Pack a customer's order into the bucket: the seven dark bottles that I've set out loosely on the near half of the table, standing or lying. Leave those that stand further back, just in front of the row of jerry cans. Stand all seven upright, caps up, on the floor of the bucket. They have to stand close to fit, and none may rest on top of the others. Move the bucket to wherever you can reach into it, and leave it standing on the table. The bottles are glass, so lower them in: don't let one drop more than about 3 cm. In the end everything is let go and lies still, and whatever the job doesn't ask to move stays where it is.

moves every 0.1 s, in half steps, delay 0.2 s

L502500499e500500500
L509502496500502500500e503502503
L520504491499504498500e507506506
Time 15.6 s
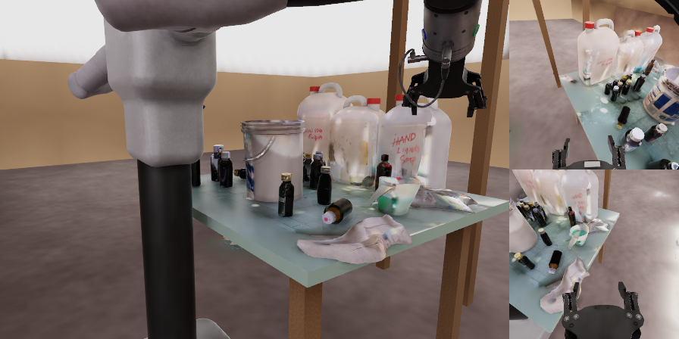C511 R578506389537559571587503451070e474471347 L449506625580560508511498401071e363485547

L530506484497508499500e510508508
L541508479497510497500e515510513
L550508475498512496500e517510514
L559508469498514496500e521512517
L565504464498518496500e524512520
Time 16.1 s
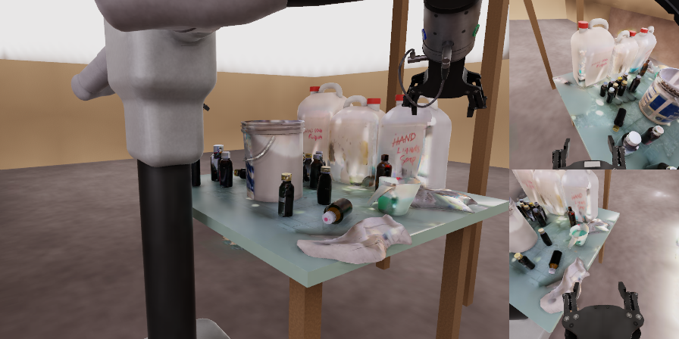C511 R578506389537559571587503451070e474471347 L457508621581559502505496400071e366487549

L572504459498520496500e529512524
L576502455498520496500e531512525
L578500450498522496500e532510527
L579498447499524498500e535508528
L581496442502526499500e538504531
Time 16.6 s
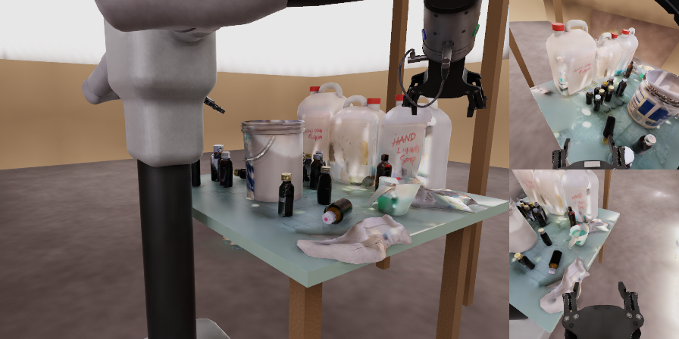C511 R578506389537559571587503451070e474471347 L474510610581557487489493401071e373489554

L581492437504526498500e538502531
L577492433504526498500e538498531
L573490432504528500500e541494532
L567488430505528502500e542490534
L563488430508528503500e542486534
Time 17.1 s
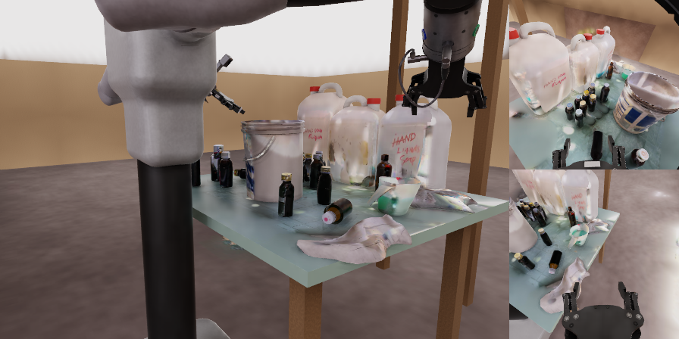C511 R578506389537559571587503451070e474471347 L493510594576557470467494406071e382489562

L555490432511528504500e538482531
L547492435511526506500e538476531
L538492439512526508500e535472530
L531496442514524507500e532468527
L524498450515522509500e529466524
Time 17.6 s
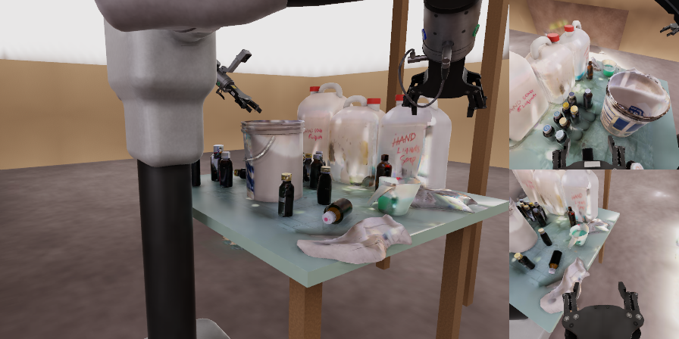C511 R578506389537559571587503451070e474471347 L506509577565563457446499416071e391485569

L516500453516522511500e528464523
L510502463516520511500e525462522
L502504471516518511500e519460518
L496506476516516511500e514458516
L492508482516514511500e510458513
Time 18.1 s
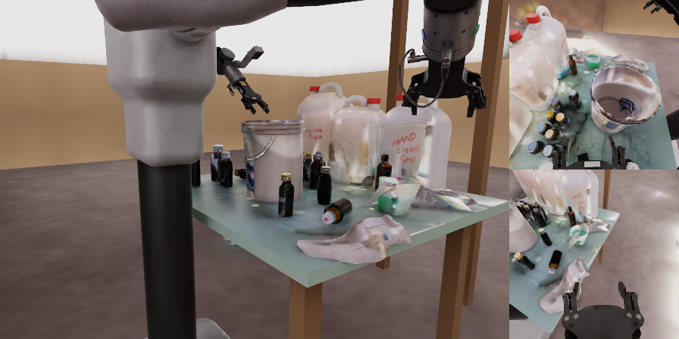C511 R578506389537559571587503451070e474471347 L509510567551574456432503427071e397476575

L487508491514512511500e509458511
L482508495515510513500e506460508
L480508500514508511500e502462505
L477510504514506511500e500464504
L475510509513504509500e496466502
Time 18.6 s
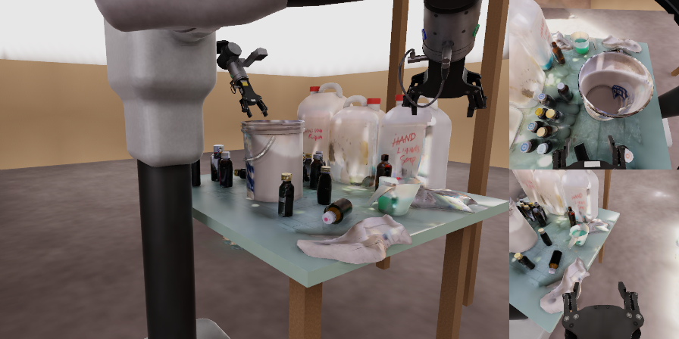C511 R578506389537559571587503451070e474471347 L505513564538584461424503435071e399467578

L475508509511504510500e496468502
L474508511511504510500e496470500
L474508511510502508500e493472499
L475506513508500507500e490476498
L475504513506500508500e492478497
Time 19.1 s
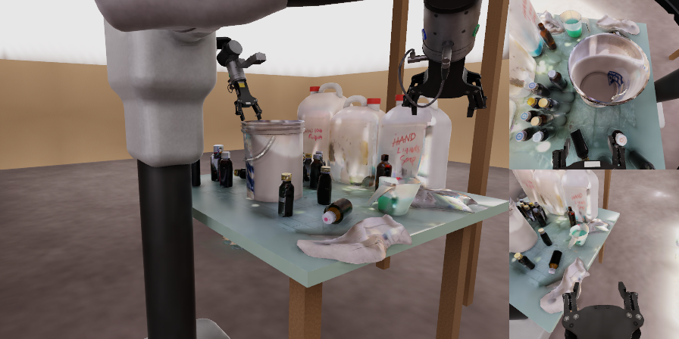C511 R578506389537559571587503451070e474471347 L499516566529590468422502437071e399459578

L476504511505500506500e492480497
L480504509505500506500e492484497
L482504508504500505500e492488497
L486504508503500503500e492490497
L488502508503500503500e495492498
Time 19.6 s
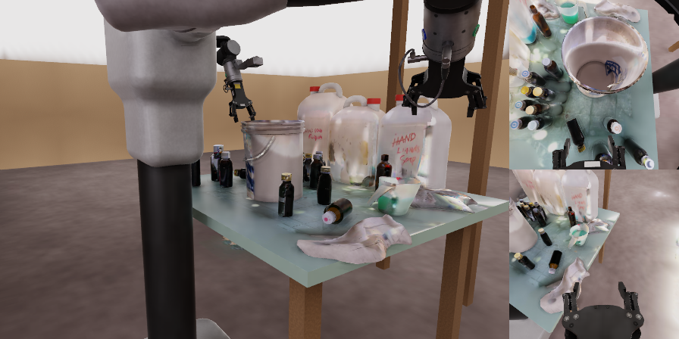C511 R578506389537559571587503451070e474471347 L493518569523593472422500437071e397455577

L491500504e497494499
L495500502e497496499
Le500498500
hold
hold
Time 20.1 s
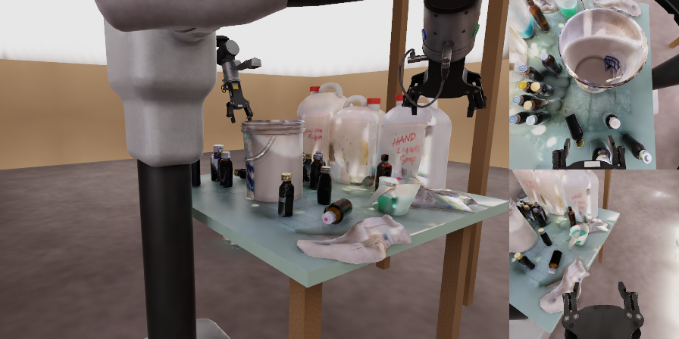C511 R578506389537559571587503451070e474471347 L491518570522594473422500437071e396453577

hold
hold
L490496478506504504482
L480492456513510509482
L468524444522518514487
L459558444528522518500
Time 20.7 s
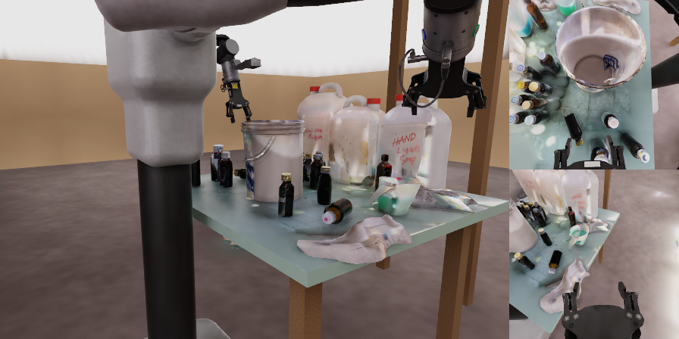C511 R578506389537559571587503451070e474471347 L489518566518596477421500439056e396453577

L449584450526526519500
L446592458525528517500e525488506
L456574471517522514500e524484505
L470546483514516511500
L489520494506508504500
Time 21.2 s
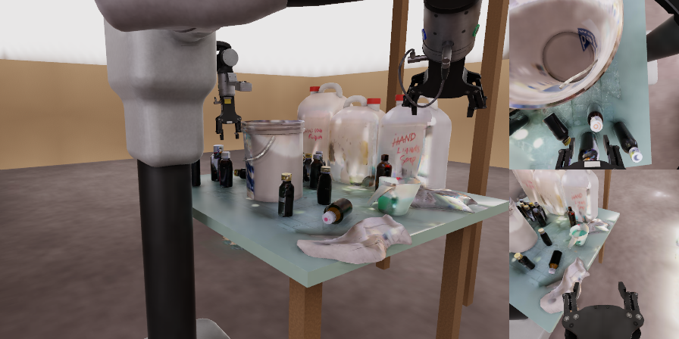C511 R578506389537559571587503451070e474471347 L478536556502600497410500456053e399452578

L495508494
hold
hold
hold
L499522498
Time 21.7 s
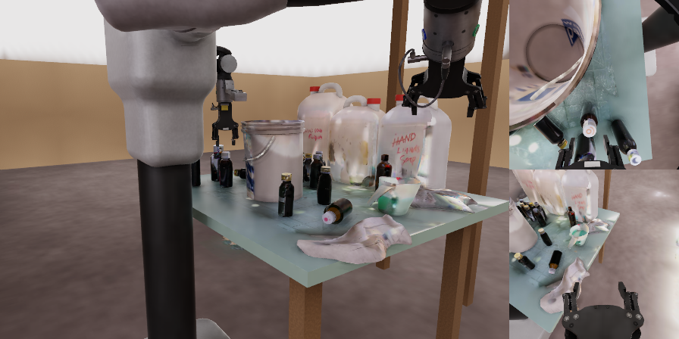C511 R578506389537559571587503451070e474471347 L477538555501600500409500459053e402451578

L501544497
L498548496
L498542495
L498526496501500502488
L497514499501500502488e513490501
L500506500500500500460e509488500
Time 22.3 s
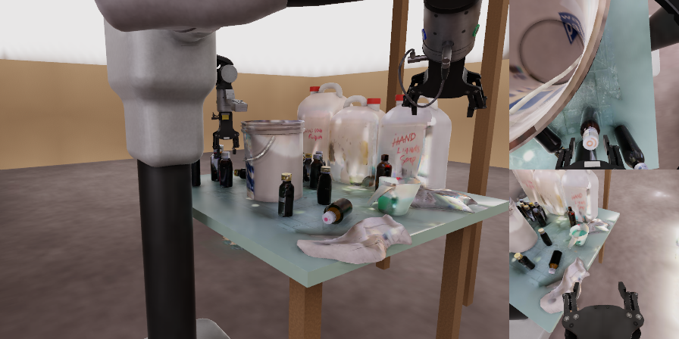C511 R578506389537559571587503451070e474471347 L477547555501600500409500459049e404452579

L502500504502500499460
L502498504500500500469
L501498502500500500470
L503498501500500500470
L503498501500500500470
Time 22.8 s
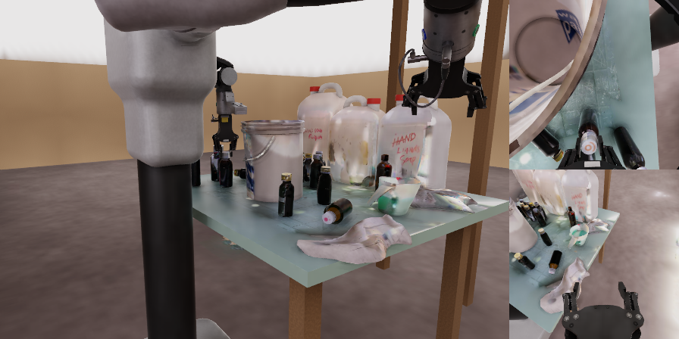C511 R578506389537559571587503451070e474471347 L477548555500600500409500459031e405451579

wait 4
L501464497502502499490
L502432495500506500490
L513400479501518497490
L516384467501530497490
L517376460500536496490e504438489
L518376461500536496490e509414481
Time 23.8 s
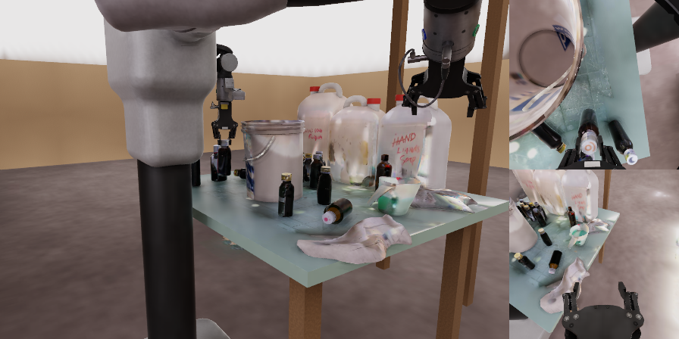C511 R578506389537559571587503451070e474471347 L477531550498600498405497470031e404444577

L516376467501534497490
L515376469502532499490
L515374476501528502490
L514374483501524502490
L537388479503526501490
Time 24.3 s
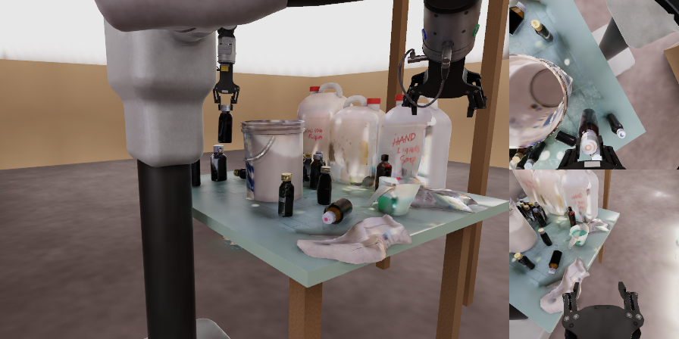C511 R578506389537559571587503451070e474471347 L479501538495600493400495501031e407421568

L559404469503532501490
L583448456501540497490
L601482451504544494490
L606506437499550494490e616512505
L608510432499552494490e620520499
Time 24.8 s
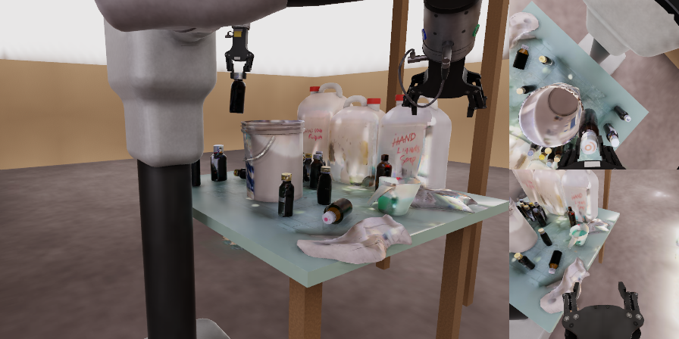C511 R578506389537559571587503451070e474471347 L495482528495600494405497532031e420398548

L582510443498538496490
L557508461499524498490
L528504483499510498490
L509502496
hold
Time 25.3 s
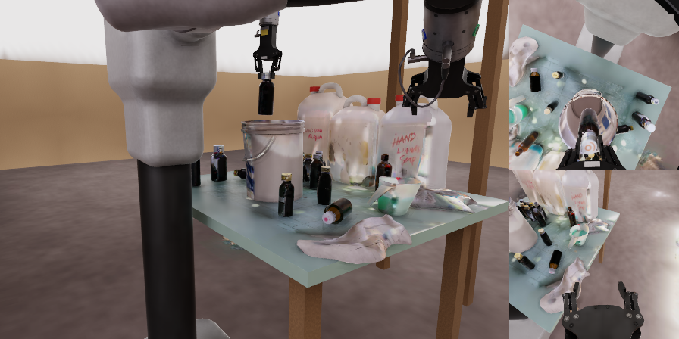C511 R578506389537559571587503451070e474471347 L513483517497600495419500558031e439400547

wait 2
L499528498
L496556495
L489594494
L486616493
L483626490
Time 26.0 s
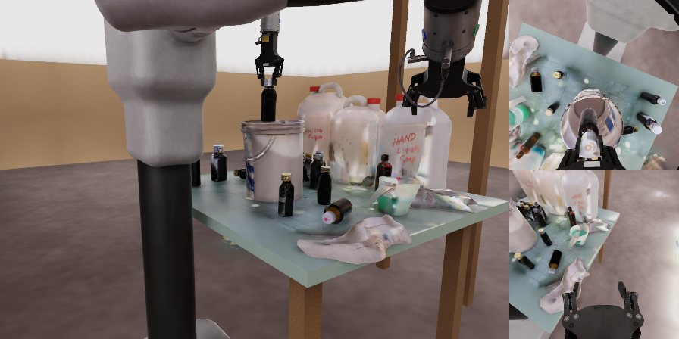C511 R578506389537559571587503451070e474471347 L513493516499600495419502558031e443402547

L483626490
L485614491
L484602494e546558530
L489594496e541566537
L491590491
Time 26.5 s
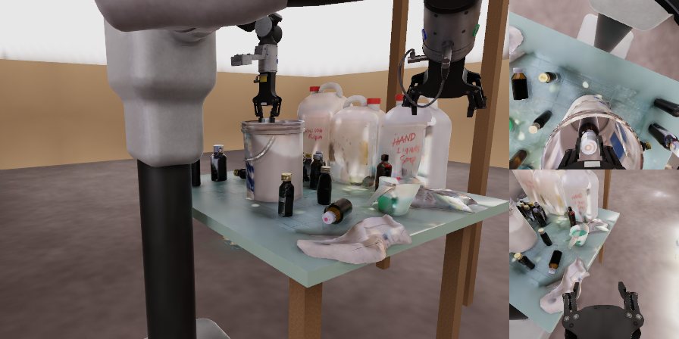C511 R578506389537559571587503451070e474471347 L512521515498600497419500558031e453410550

L492582493
L493576499e531562521
L496566500e523564527
L497560493
L498542495
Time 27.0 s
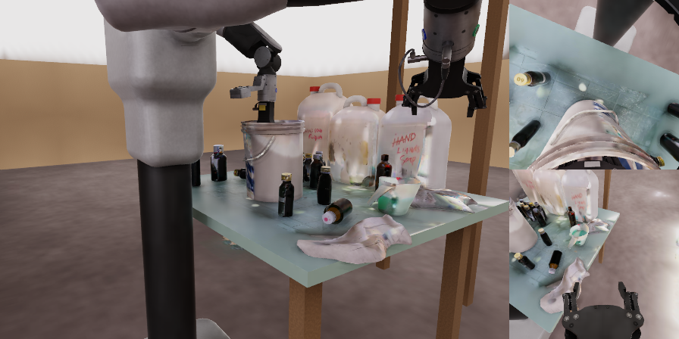C511 R578506389537559571587503451070e474471347 L511541515497600496419500558031e461423555

L497528499
L498514501e500526515
L500506500e498522514
L500502496
hold
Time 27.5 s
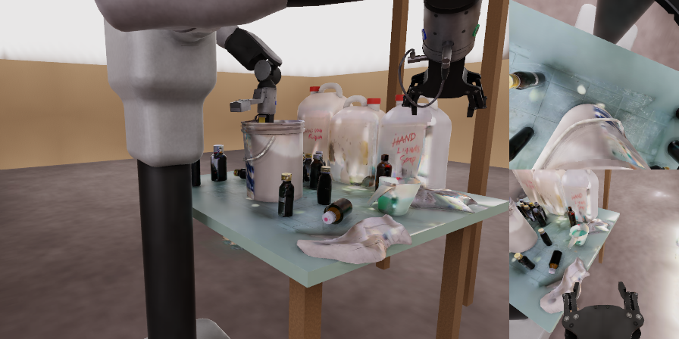C511 R578506389537559571587503451070e474471347 L511547514497600496419500558031e463430558

hold
hold
L499500498500500500514
L499500498500500500510
L500500500500500500508
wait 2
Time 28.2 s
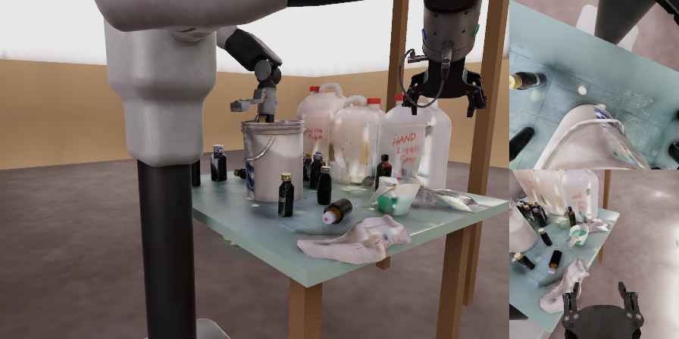C511 R578506389537559571587503451070e474471347 L511547514497600496419500558040e463431559

hold
L500462500
L501426502
L509388505
L510372508e447446504
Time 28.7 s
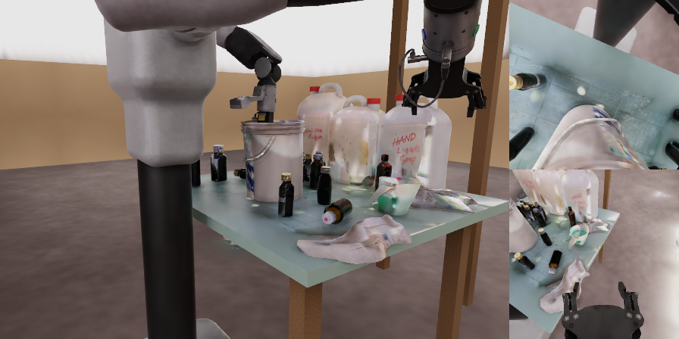C511 R578506389537559571587503451070e474471347 L510540514496600495419500558040e459428559

L506370519e438446504
L498376529
L474414569503500497523
L455450599503500497523
L435482615502500499516e394492532
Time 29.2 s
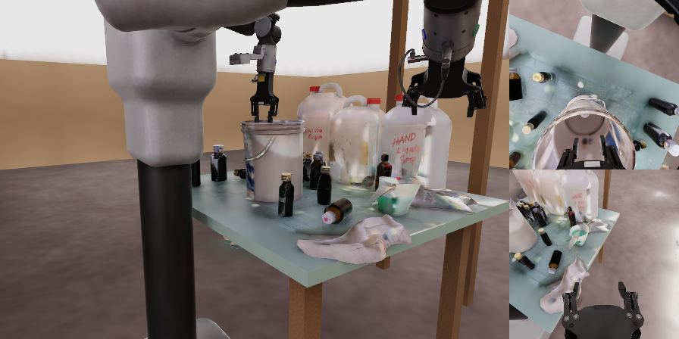C511 R578506389537559571587503451070e474471347 L508512521497600496419500559047e444418562

L434492613501502497500e394504528
L432508612503506497500
L432522607501508497500
L429536602498510501500
L433544600498510501500
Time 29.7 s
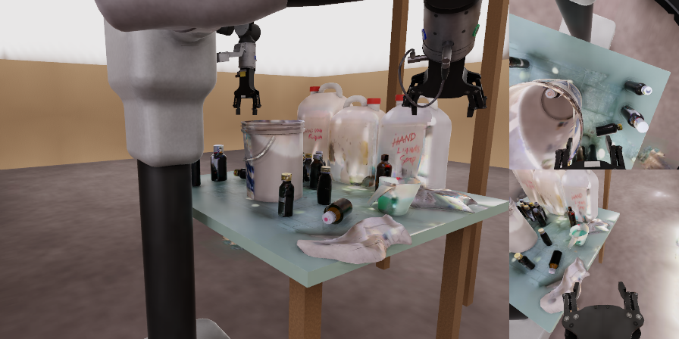C511 R578506389537559571587503451070e474471347 L492512550499600498423500564062e419422570

L433554596499508498500e416586527
L435562589499506498500e418596522
L434574578499504498500
L433580576499502498500
L447564552
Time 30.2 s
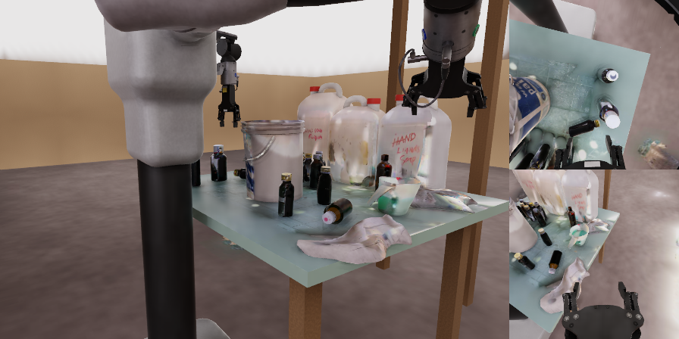C511 R578506389537559571587503451070e474471347 L476526575500600500430500571062e400438575

L463546534498498501500e468548497
L483520516e484530498
L495508502
hold
hold
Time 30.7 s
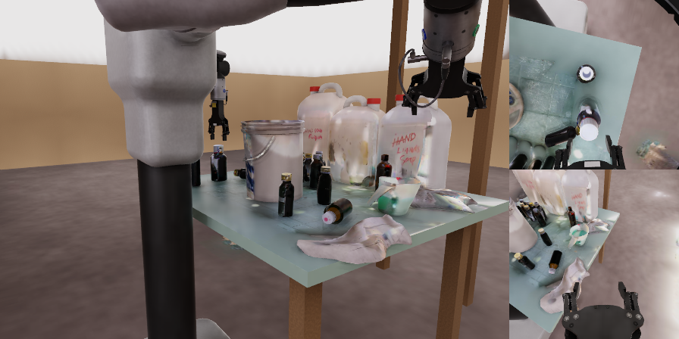C511 R578506389537559571587503451070e474471347 L468536583500600500430500571062e392449575

L500520500
L499540498
L497544497
L495538498
L497524497501502502489e502518504
L497514497501500502489e498518501
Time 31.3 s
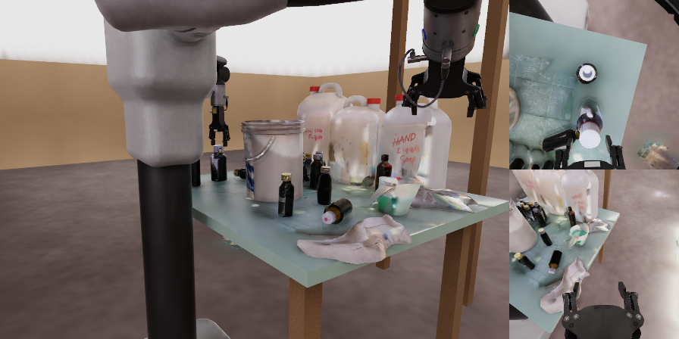C511 R578506389537559571587503451070e474471347 L468543583501600500430501571062e393450576

L498506496498500501460
L497504499500500500460
L500500500500500500460
L500500500500500500460
L500500500500500500460
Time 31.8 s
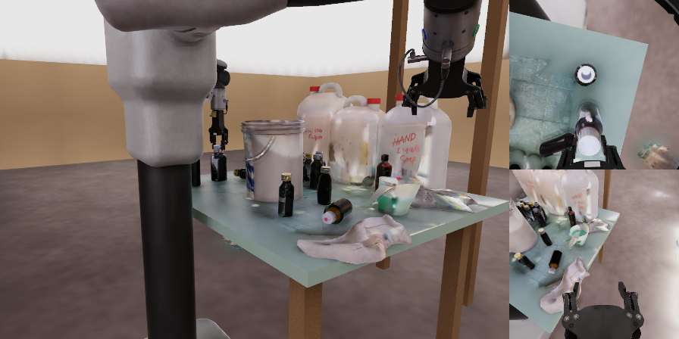C511 R578506389537559571587503451070e474471347 L468545583500600500430500572043e394451576

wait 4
L506466493500496500490
L512432488500490500490
L543402468502474495490
L560394449504460494490
L564388438504458494490
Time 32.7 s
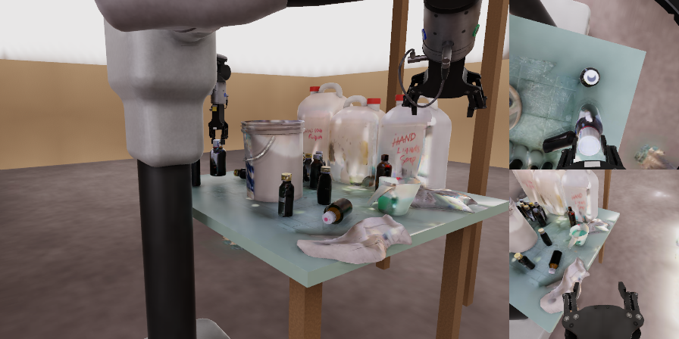C511 R578506389537559571587503451070e474471347 L470535579499600499422500563043e395447575

L560386443505458496490
L550380451507458497490
L545378454505458498490
L543378454505458498490
L542378457507456497490
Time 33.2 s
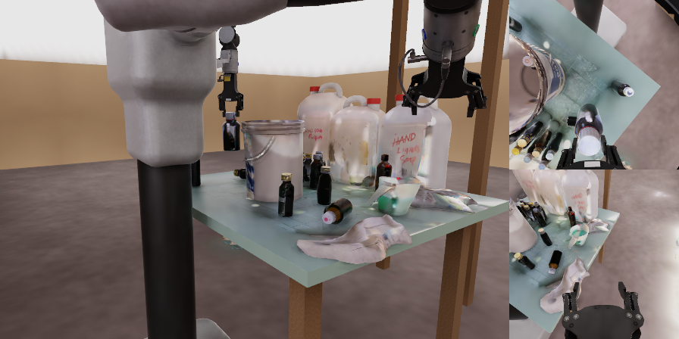C511 R578506389537559571587503451070e474471347 L483507562501600498404502527043e403427571

L545380454507456497490
L548384450505456498490
L564414436505456498490
L578442424504454498490
L588478408501460502490e600480473
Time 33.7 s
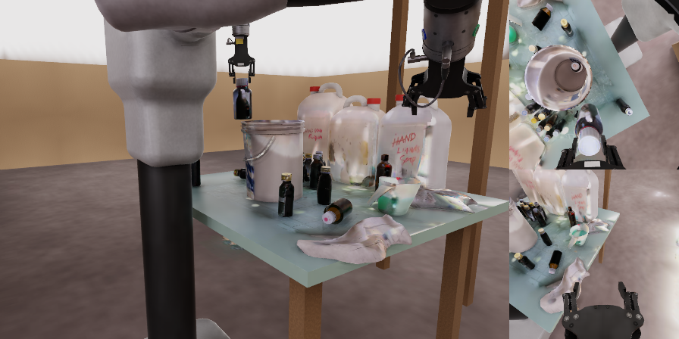C511 R578506389537559571587503451070e474471347 L495480547502600501401502485043e415404556

L591504404501462502490e613496478
L591518396496464502490
L591516400497466503490
L570512427499474503490
L548508450500484500490
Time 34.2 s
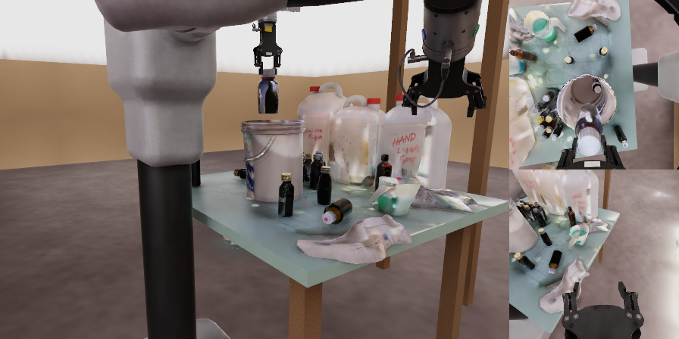C511 R578506389537559571587503451070e474471347 L518480523500600500414500450043e437399546

L522502477500492500490
L508498490e507496486
hold
L503496503
L503496503
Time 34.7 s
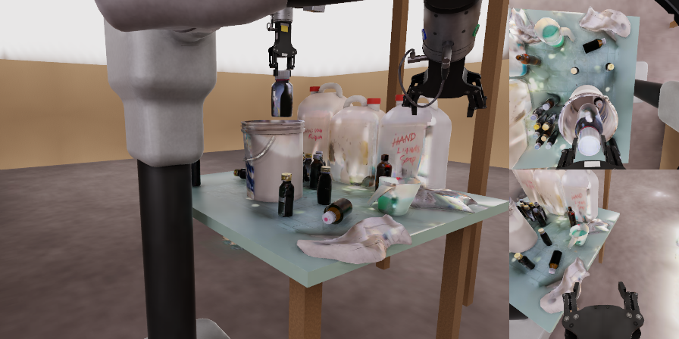C511 R578506389537559571587503451070e474471347 L523481517499600500417499444043e447399540

L501496502
hold
hold
hold
hold
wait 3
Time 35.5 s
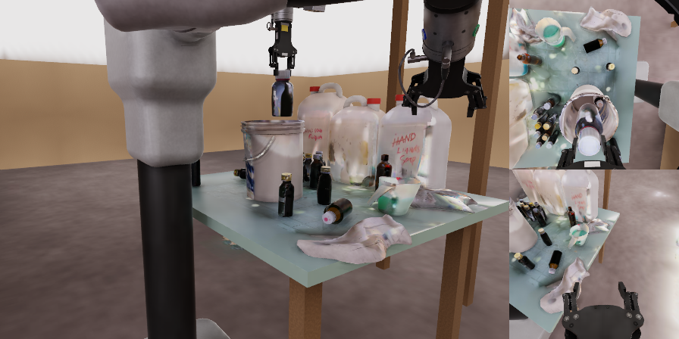C511 R578506389537559571587503451070e474471347 L524481517500600500417500444043e448400540

L501532497
L502564495
L497608488
L498630486
L495636485e554552522
L497630484e552552514
L498604490
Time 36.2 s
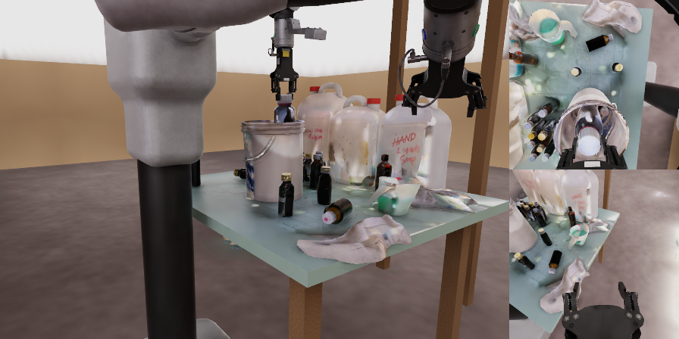C511 R578506389537559571587503451070e474471347 L525505516501600500418501443043e455408545

L492582493
L495566494
L496566495
L495572494
L495578494
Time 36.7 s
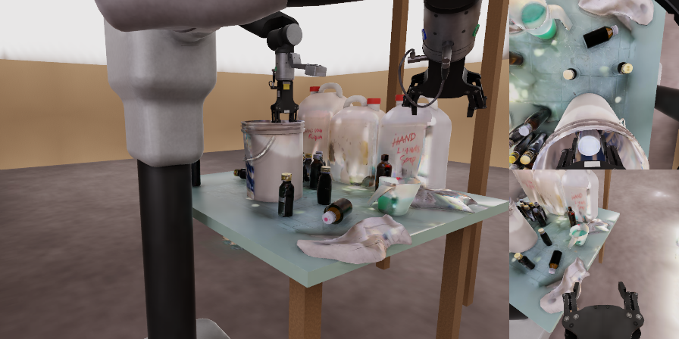C511 R578506389537559571587503451070e474471347 L526525515501600500417501444043e464418548

L496576495
L494574496
L496554495
L496536495e510536513
L500516496e503524512
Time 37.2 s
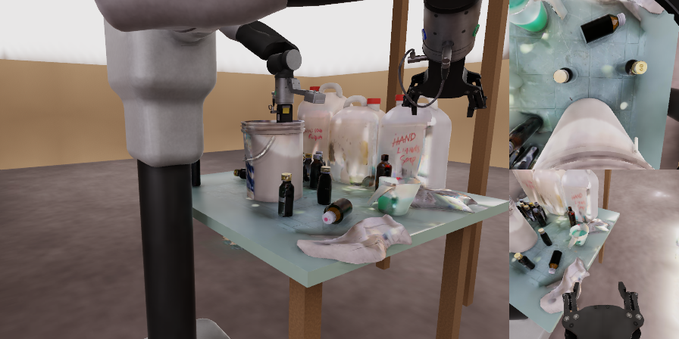C511 R578506389537559571587503451070e474471347 L525542515500600500417500444043e469427550

L500506496
L499502494
L498502495
L498502495
L498502496
L500502496
L500502496
L498502496
L498502496
L498502496
L498502496
L498502496
L498502496500502500514
L498502496500500500510
L498502496500500500508
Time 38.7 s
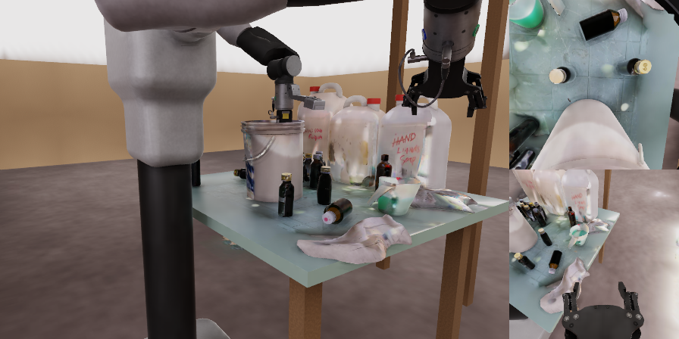C511 R578506389537559571587503451070e474471347 L525543515500600500417500444044e470431551

hold
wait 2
L498466501
L498428501
L503390507
L503374512
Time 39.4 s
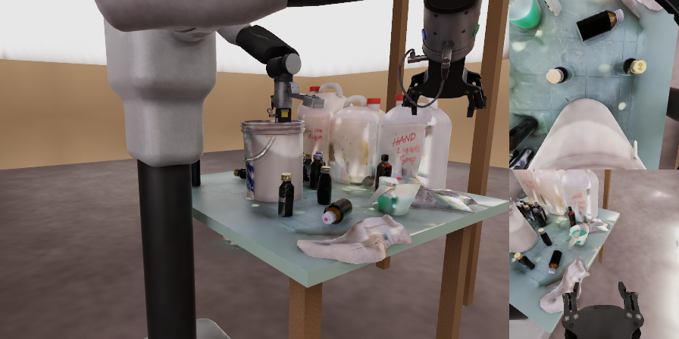C511 R578506389537559571587503451070e474471347 L524538514499600500417499444052e466427552

L495378528494496492500
L486390541489494485500
L476432579480486480500e378478566
L471466607474480477500e361516586
L473490630478474479500
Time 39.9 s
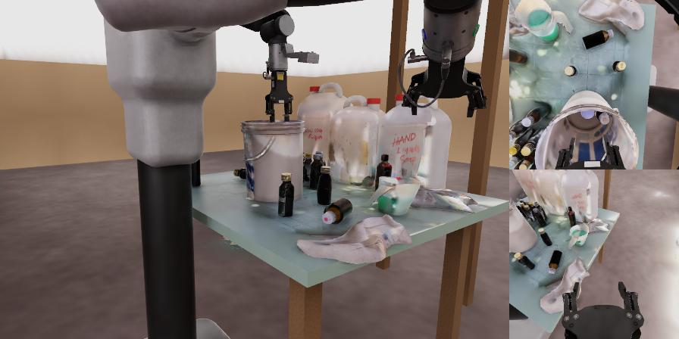C511 R578506389537559571587503451070e474471347 L521512521508599491419501441052e449416557

L482494626480474485500
L488498630483476486500
L492502633485474485500e415574549
L479526624486476482500e408594548
L467548607480478480500
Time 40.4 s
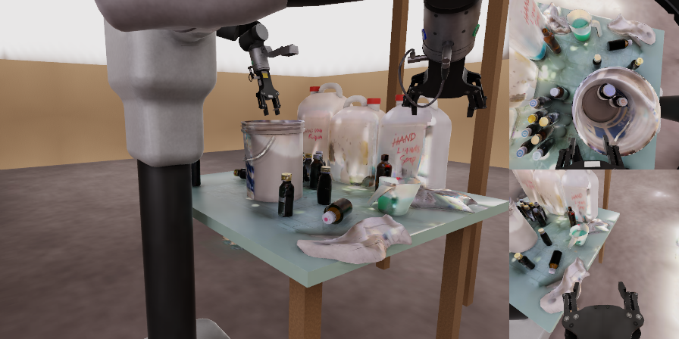C511 R578506389537559571587503451070e474471347 L517510554526594479433502426052e422425572

L449574582481480482500
L438592567486482482500
L431604551486486482500e411592498
L429606547485488485500e422586491
L429606547484486483500
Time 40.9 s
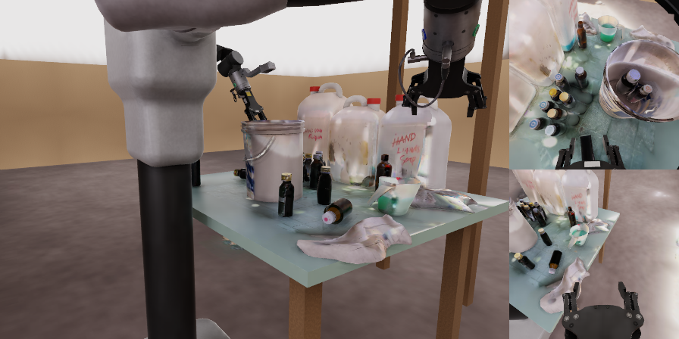C511 R578506389537559571587503451070e474471347 L506528574546584472444503417052e401444577

L430606549486486484500
L425610549487486486500
L424610550486488484500
L437590539490490492500
L453568528493492499500e508528503
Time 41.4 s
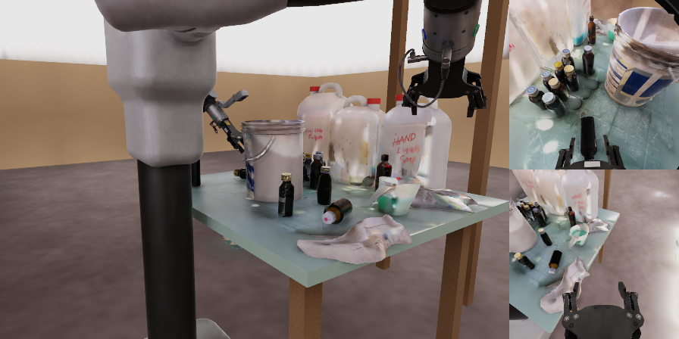C511 R578506389537559571587503451070e474471347 L491551586564570468453502412052e391457575

L481530511e500522500
L490514502
L496504502
hold
hold
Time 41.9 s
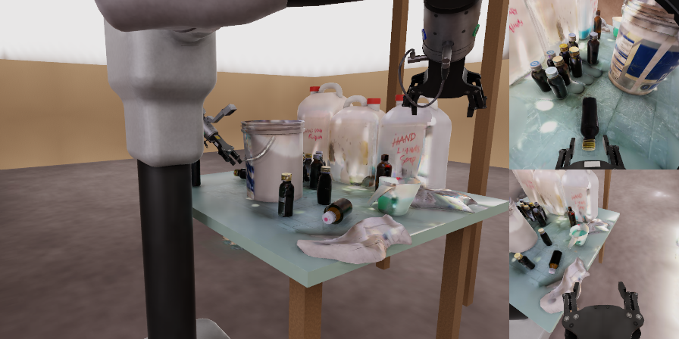C511 R578506389537559571587503451070e474471347 L486560589566568468456500410052e393461576

hold
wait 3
L500526500500502500500
L500554500500504500500
L495564498501504502500
L495558498
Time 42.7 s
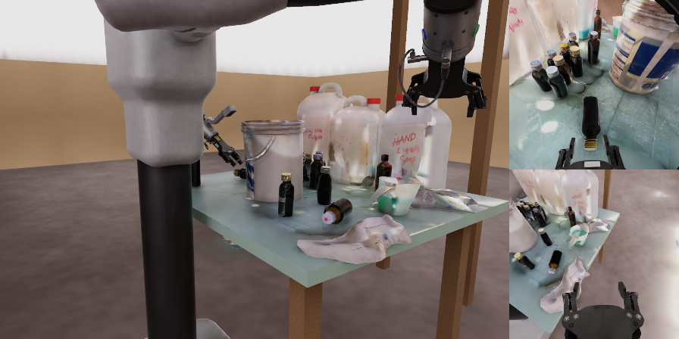C511 R578506389537559571587503451070e474471347 L486564590566567467455501411052e395462577

L496536500499502503495
L495520498499502503495
L498508501500500500495e495510498
L499504498500500500495e492508497
L498500501500498500495
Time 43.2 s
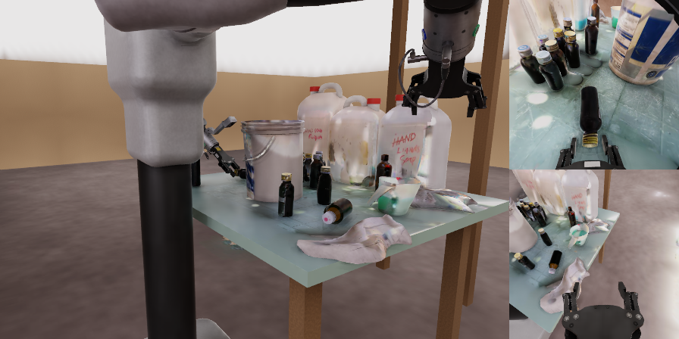C511 R578506389537559571587503451070e474471347 L486572589565568466453500412047e402466578

L496500502500500500495
L498500501500500500495
L499500503500500500495
L501500502500500500495
L500500500500500500495
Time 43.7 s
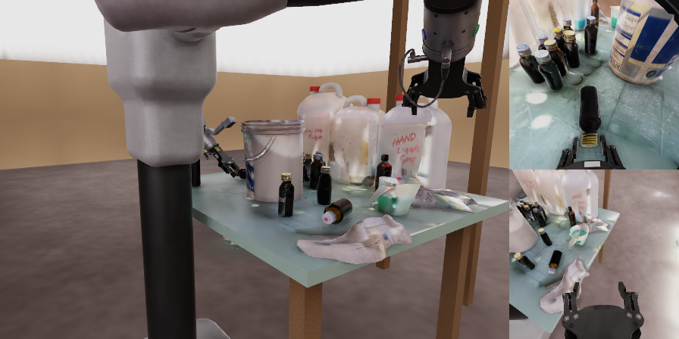C511 R578506389537559571587503451070e474471347 L486572589565568466453500412040e401467578

L500500500500500500495
L500500500500498500495
L500500500500498500495
L500500500500500500495
L498500501500500500495
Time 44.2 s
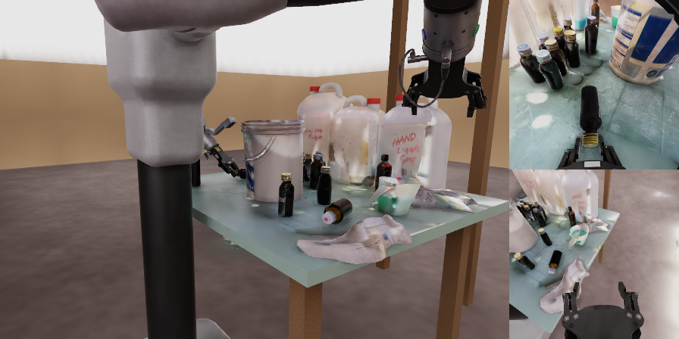C511 R578506389537559571587503451070e474471347 L486572589565568466453500412032e401467578

L498500501500500500495
L500500500500500500495
L500500500500500500495
L500500500500500500495
L507476497500500500495
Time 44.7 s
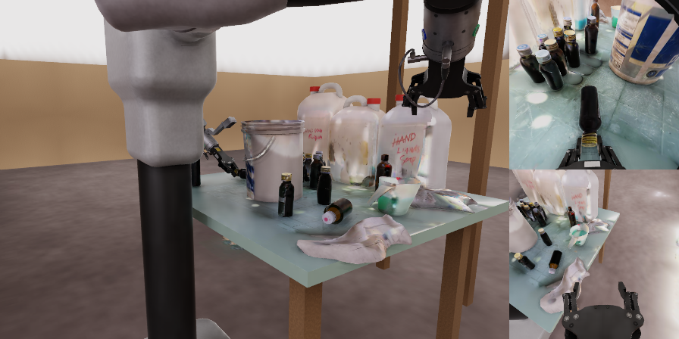C511 R578506389537559571587503451070e474471347 L486572589565568466453500412028e400466578

L514452492500500500508
L526434490
L533432492
L538438487
L541442484
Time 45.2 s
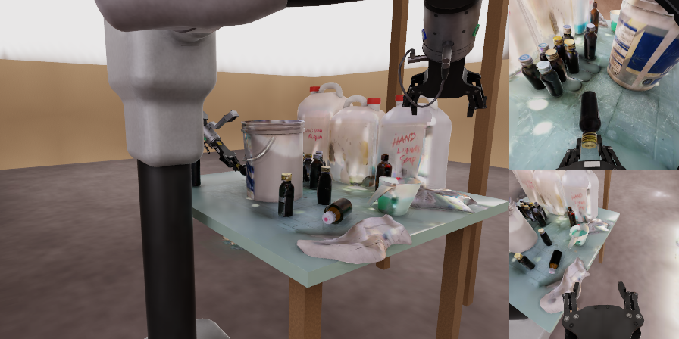C511 R578506389537559571587503451070e474471347 L489563587564569466453499412029e397463577

L546448480506500508500
L547454479512500517500
L555456475519502529500
L555462475523502538500
L559464471525504541500
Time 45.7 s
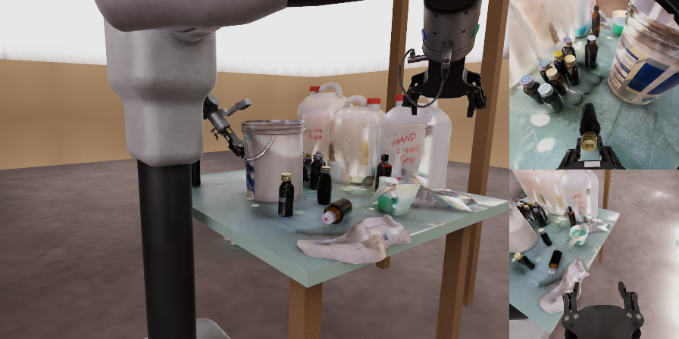C511 R578506389537559571587503451070e474471347 L497554583553580472455499411028e399458577

L559472471526504543500
L561480470526504543500
L558488472524504544500
L550494475522504539500
L543500479520502535500
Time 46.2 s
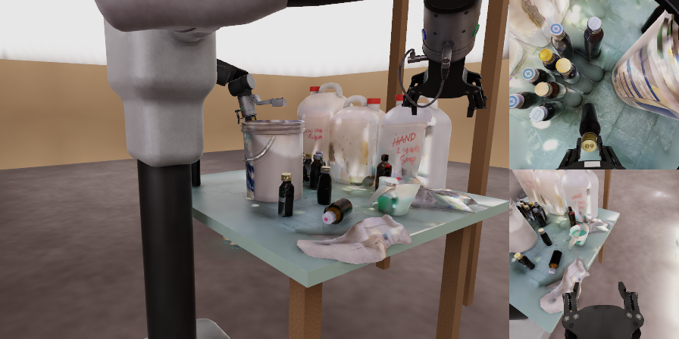C511 R578506389537559571587503451070e474471347 L510549577515598491454499411028e422452580

L521502488511500519500
L509502496505502506500
L497502503
L497502503
L495502504
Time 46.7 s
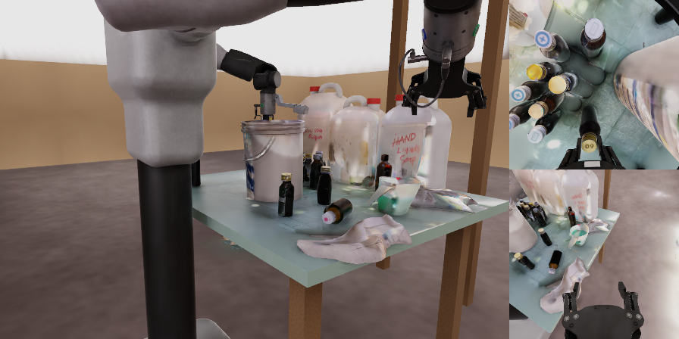C511 R578506389537559571587503451070e474471347 L515549573500600500453500412028e441449576

L495502504
L495502504
L497502503
L497502503
L497502503
L497502503
L497502503
L497502503
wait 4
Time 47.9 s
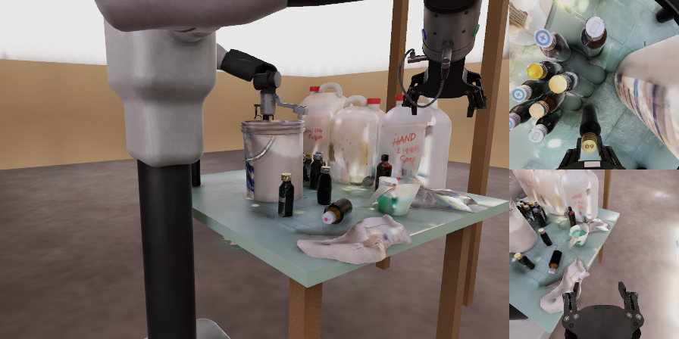C511 R578506389537559571587503451070e474471347 L515549574500600500453500412028e441447576

L499466498500504500490
L501432497500508500490
L515396493503526497490
L522382490505544496490
L521376484505552496490
L522374486505550496490
L522372481505550498490
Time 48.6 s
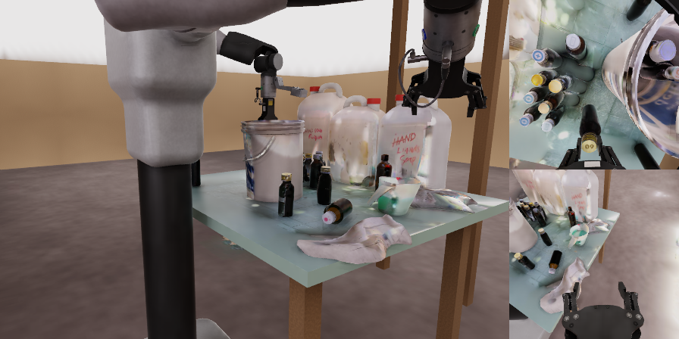C511 R578506389537559571587503451070e474471347 L516528571499600501431500428028e440434573

L523372479505550498490
L525370473505550498490
L524370471505550498490
L526380460506550495490
L522394455507550497490
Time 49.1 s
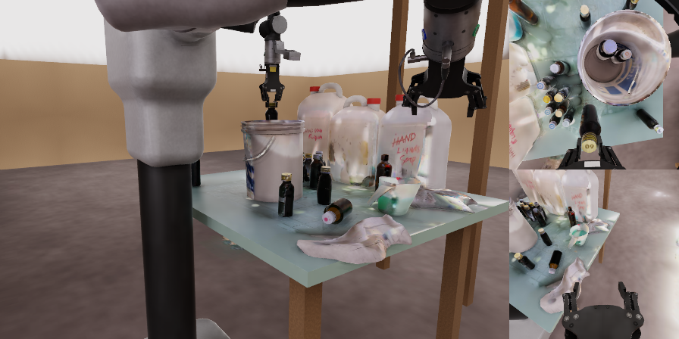C511 R578506389537559571587503451070e474471347 L519499565499600504406500466028e439418564

L514428434508550499490
L509454422511548500490
L504482397507552501490
L504494386507552501490
L503498409504540500490
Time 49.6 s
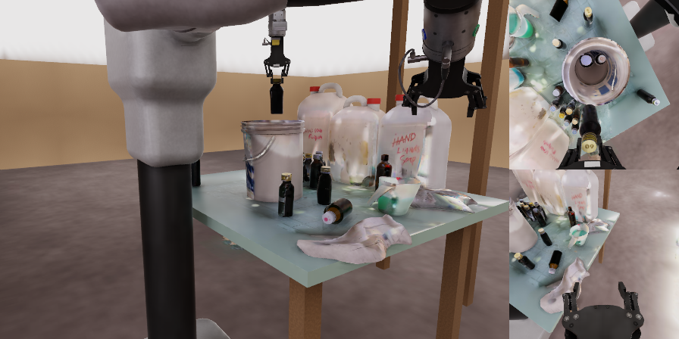C511 R578506389537559571587503451070e474471347 L522484548502600509401501510028e441404552

L502498436504528498490
L504496470502514499490e502486479
L502494484e501488482
L503492497
L503494497
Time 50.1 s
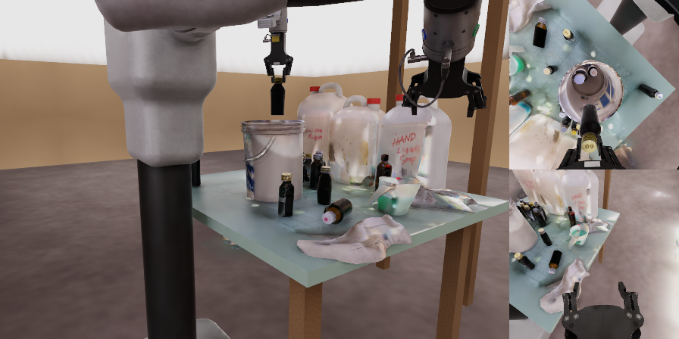C511 R578506389537559571587503451070e474471347 L522485536503599511405499531028e442402547

L502494495
L502494495
L504494494
L502494495
L502494495
L502494495
L502494495
L502496495
L502496495
L502496495
L502496495
L503498497
L501498497
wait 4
L502528499
L502556504
L496596511
L497618512
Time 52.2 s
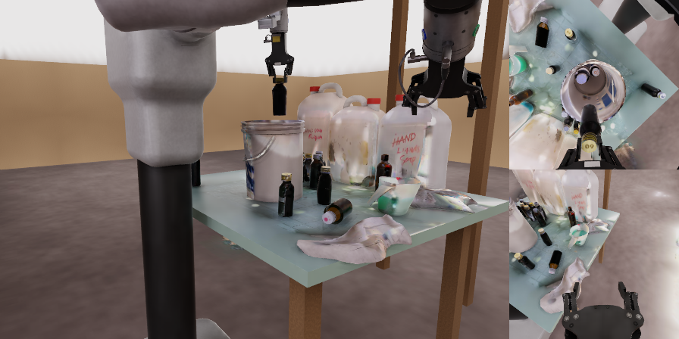C511 R578506389537559571587503451070e474471347 L523489535505599511405501531028e444403547

L494630511
L494630511
L493618508e539566542
L491608504e534572546
L495598494
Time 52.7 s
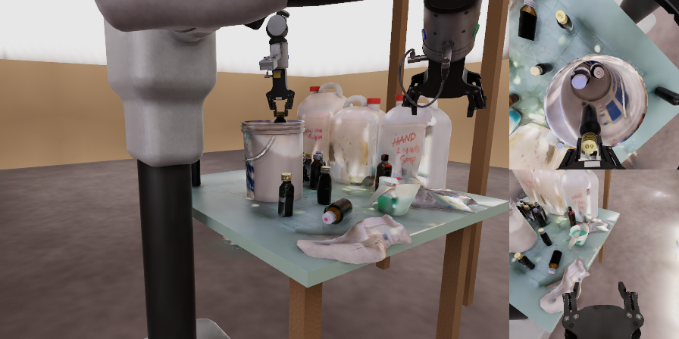C511 R578506389537559571587503451070e474471347 L524517539505599513405501531028e452412552

L496594495
L494586501e523566527
L492580501e518570531
L495570494
L498564495
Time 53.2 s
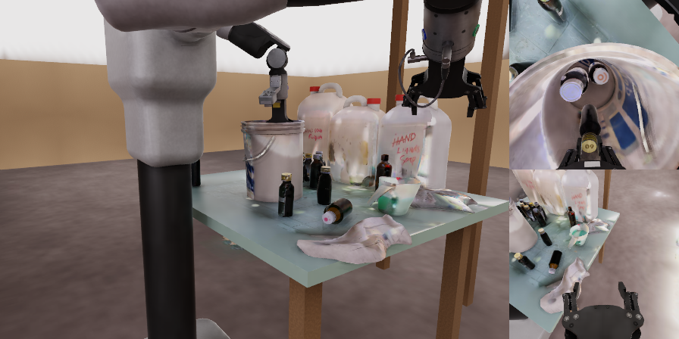C511 R578506389537559571587503451070e474471347 L524538539504599512405500531028e459426559

L497546499e507544516
L494532501e500542520
L498516496
L499506498
hold
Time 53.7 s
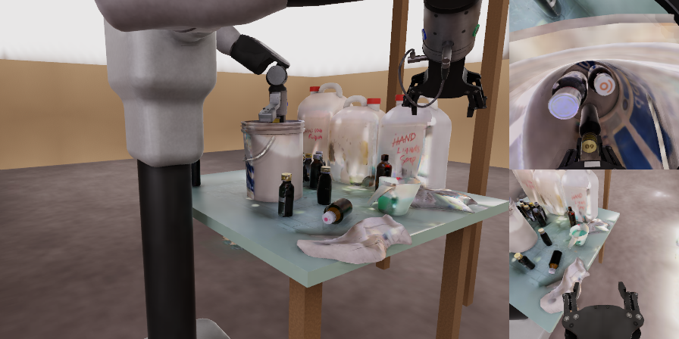C511 R578506389537559571587503451070e474471347 L523548538504599511405500531028e461436562

hold
hold
L498502501500500500514
L500502500500500500509
L500502500500500500506
hold
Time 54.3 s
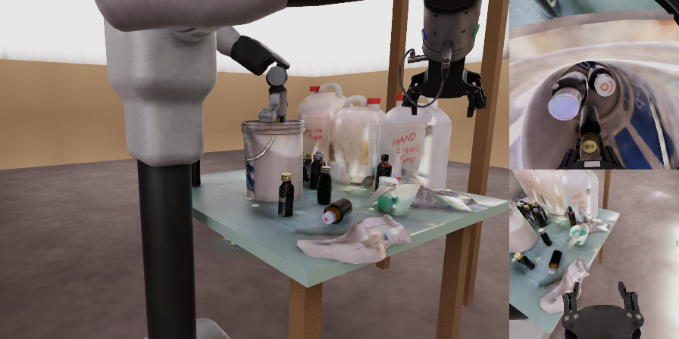C511 R578506389537559571587503451070e474471347 L524548539504599511405500531036e461436563

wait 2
L499462498
L498420496
L503378492
L502364490
L491362500497506497514
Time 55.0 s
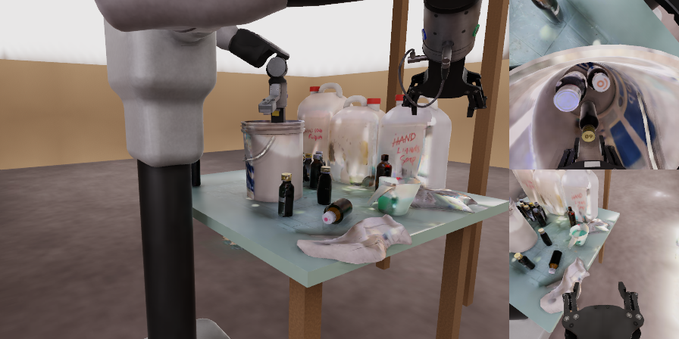C511 R578506389537559571587503451070e474471347 L522535538502599511405499530036e456430563

L478368510493510499514
L443410543480524500510
L414448567470536502500e373494544
L394494582469536499500e364522548
L395518580470536492500
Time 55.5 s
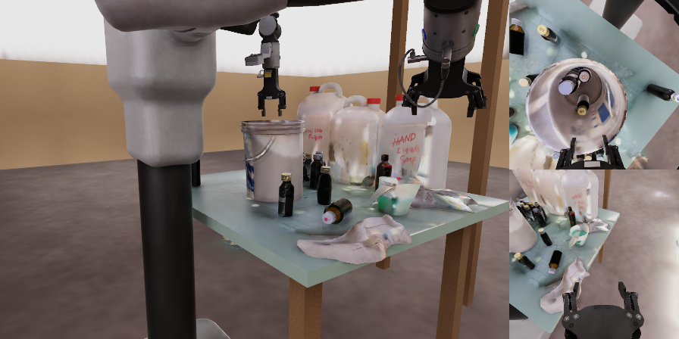C511 R578506389537559571587503451070e474471347 L511510544502600497412503548049e436424568

L403562561474530485500
L417592548477524478500
L413608530479522479500
L410608525482520480500e386614501
L392584513496518491500e387596483
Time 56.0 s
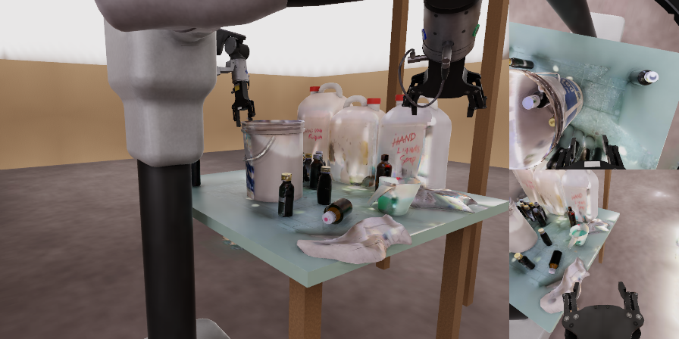C511 R578506389537559571587503451070e474471347 L490525560514596477432526569049e404439575

L375562506510512502500
L371532492522512510500
L367516487529512516500
L404504486522510510500
L439500486515506504500
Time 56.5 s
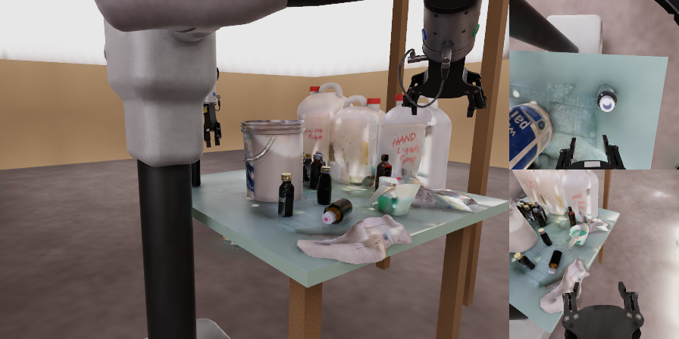C511 R578506389537559571587503451070e474471347 L458540563506599488442513580049e379458569

L473500493507502501500
L492500493e494492496
Le502486504
hold
hold
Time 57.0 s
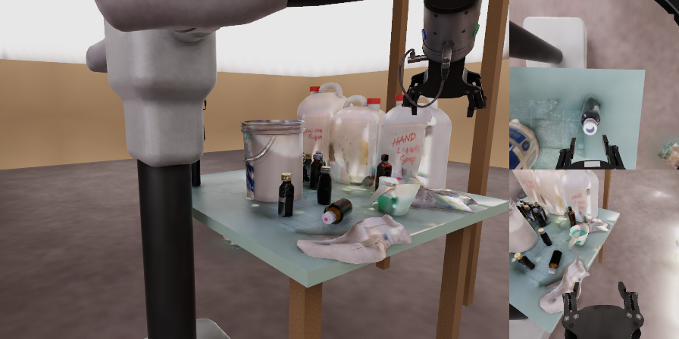C511 R578506389537559571587503451070e474471347 L450540562505600494443508582049e370463562

hold
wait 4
L493512494503500503500
L486522489509500505500
L482526484508502507500
L482522484505502506500
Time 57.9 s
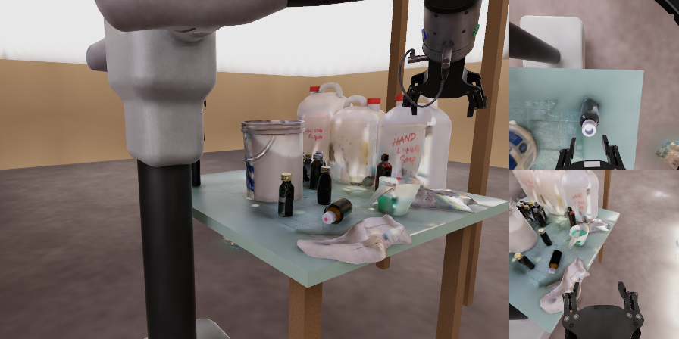C511 R578506389537559571587503451070e474471347 L449542561503600498443504582049e370462562

L489514490502500504489
L492510493499500503489e501488502
L495506498500500500460e501488502
L495504498501500502460
L497502497498500501472
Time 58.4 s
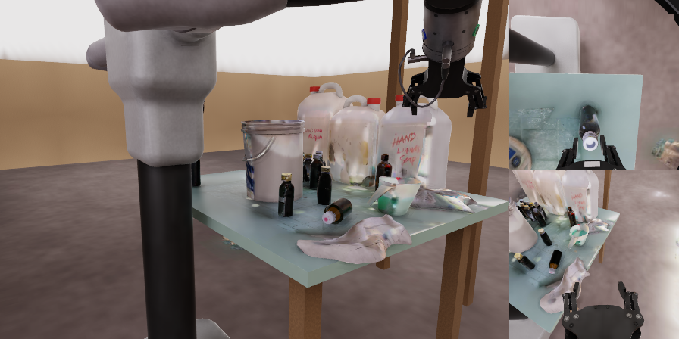C511 R578506389537559571587503451070e474471347 L447545560501600500444500583029e370461562

L497500499498500501473
L497500499498498501473
hold
hold
L534482507499504494490
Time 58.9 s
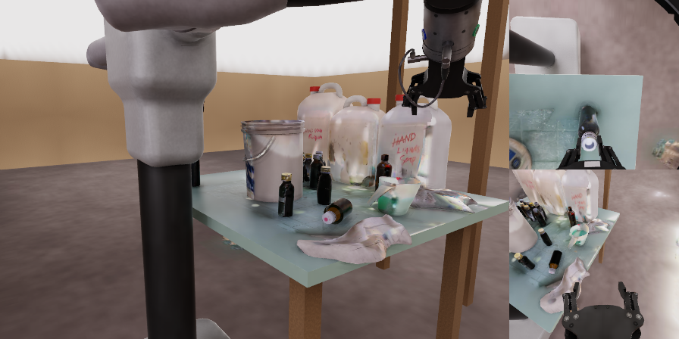C511 R578506389537559571587503451070e474471347 L447545559500600500444501583029e372460564

L571462512497508488490
L608446517498512481490
L623444519500514480490
L611422512503510488490
L596400503505506498490
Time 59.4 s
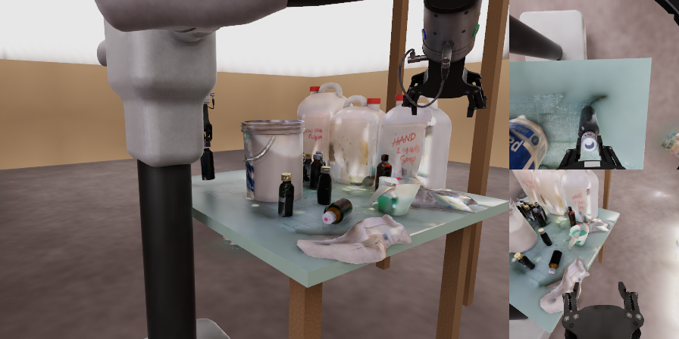C511 R578506389537559571587503451070e474471347 L465537561510599496451508586029e381456570

L586384501510504502490
L579378500512502503490
L575374497512502503490
L571372503515502504490
L571372503516500506490
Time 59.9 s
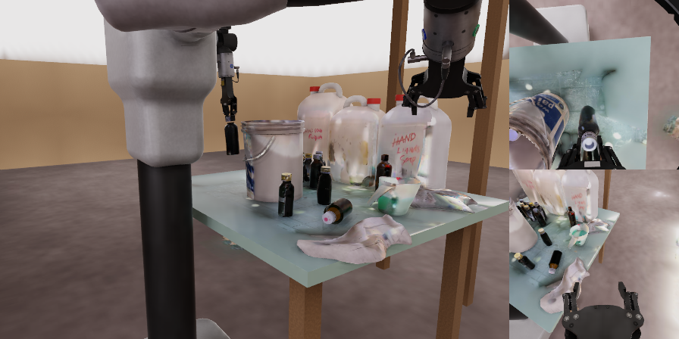C511 R578506389537559571587503451070e474471347 L485511558507600499453504588029e403439574

L569374502516500506490e581352422
L579388484513502505490
L586402468510502502490
L592444437502504499490
L595478418498504496490e590460431
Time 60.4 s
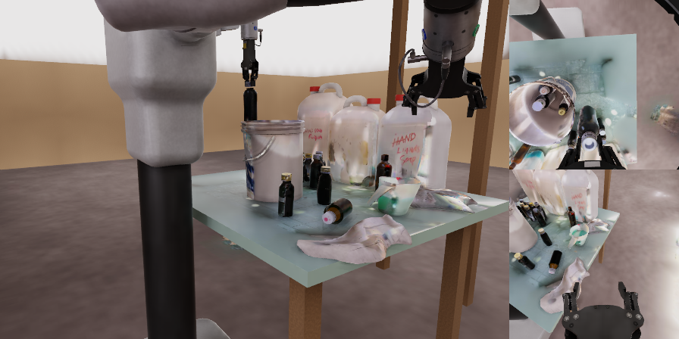C511 R578506389537559571587503451070e474471347 L503483552501600506454495589029e425410561

L592502402494506496490e591474435
L589506405495508498490
L567506428495506498490
L547504448
L522502477
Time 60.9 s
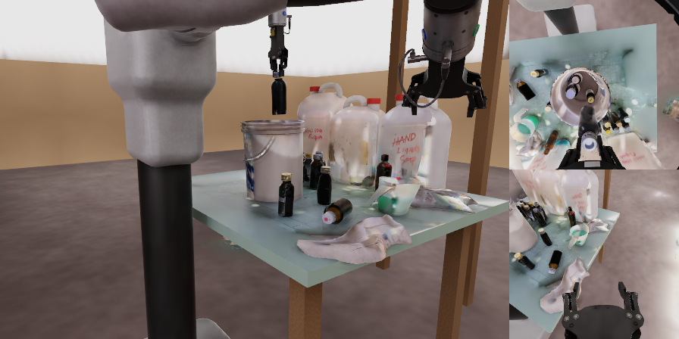C511 R578506389537559571587503451070e474471347 L525481531504600502459500591029e444402547

L509500491
hold
hold
hold
hold
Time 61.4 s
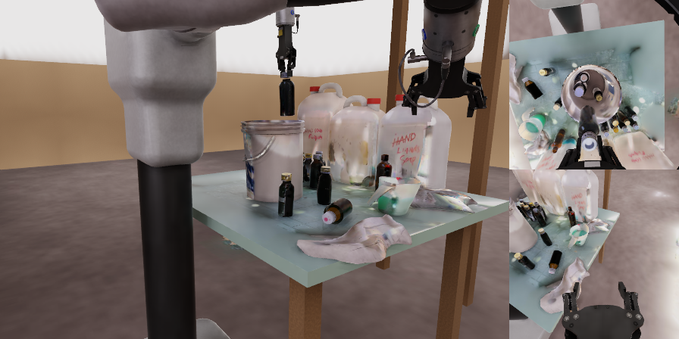C511 R578506389537559571587503451070e474471347 L528481528505600502459501591029e449404546

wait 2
L501530502
L502562504
L499606503
L501630502
L498638501
L500630500
L497602499e529566535
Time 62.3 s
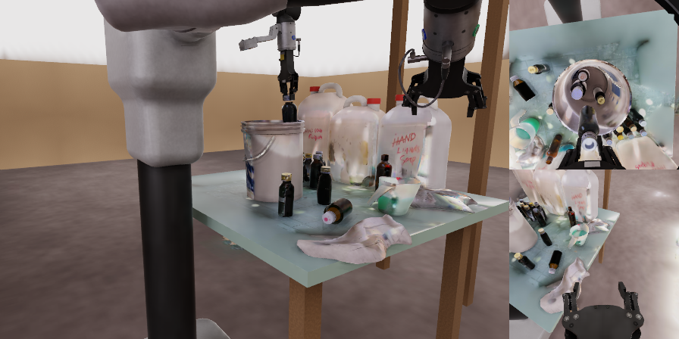C511 R578506389537559571587503451070e474471347 L530505529506600502459500591029e454412550

L494578496e519558533
L497564493
L498564495
L497570497
L496576500e517554519
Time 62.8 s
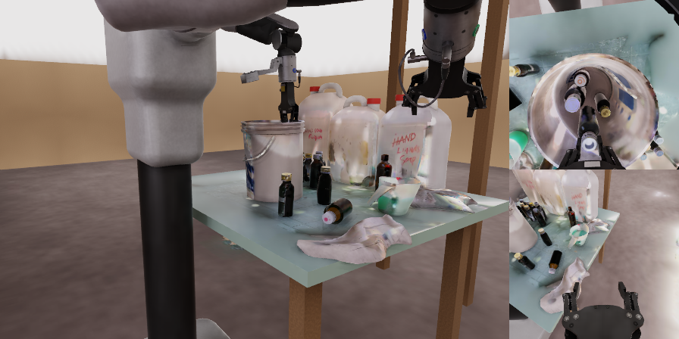C511 R578506389537559571587503451070e474471347 L531525529506600502459501591029e461425556

L496576500e515558519
L496572495
L497550497
L496532500
L500514500
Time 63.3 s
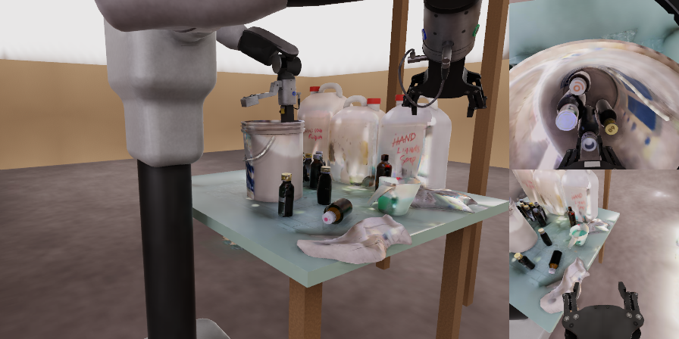C511 R578506389537559571587503451070e474471347 L530542529505600502459501591029e465435559

L498506501e499512507
Le497510508
hold
hold
hold
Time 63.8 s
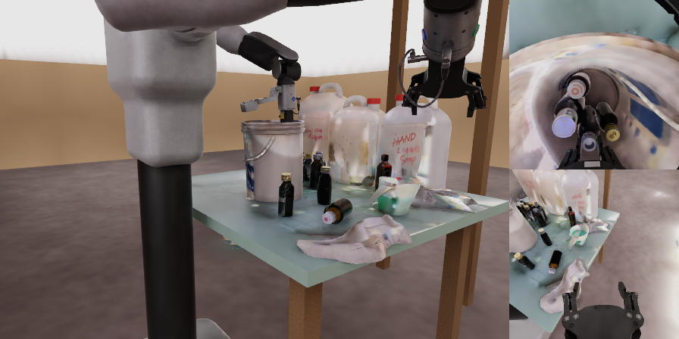C511 R578506389537559571587503451070e473472347 L530544529505600502459500591029e465437560

R488520523500500500480 L500502500500502500514
R475538546500502500480 L500502500500502500509
R456562577500500500487 L497460499498500501508
R448576594500500500500 L497420499
R442582605502500499500e445550525 L501378502
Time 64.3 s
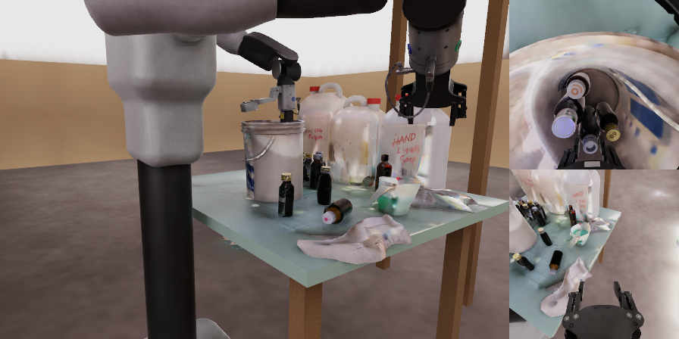C511 R575513397539560570587502450051e469474348 L529542529503600501459501591037e463435560

R440580606e449552527 L496362500
R444576609504502498500 L480380529501498497512
R443578607 L463404558501494497512
R440580606502500499500 L440444591500488500508
R443582602 L428470609499486503500
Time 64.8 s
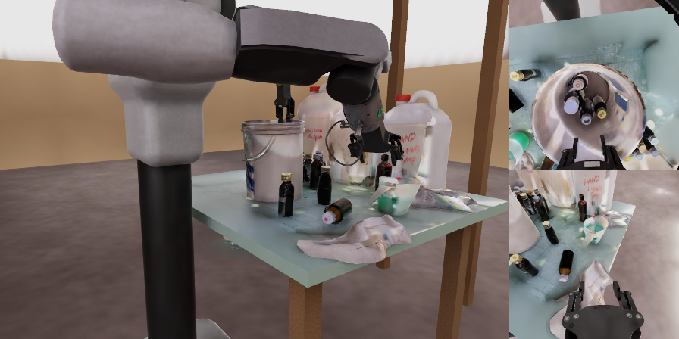C511 R561534422541560569586501448051e458483353 L524514533504600500458501591046e452423562

R444588600503502501500 L416486616498484505500e404494534
R445594597 L417486614499484503500e404500530
R457572574 L414488611499482503500
R472548550 L410492608498480501500
R490522522 L409498604500478500500
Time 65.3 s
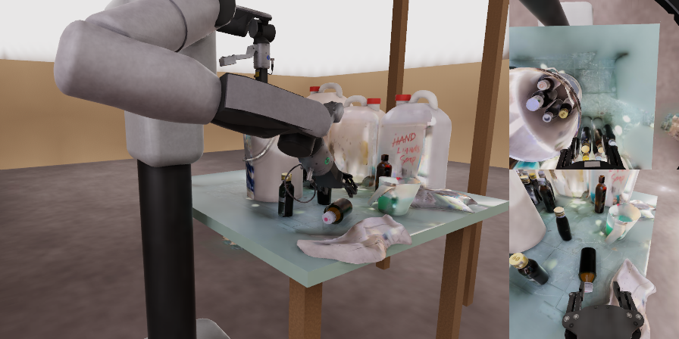C511 R549556444542560568585500448051e456490357 L505509561501600500446501584048e429422570

R495508509 L409502604500476500500
L412516603500474500500
L418530605500470500500
L440532577498474501500
L460528553500480500500e469542509
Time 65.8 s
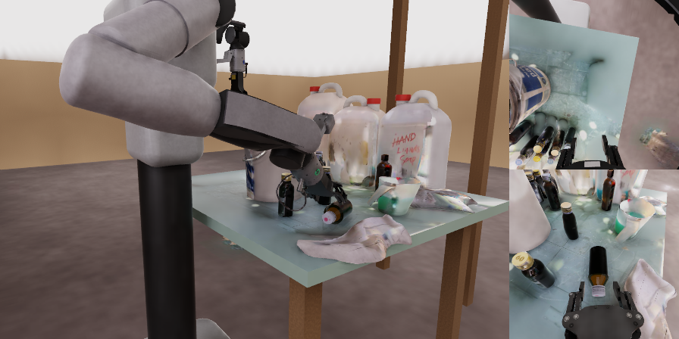C511 R547559447542559569585501448051e456493358 L483512587500600500430500571048e408430574

L483516525500492500500e484530507
L494508505
hold
hold
hold
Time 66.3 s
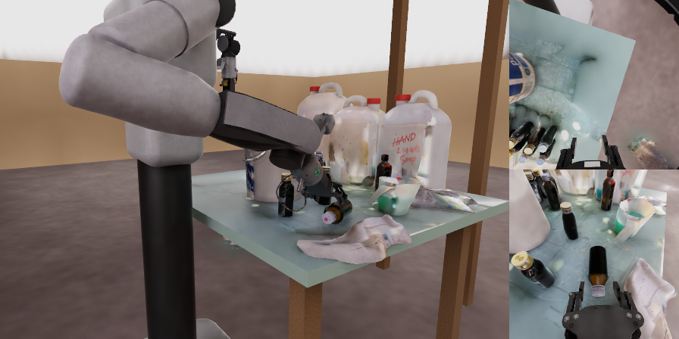C511 R547559447542559569585501447051e456493359 L478515594500600500424500565048e402436575

hold
R503528501499500498500
R503554501
R500560500
R503552501
R503532501502500499495
R501514502502500499495
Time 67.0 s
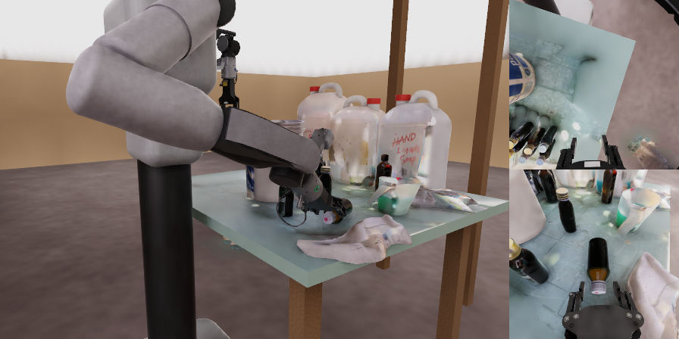C511 R548569447542559569585500448051e458496360 L478515594500600500424500565048e402436575

R500504500500500500494
R500500500500500500494
R500500500500500500494
R500500500500500500494
R500500500500500500494
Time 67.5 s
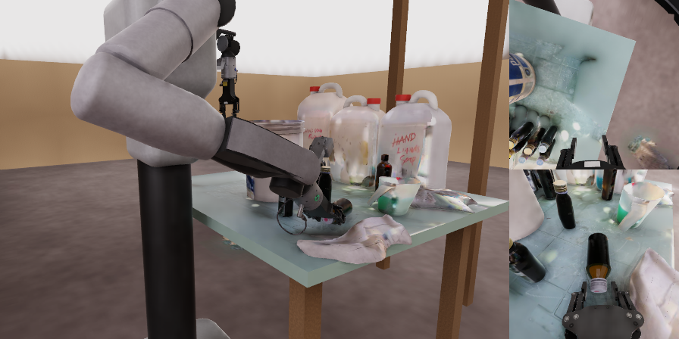C511 R548571447543558569585500447042e459498361 L478516594500600500424500565048e402436575

R500500500500500500494
R500500500500500500494
R500500500500500500494
R500500500500500500494
R500500500500500500494
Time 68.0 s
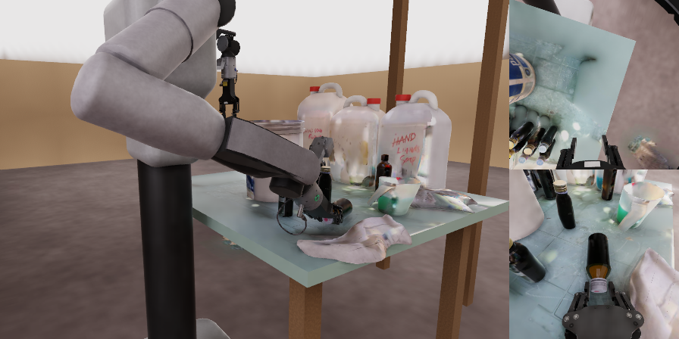C511 R548571447543558569585500447032e459498361 L478516594500600500424500565048e402436575

R500500500500500500494
R500500500500500500494
R500500500500500500495
R505476506500500500495
R508452514500500500507
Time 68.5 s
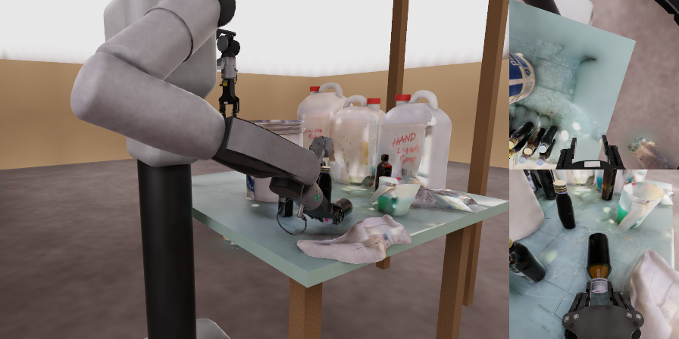C511 R548571447543558569585500447028e459498361 L478516594500600500424500565048e402436575

R515438524
R517438528
R525442531500490500500
R532444532497482499500
R539454528486472502500
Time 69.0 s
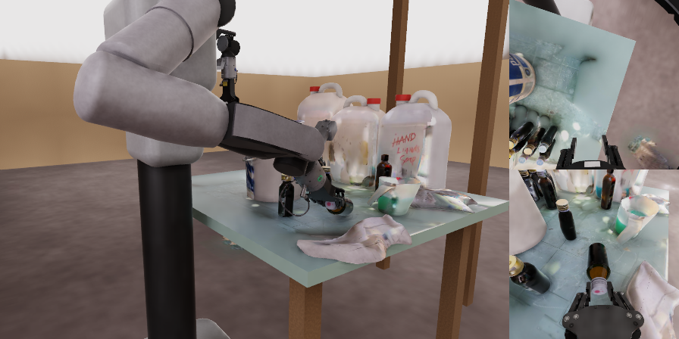C511 R550560452540560569586502449028e465497359 L478516594500600500424500565048e402436575

R538462527475464507500
R541466528468460506500
R539468528467460504500
R532474532467462504500
R529476531466462502500
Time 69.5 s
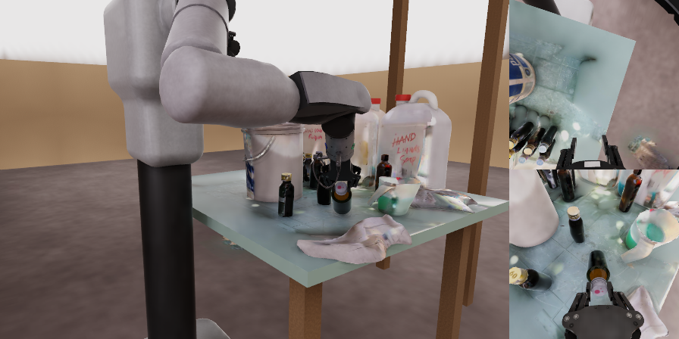C511 R557553458515576563597501476028e493494358 L478516594500600500424500565048e402436575

R526480528469466499500
R524482524472472497500
R519482529473472494500
R516482535472470495500
R509482544471466493500
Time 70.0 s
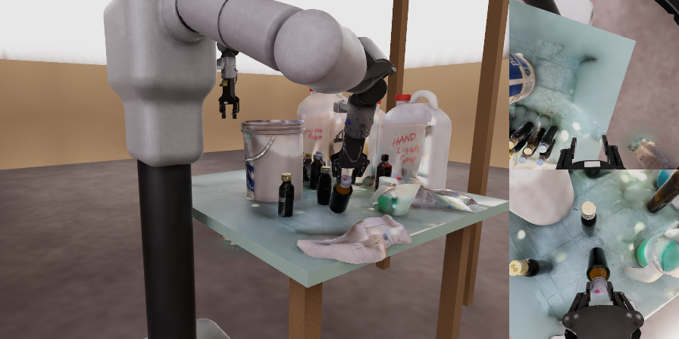C511 R561551463498592540600500505028e524485368 L478516594500600500424500565048e402436575

R503484547470464492500
R496488546470464492500
R491492543470464492500e572446588
R488496536474468490500e564430579
R500500500500500500500
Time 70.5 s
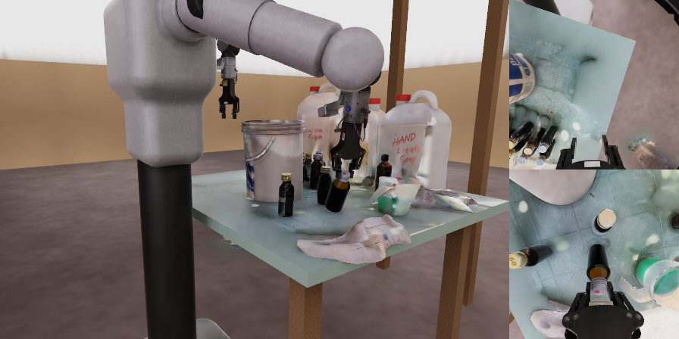C511 R560549473495599512593500536028e538484385 L478516594500600500424500565048e402436575

R500500500500500500500
R510500483
R504498489
R503498492
Re495512498
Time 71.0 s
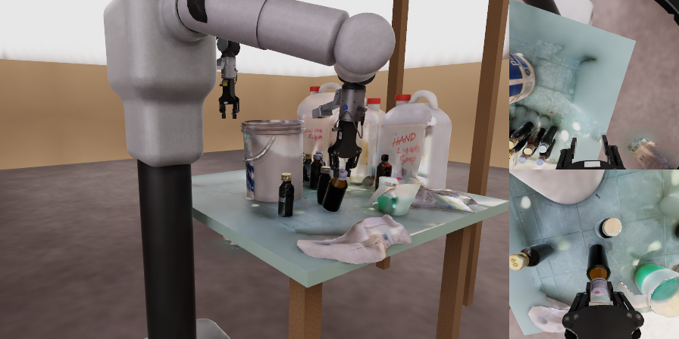C511 R561549472496599511593500537028e542480388 L478516594500600500424500565048e402436575

Re496514500
R495500502
R496500502
hold
hold
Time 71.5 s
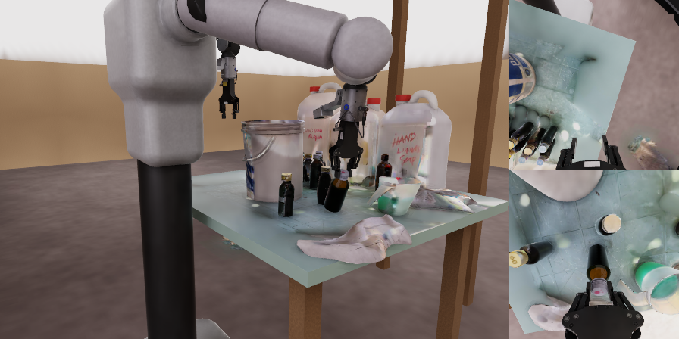C511 R561549472496599511593500536028e542480388 L478516594500600500424500565048e402436575

R499490492494492496500
R502482484485486491500
R505484476476478485500
R511486475471472480500
R509490476471470480500
R510490478471470480500
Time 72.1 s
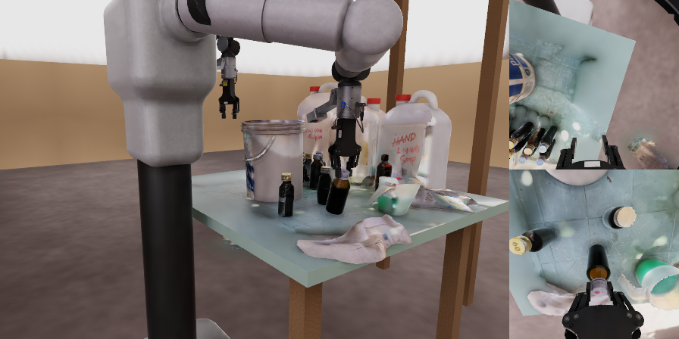C511 R561548467503600495587500550028e546471392 L478516594500600500424500565048e402436575

R509496481475474483500
R507500486480478485500
R503504492490488492500
R499508498
R501506502e501484508
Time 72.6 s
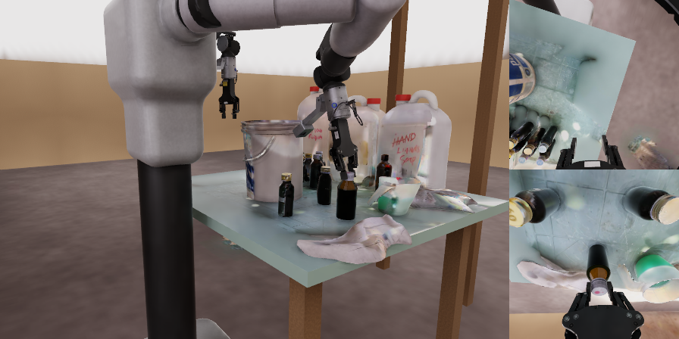C511 R562549462518596478575500566028e550458401 L478516594500600500424500565048e402436575

Re501482508
R502502495
R500502496
hold
hold
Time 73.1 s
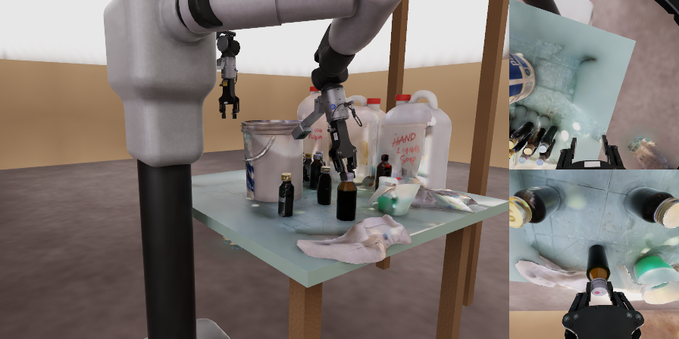C511 R562549463519596479575500566028e550456403 L478516594500600500424500565048e402436575

hold
hold
R499502498500500500517
R499502498500500500517
R499500498500500500511
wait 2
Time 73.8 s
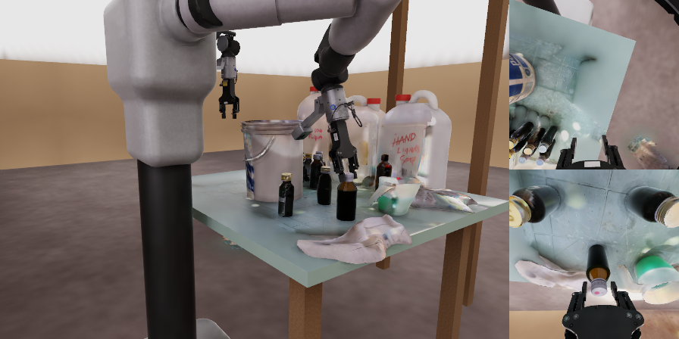C511 R562549463519596479575500566044e550456402 L478516594500600500424500565048e402436575

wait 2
R500498500506494508500
R500496500514486516500
R502492499521478523500
R501490497526472528500e478488436
R505492496521480521500e481482454
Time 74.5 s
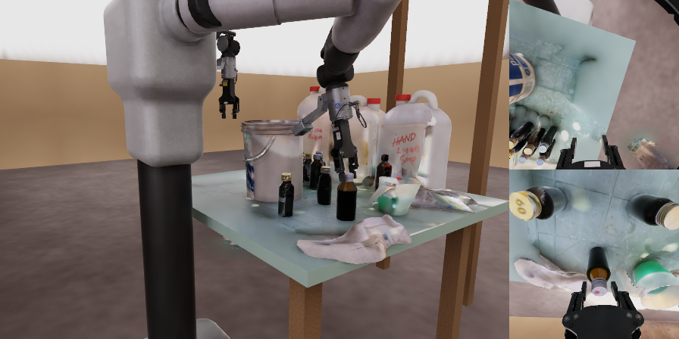C511 R561549463510599488567502574044e549456397 L478516594500600500424500565048e402436575

R510490493512490512500
R505494498507496506500
R506498499
hold
hold
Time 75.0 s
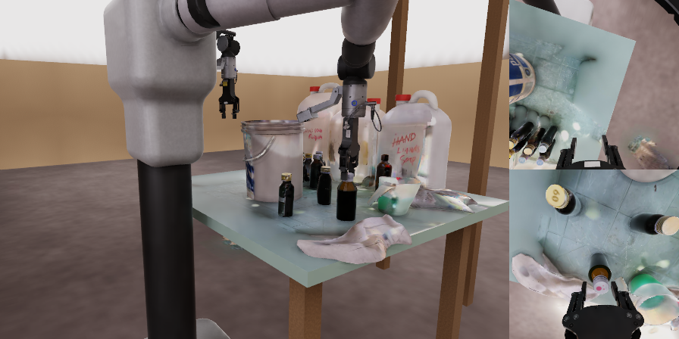C511 R562548462500600500559500581044e546455388 L478516594500600500424500565048e402436575

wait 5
R500504504
R499510507499498498500
R498510505499498498495
R498510501500498500495
R499506498498500501460e503488507
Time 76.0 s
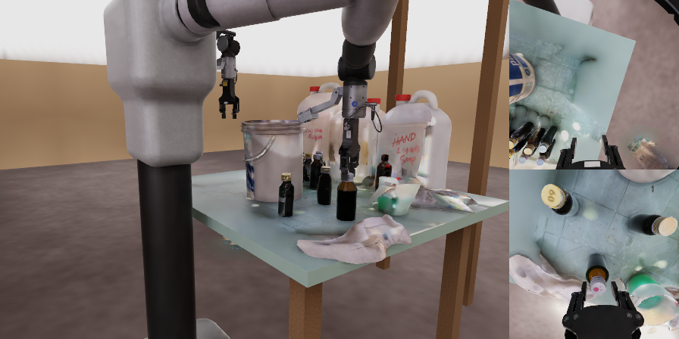C511 R562548464500600500558499581042e546455389 L478516594500600500424500565048e402436575

R499504498498500501460e503486507
R502498499499500498473
R502498499500500500473
R500500500500500500473
hold
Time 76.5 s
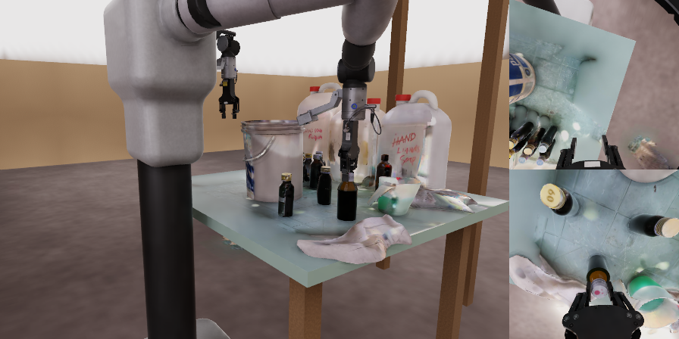C511 R562549463500600500558500581028e546453390 L478516594500600500424500565048e402436575

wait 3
R495466504
R491432509
R472402530502496499490
R452394545504492500490
R442390557504488500490
R443390554503488501490e500438535
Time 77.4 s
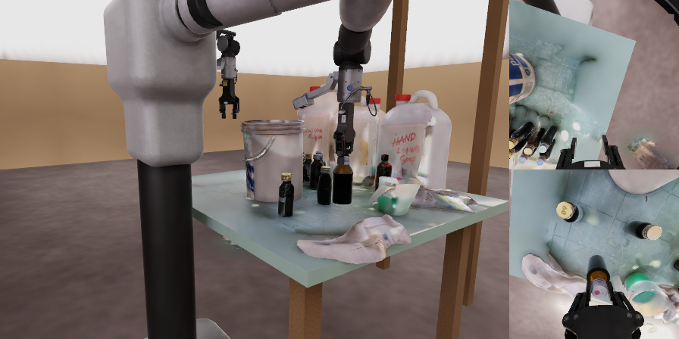C511 R556534467498600500557501582028e546447391 L478516594500600500424500565048e402436575

R446388555502486499490e493412543
R453388552503484497490
R456386553503482497490
R456386553503480497490e456384548
R459386556502480495490
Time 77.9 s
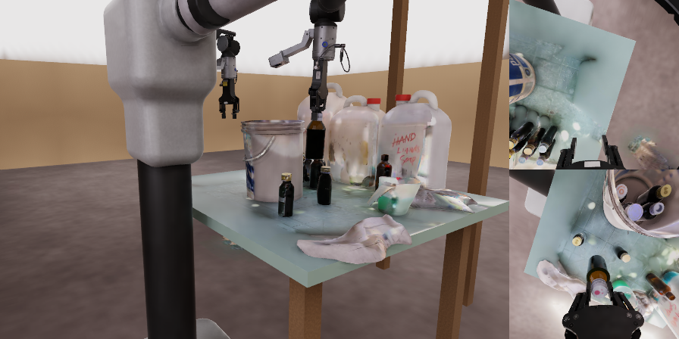C511 R540507480495600501547501588028e543429401 L478516594500600500424500565048e402436575

R460388557501482493490
R449414573500484496490
R443438589500486496490
R434474602499490498490
R432496607500492500490
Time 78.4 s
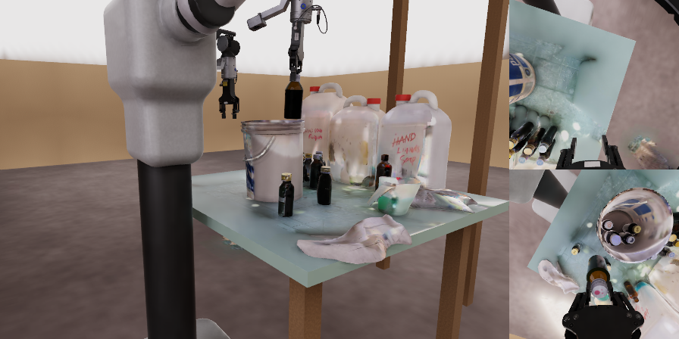C511 R527484497495600501533500594028e531409417 L478516594500600500424500565048e402436575

R428510609498492501490e463492618
R426512608498492501490e456500616
R446508581499494498490
R462506557
R482502528
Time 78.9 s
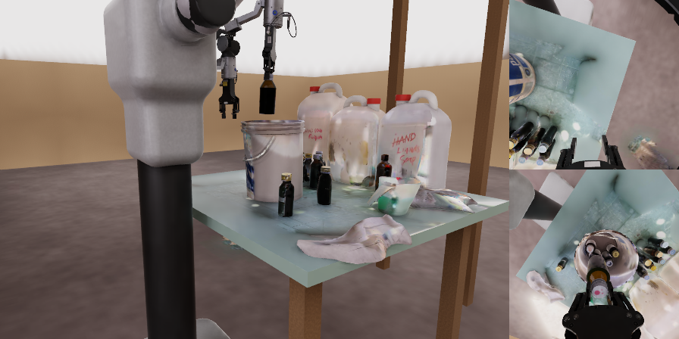C511 R510485522496600501527501596028e523405441 L478516594500600500424500565048e402436575

R491502509
hold
hold
R498530501499498503490
R496562502
R497604497
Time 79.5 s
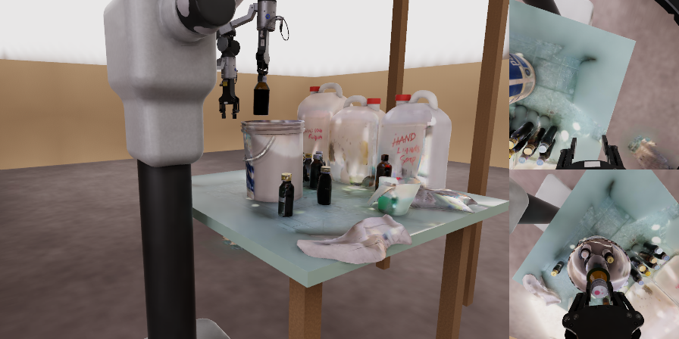C511 R508487526495600501527500596028e522408448 L478516594500600500424500565048e402436575

R494628496
R491636491
R491632491e543576531
R490606492e540572526
R480580494498500505490
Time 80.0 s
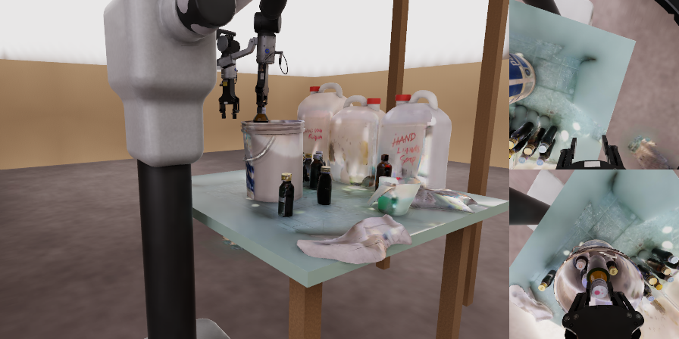C511 R509515527497600501527499596028e527417453 L478516594500600500424500565048e402436575

R486566498
R490568498
R493574494e524566515
R496578495e527576512
R489574496
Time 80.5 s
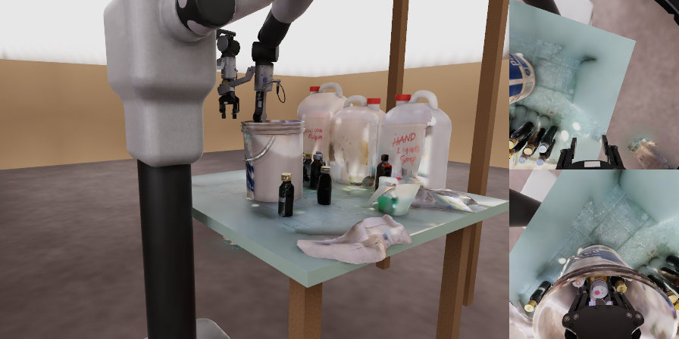C511 R507534527497600501526500597028e533430458 L478516594500600500424500565048e402436575

R495568498
R499550498
R497532497e512542501
R498514501e510530498
R493506499
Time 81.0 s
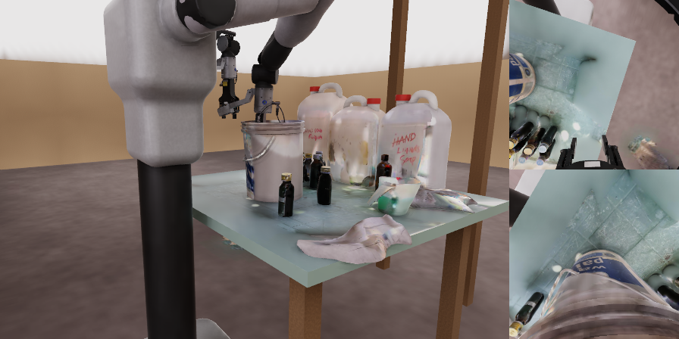C511 R507548526496600501526500597028e536442460 L478516594500600500424500565048e402436575

R498500501
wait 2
R500498500500500500514
R500498500500500500509
R500498500500500500507
hold
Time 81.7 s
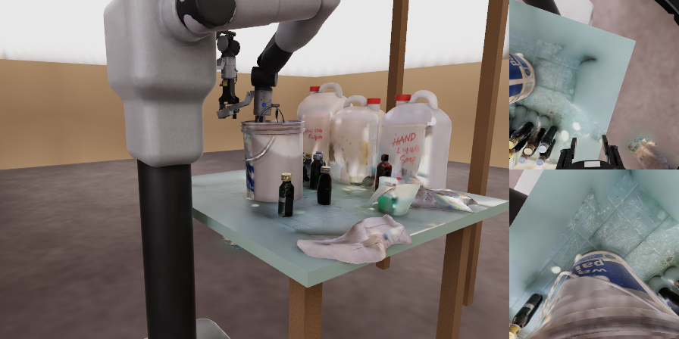C511 R506548526495600500526501596036e537444460 L478516594500600500424500565048e402436575

hold
hold
R502462499
R504424498
R509386505
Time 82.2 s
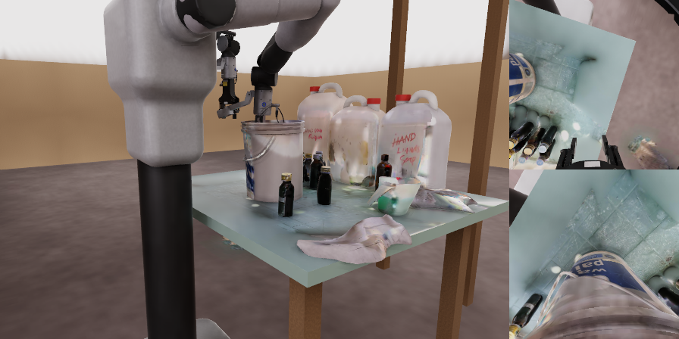C511 R505546525495600499526502596036e537442459 L478516594500600500424500565048e402436575

R511370504e502444466
R524368500e502444460
R532376494
R574422474503492497513
R607464456502484495513
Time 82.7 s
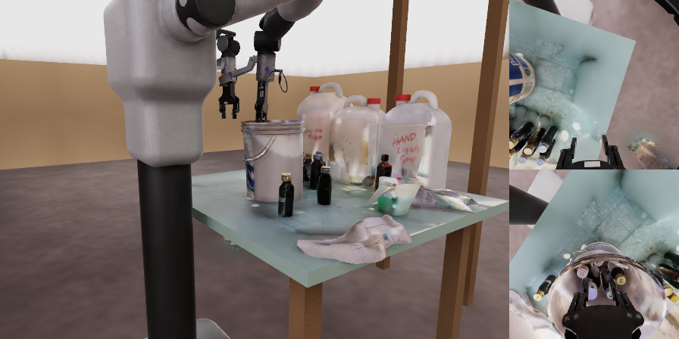C511 R509517524494600499526502596036e538431450 L478516594500600500424500565048e402436575

R623486436498476496509
R619484433498466496500
R616498435500458496500e514490433
R614514436501456497500e512496440
R592558446499468498500
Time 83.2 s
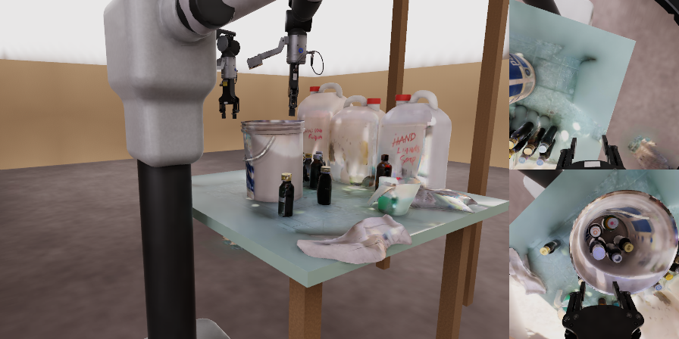C511 R536511511498600499497501600049e543427435 L478516594500600500424500565048e402436575

R569598458501478497500
R541628464498486501500
R527634468499492503500
R516604477499494503500
R509572481
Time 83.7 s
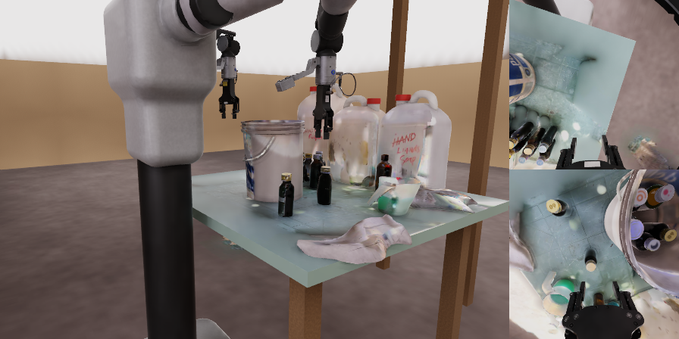C511 R554533501501600501477499597049e547433428 L478516594500600500424500565048e402436575

R506534493
R502514495
hold
hold
hold
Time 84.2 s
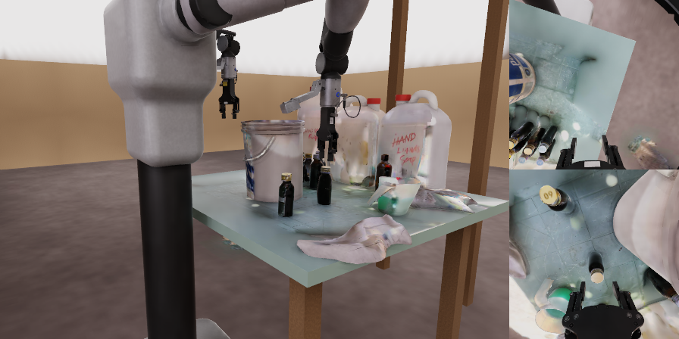C511 R555542499500600500476500597049e549439429 L478516594500600500424500565048e402436575

hold
R499522498
R499542498
R497548497
R497542499
R497526499500500500489e504526500
R497514499500500500488e505520496
R496504500501500502460
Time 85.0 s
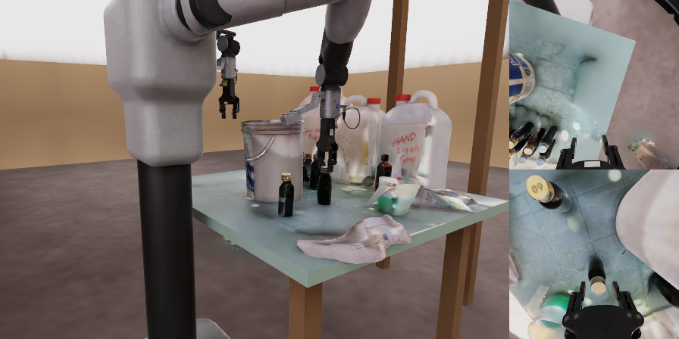C511 R555551499500600500475500597046e549443430 L478516594500600500424500565048e402436575

R498502501500500500461
R500500500500500500474
R500500500500500500474
R500500500500500500474
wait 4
R498462501500504500490
R496426502500508500490
R491386515503526501490
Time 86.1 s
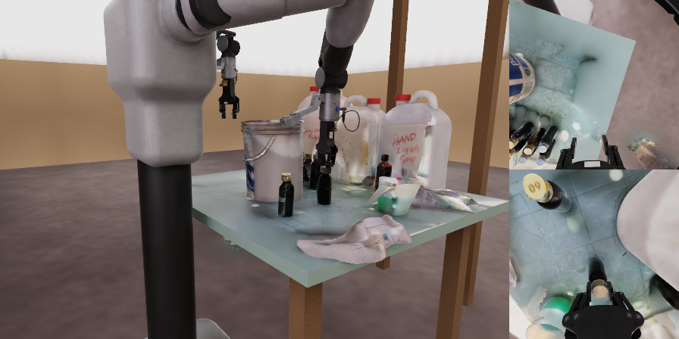C511 R554550498499600499476501597027e549443429 L478516594500600500424500565048e402436575

R482370519503540501490
R480362520504544500490
R481360517504544500490
R486360513504544500490
R488360512504546500490
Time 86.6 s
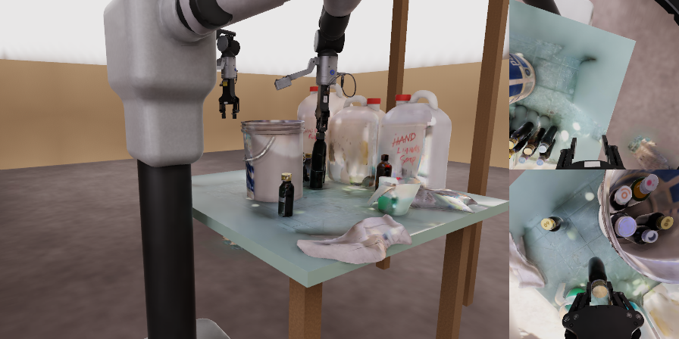C511 R550520500496600500510501599027e546430424 L478516594500600500424500565048e402436575

R485362515504546500490
R485364520504548500490e431392507
R461396544501548497490e430406534
R442426566502548495490
R412472581502540499490
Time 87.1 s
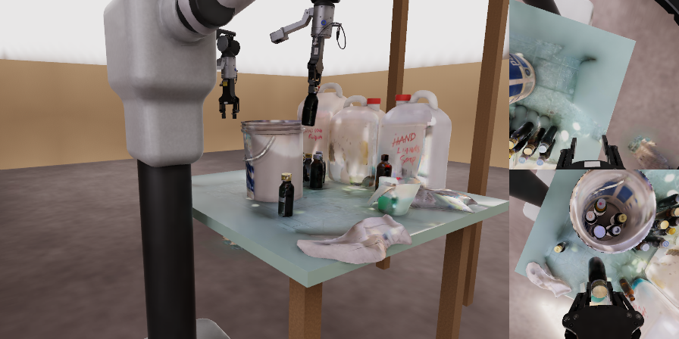C511 R543489505494600504552500585027e537415426 L478516594500600500424500565048e402436575

R406494588502534499490
R400506589501532502490
R399508592501532502490
R422508570501524502490
R442506548501514502490
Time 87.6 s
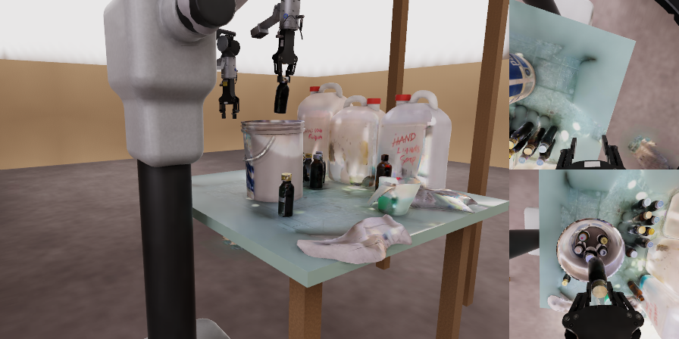C511 R520486527495600508579499561027e528409441 L478516594500600500424500565048e402436575

R475502522500506500490e479494522
R488500508e482488508
R504498500
R503496501
hold
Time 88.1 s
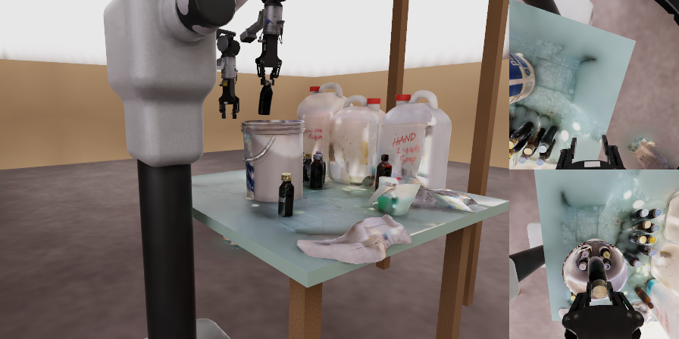C511 R513487533495600508582500557027e524410449 L478516594500600500424500565048e402436575

hold
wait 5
R499532503
R500562504
R496606500
R495628502
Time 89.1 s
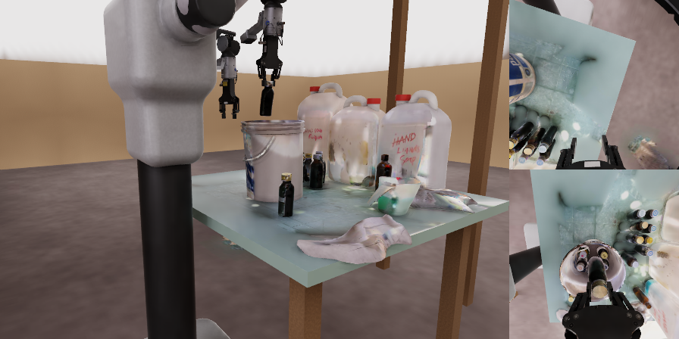C511 R514492534496600509582498557027e526414451 L478516594500600500424500565048e402436575

R489638500
R486634502
R487608499
R487584495
R492570497
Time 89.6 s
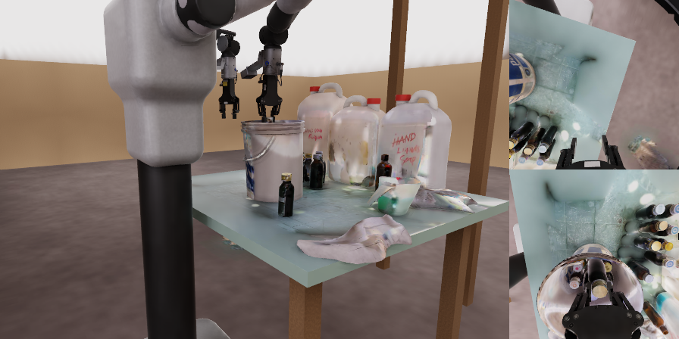C511 R513522536496600508582499557027e533429456 L478516594500600500424500565048e402436575

R494570496e503532516
R495576498e503536516
R499578498
R498576496
R496572495
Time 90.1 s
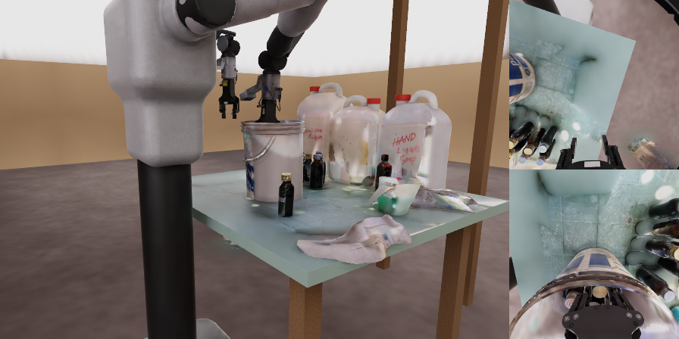C511 R513539536496600508582499557027e535439460 L478516594500600500424500565048e402436575

R497550497
R497534497
R500514500
R500506500
hold
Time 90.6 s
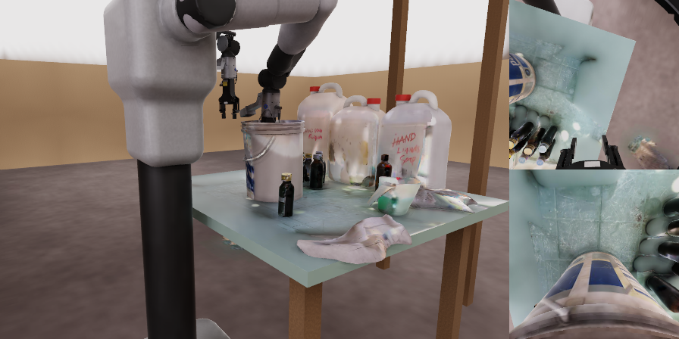C511 R513550535495600508582500557027e536446462 L478516594500600500424500565048e402436575

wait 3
R499502498500500500514
R500500500500500500510
R500500500500500500507
hold
hold
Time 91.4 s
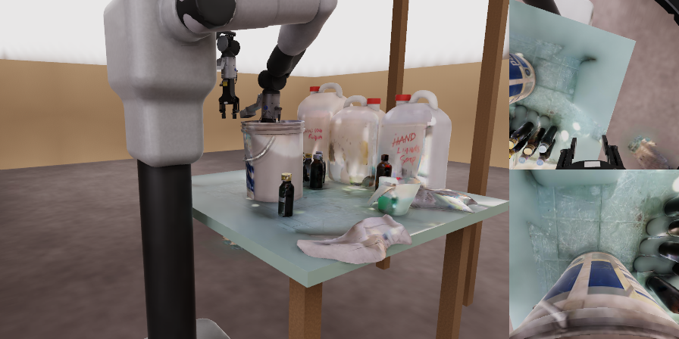C511 R513550536495600508582500557036e536446462 L478516594500600500424500565048e402436575

hold
R501464497
R501428497
R505392498
R507376497
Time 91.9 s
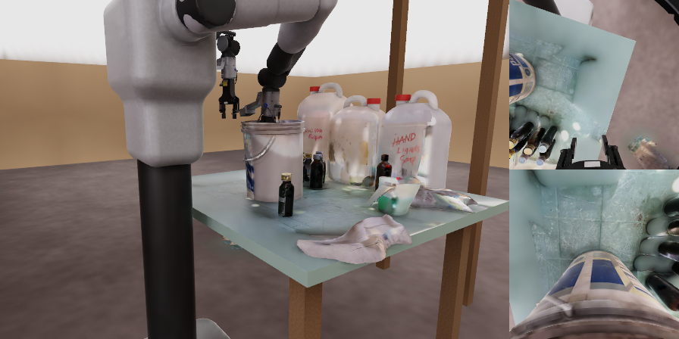C511 R512544535495600507582500557036e535442461 L478516594500600500424500565048e402436575

R509368496
R510368493
R516402453502500499513
R522434413501498497513
R524464382499496498509
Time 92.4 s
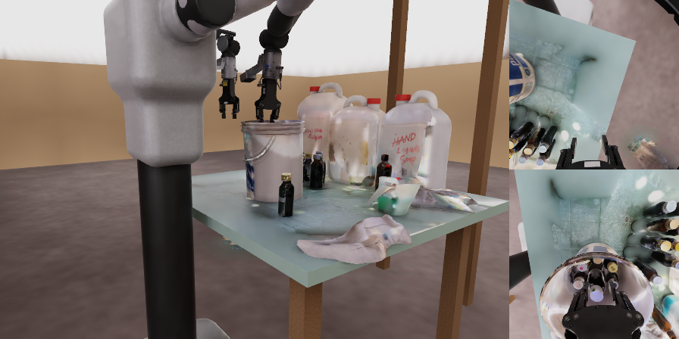C511 R514515531495600508582500557039e534425450 L478516594500600500424500565048e402436575

R526476377499496498500
R529488375497494497500
R531494374496490495500e496466388
R528522382497488493500e496480403
R528544387496488491500
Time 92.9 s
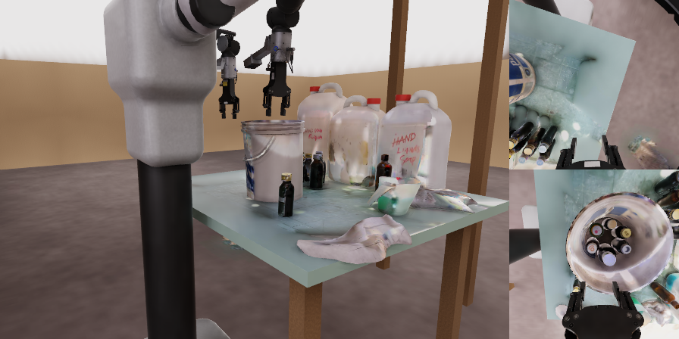C511 R520511501496600505578500563048e539418426 L478516594500600500424500565048e402436575

R513576402494492496500
R503594418494494501500
R493610422493494503500
R492612424493496503500e540578471
R489586441495498504500e534572474
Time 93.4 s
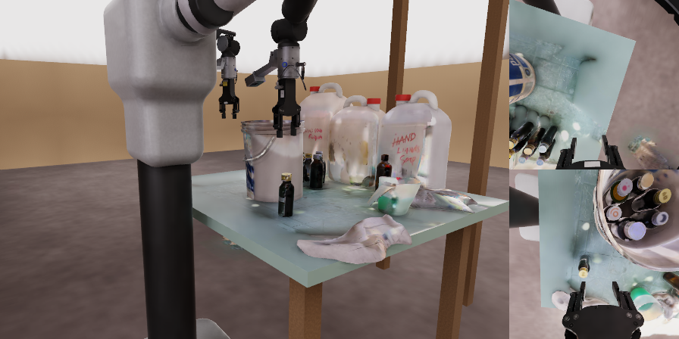C511 R525529480502600503572497569048e541421412 L478516594500600500424500565048e402436575

R484560459496500506500
R491528480
R496510491
hold
Re503510492
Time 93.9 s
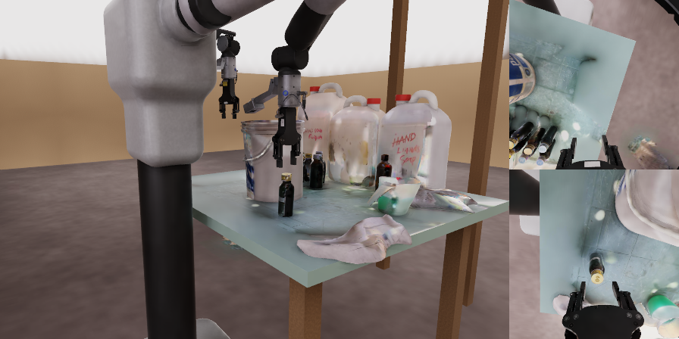C511 R524542471500600500571500570048e546431408 L478516594500600500424500565048e402436575

Re503510492
R497502497
hold
hold
hold
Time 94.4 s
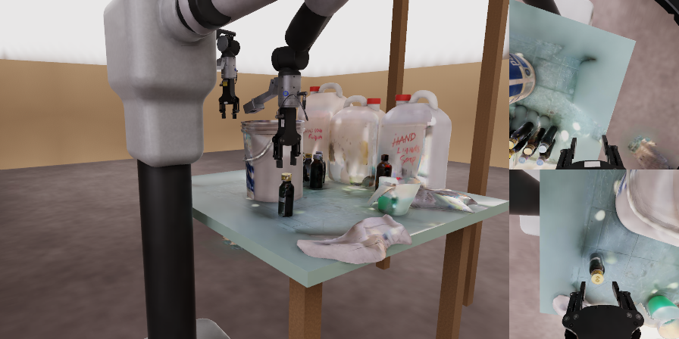C511 R524542471500600500571500570048e547433408 L478516594500600500424500565048e402436575

R499520498
R499540498
R498544496
R498540496e512542503
R499526498498500501488e509536496
R494516496499502503488
R499506498501502502460
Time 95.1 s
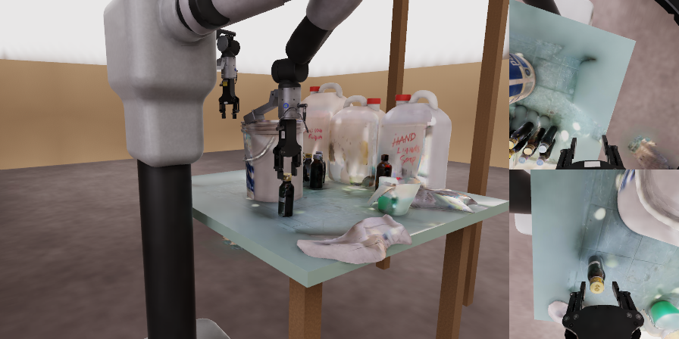C511 R524550471501600500571500570045e549438409 L478516594500600500424500565048e402436575

R502502499500502500462
R500500500500500500474
R500500500500500500474
R500500500500500500474
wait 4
R501466502
R501432502
R507394510
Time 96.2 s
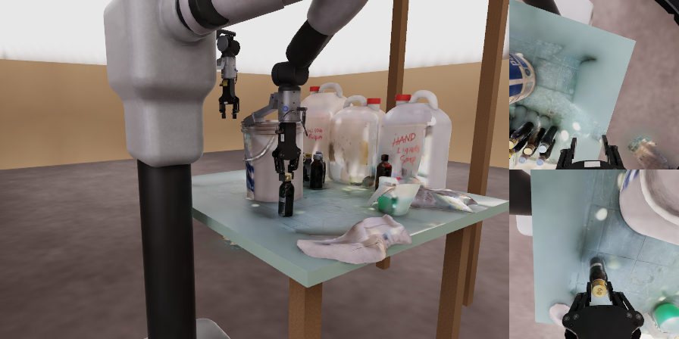C511 R523549470499600499572501570027e548438407 L478516594500600500424500565048e402436575

R511376515504502498490
R512366527e470446467
R509368535e471450480
R505374550
R501376556
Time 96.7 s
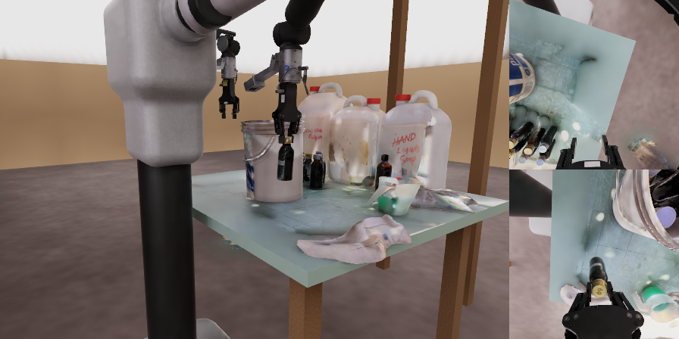C511 R523521473498600499572502569027e542425403 L478516594500600500424500565048e402436575

R497378563501500497490
R495380566
R492398585
R490416601e452438587
R486454616e455456610
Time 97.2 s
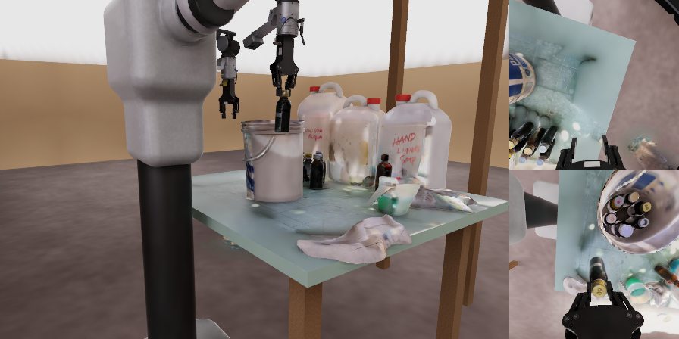C511 R522492489498600499573502569027e534412413 L478516594500600500424500565048e402436575

R491482627
R486502629499498498490
R481506629
R485506599
R491506568
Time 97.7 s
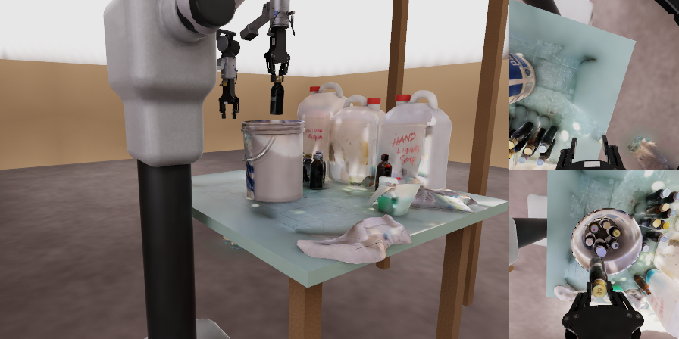C511 R519486519499600500572501569027e526406438 L478516594500600500424500565048e402436575

R497502532e478498530
R499502512e484492509
R503498501
hold
hold
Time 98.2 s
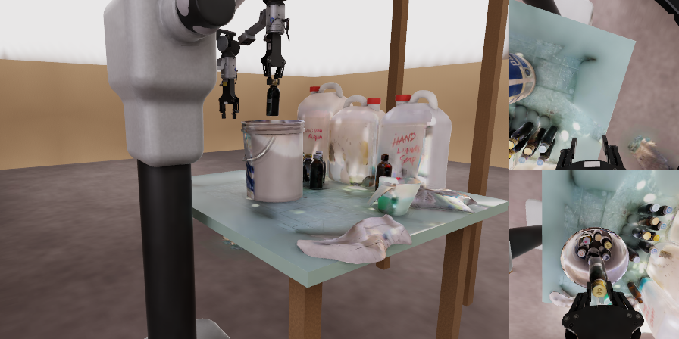C511 R517487528499600499572501570027e522409449 L478516594500600500424500565048e402436575

hold
R500530500
R499560498
R495602494
R493626494
R491636491
R492632493
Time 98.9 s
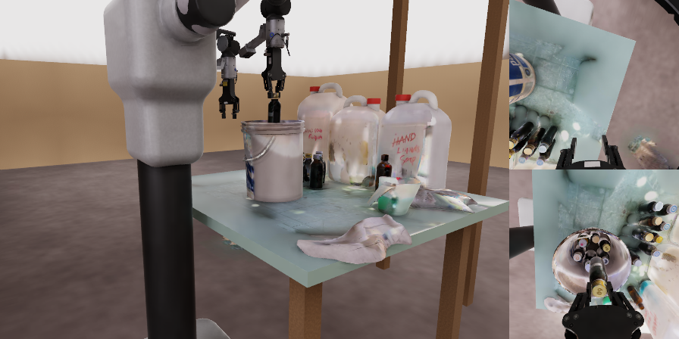C511 R518504528501600501572498570027e527415451 L478516594500600500424500565048e402436575

R495604494e539574518
R494582492e530562513
R492568497
R494568496
R496574495
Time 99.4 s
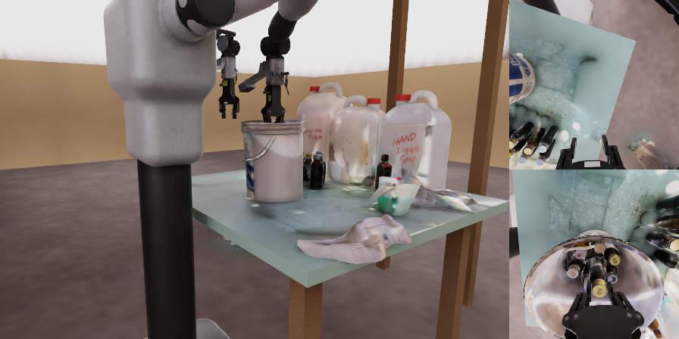C511 R518529528500600500572500570027e534431456 L478516594500600500424500565048e402436575

R495578498
R497576499
R497570497
R497550497e509544505
R497532499e507532501
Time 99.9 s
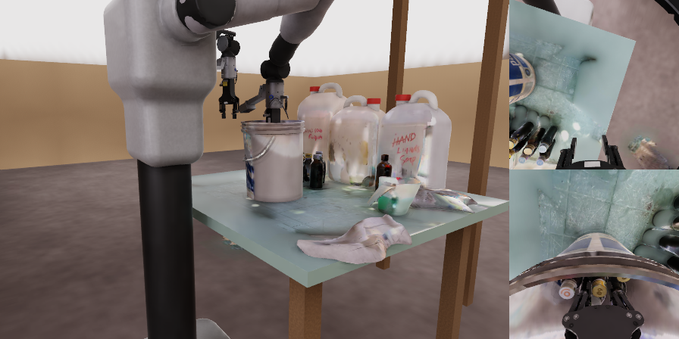C511 R518546527500600500572500570027e537441459 L478516594500600500424500565048e402436575

R496514502
R500504500
hold
hold
R500500500502500499514
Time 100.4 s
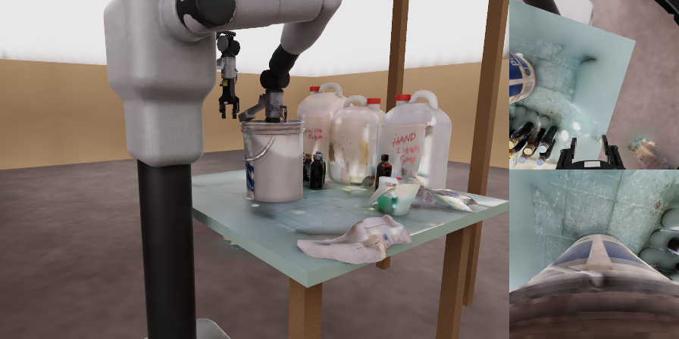C511 R517550527500600499572501570027e538446460 L478516594500600500424500565048e402436575

R500500500502500499509
R497500499500500500507
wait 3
R499462498
R500422500
R504380505502500499535
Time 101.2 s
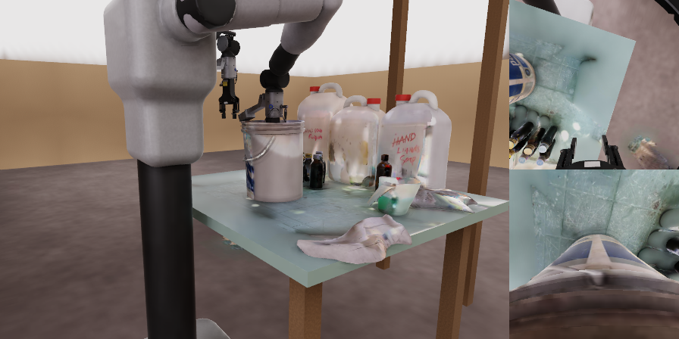C511 R517548527500600499572501570035e537442459 L478516594500600500424500565048e402436575

R506362504501500497535
R507354506503500497524
R507356506503500497506e478422470
R506358504e472426471
R506358508
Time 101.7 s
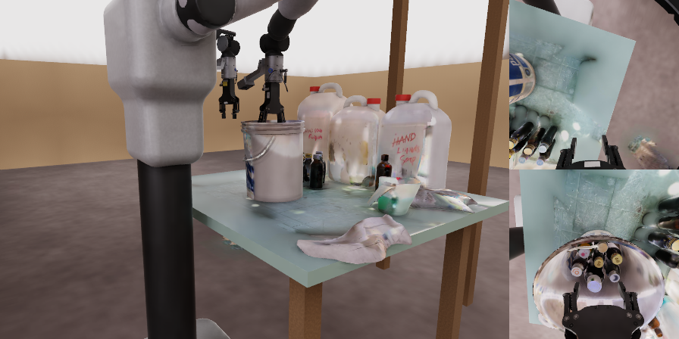C511 R517517526500600498571501570070e533426454 L478516594500600500424500565048e402436575

R508390507
R508424507
R503464503
R503486503e486484498
Re491490500
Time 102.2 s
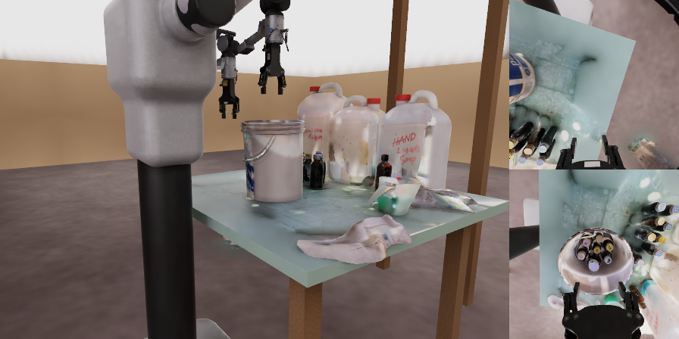C511 R517493527500600500572500570070e527413449 L478516594500600500424500565048e402436575

hold
hold
hold
hold
hold
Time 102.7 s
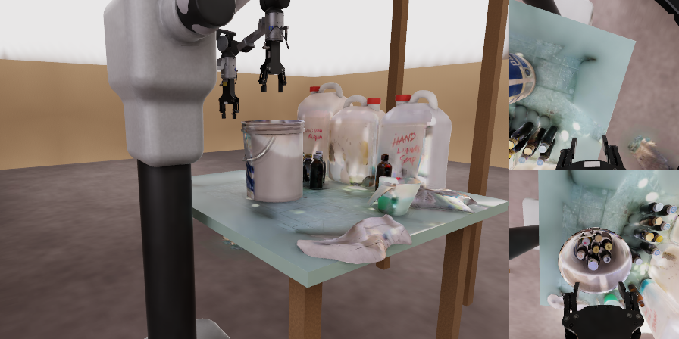C511 R517493527500600500572500570070e526412449 L478516594500600500424500565048e402436575

hold
hold
hold
hold
hold
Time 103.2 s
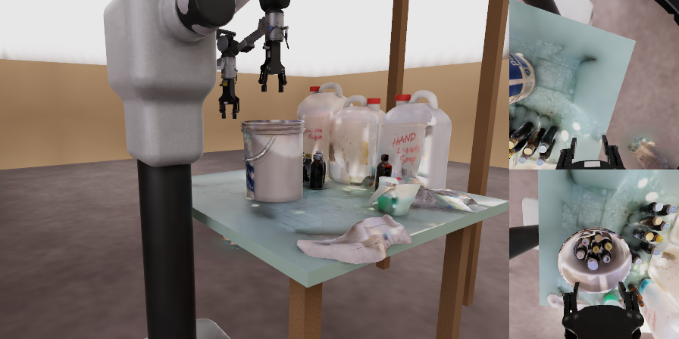C511 R517493527500600500572500570070e526412449 L478516594500600500424500565048e402436575

hold
hold
hold
hold
hold
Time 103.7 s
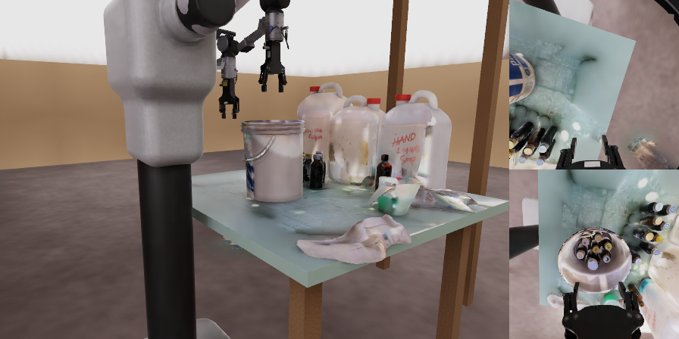C511 R517493527500600500572500570070e526412449 L478516594500600500424500565048e402436575

done
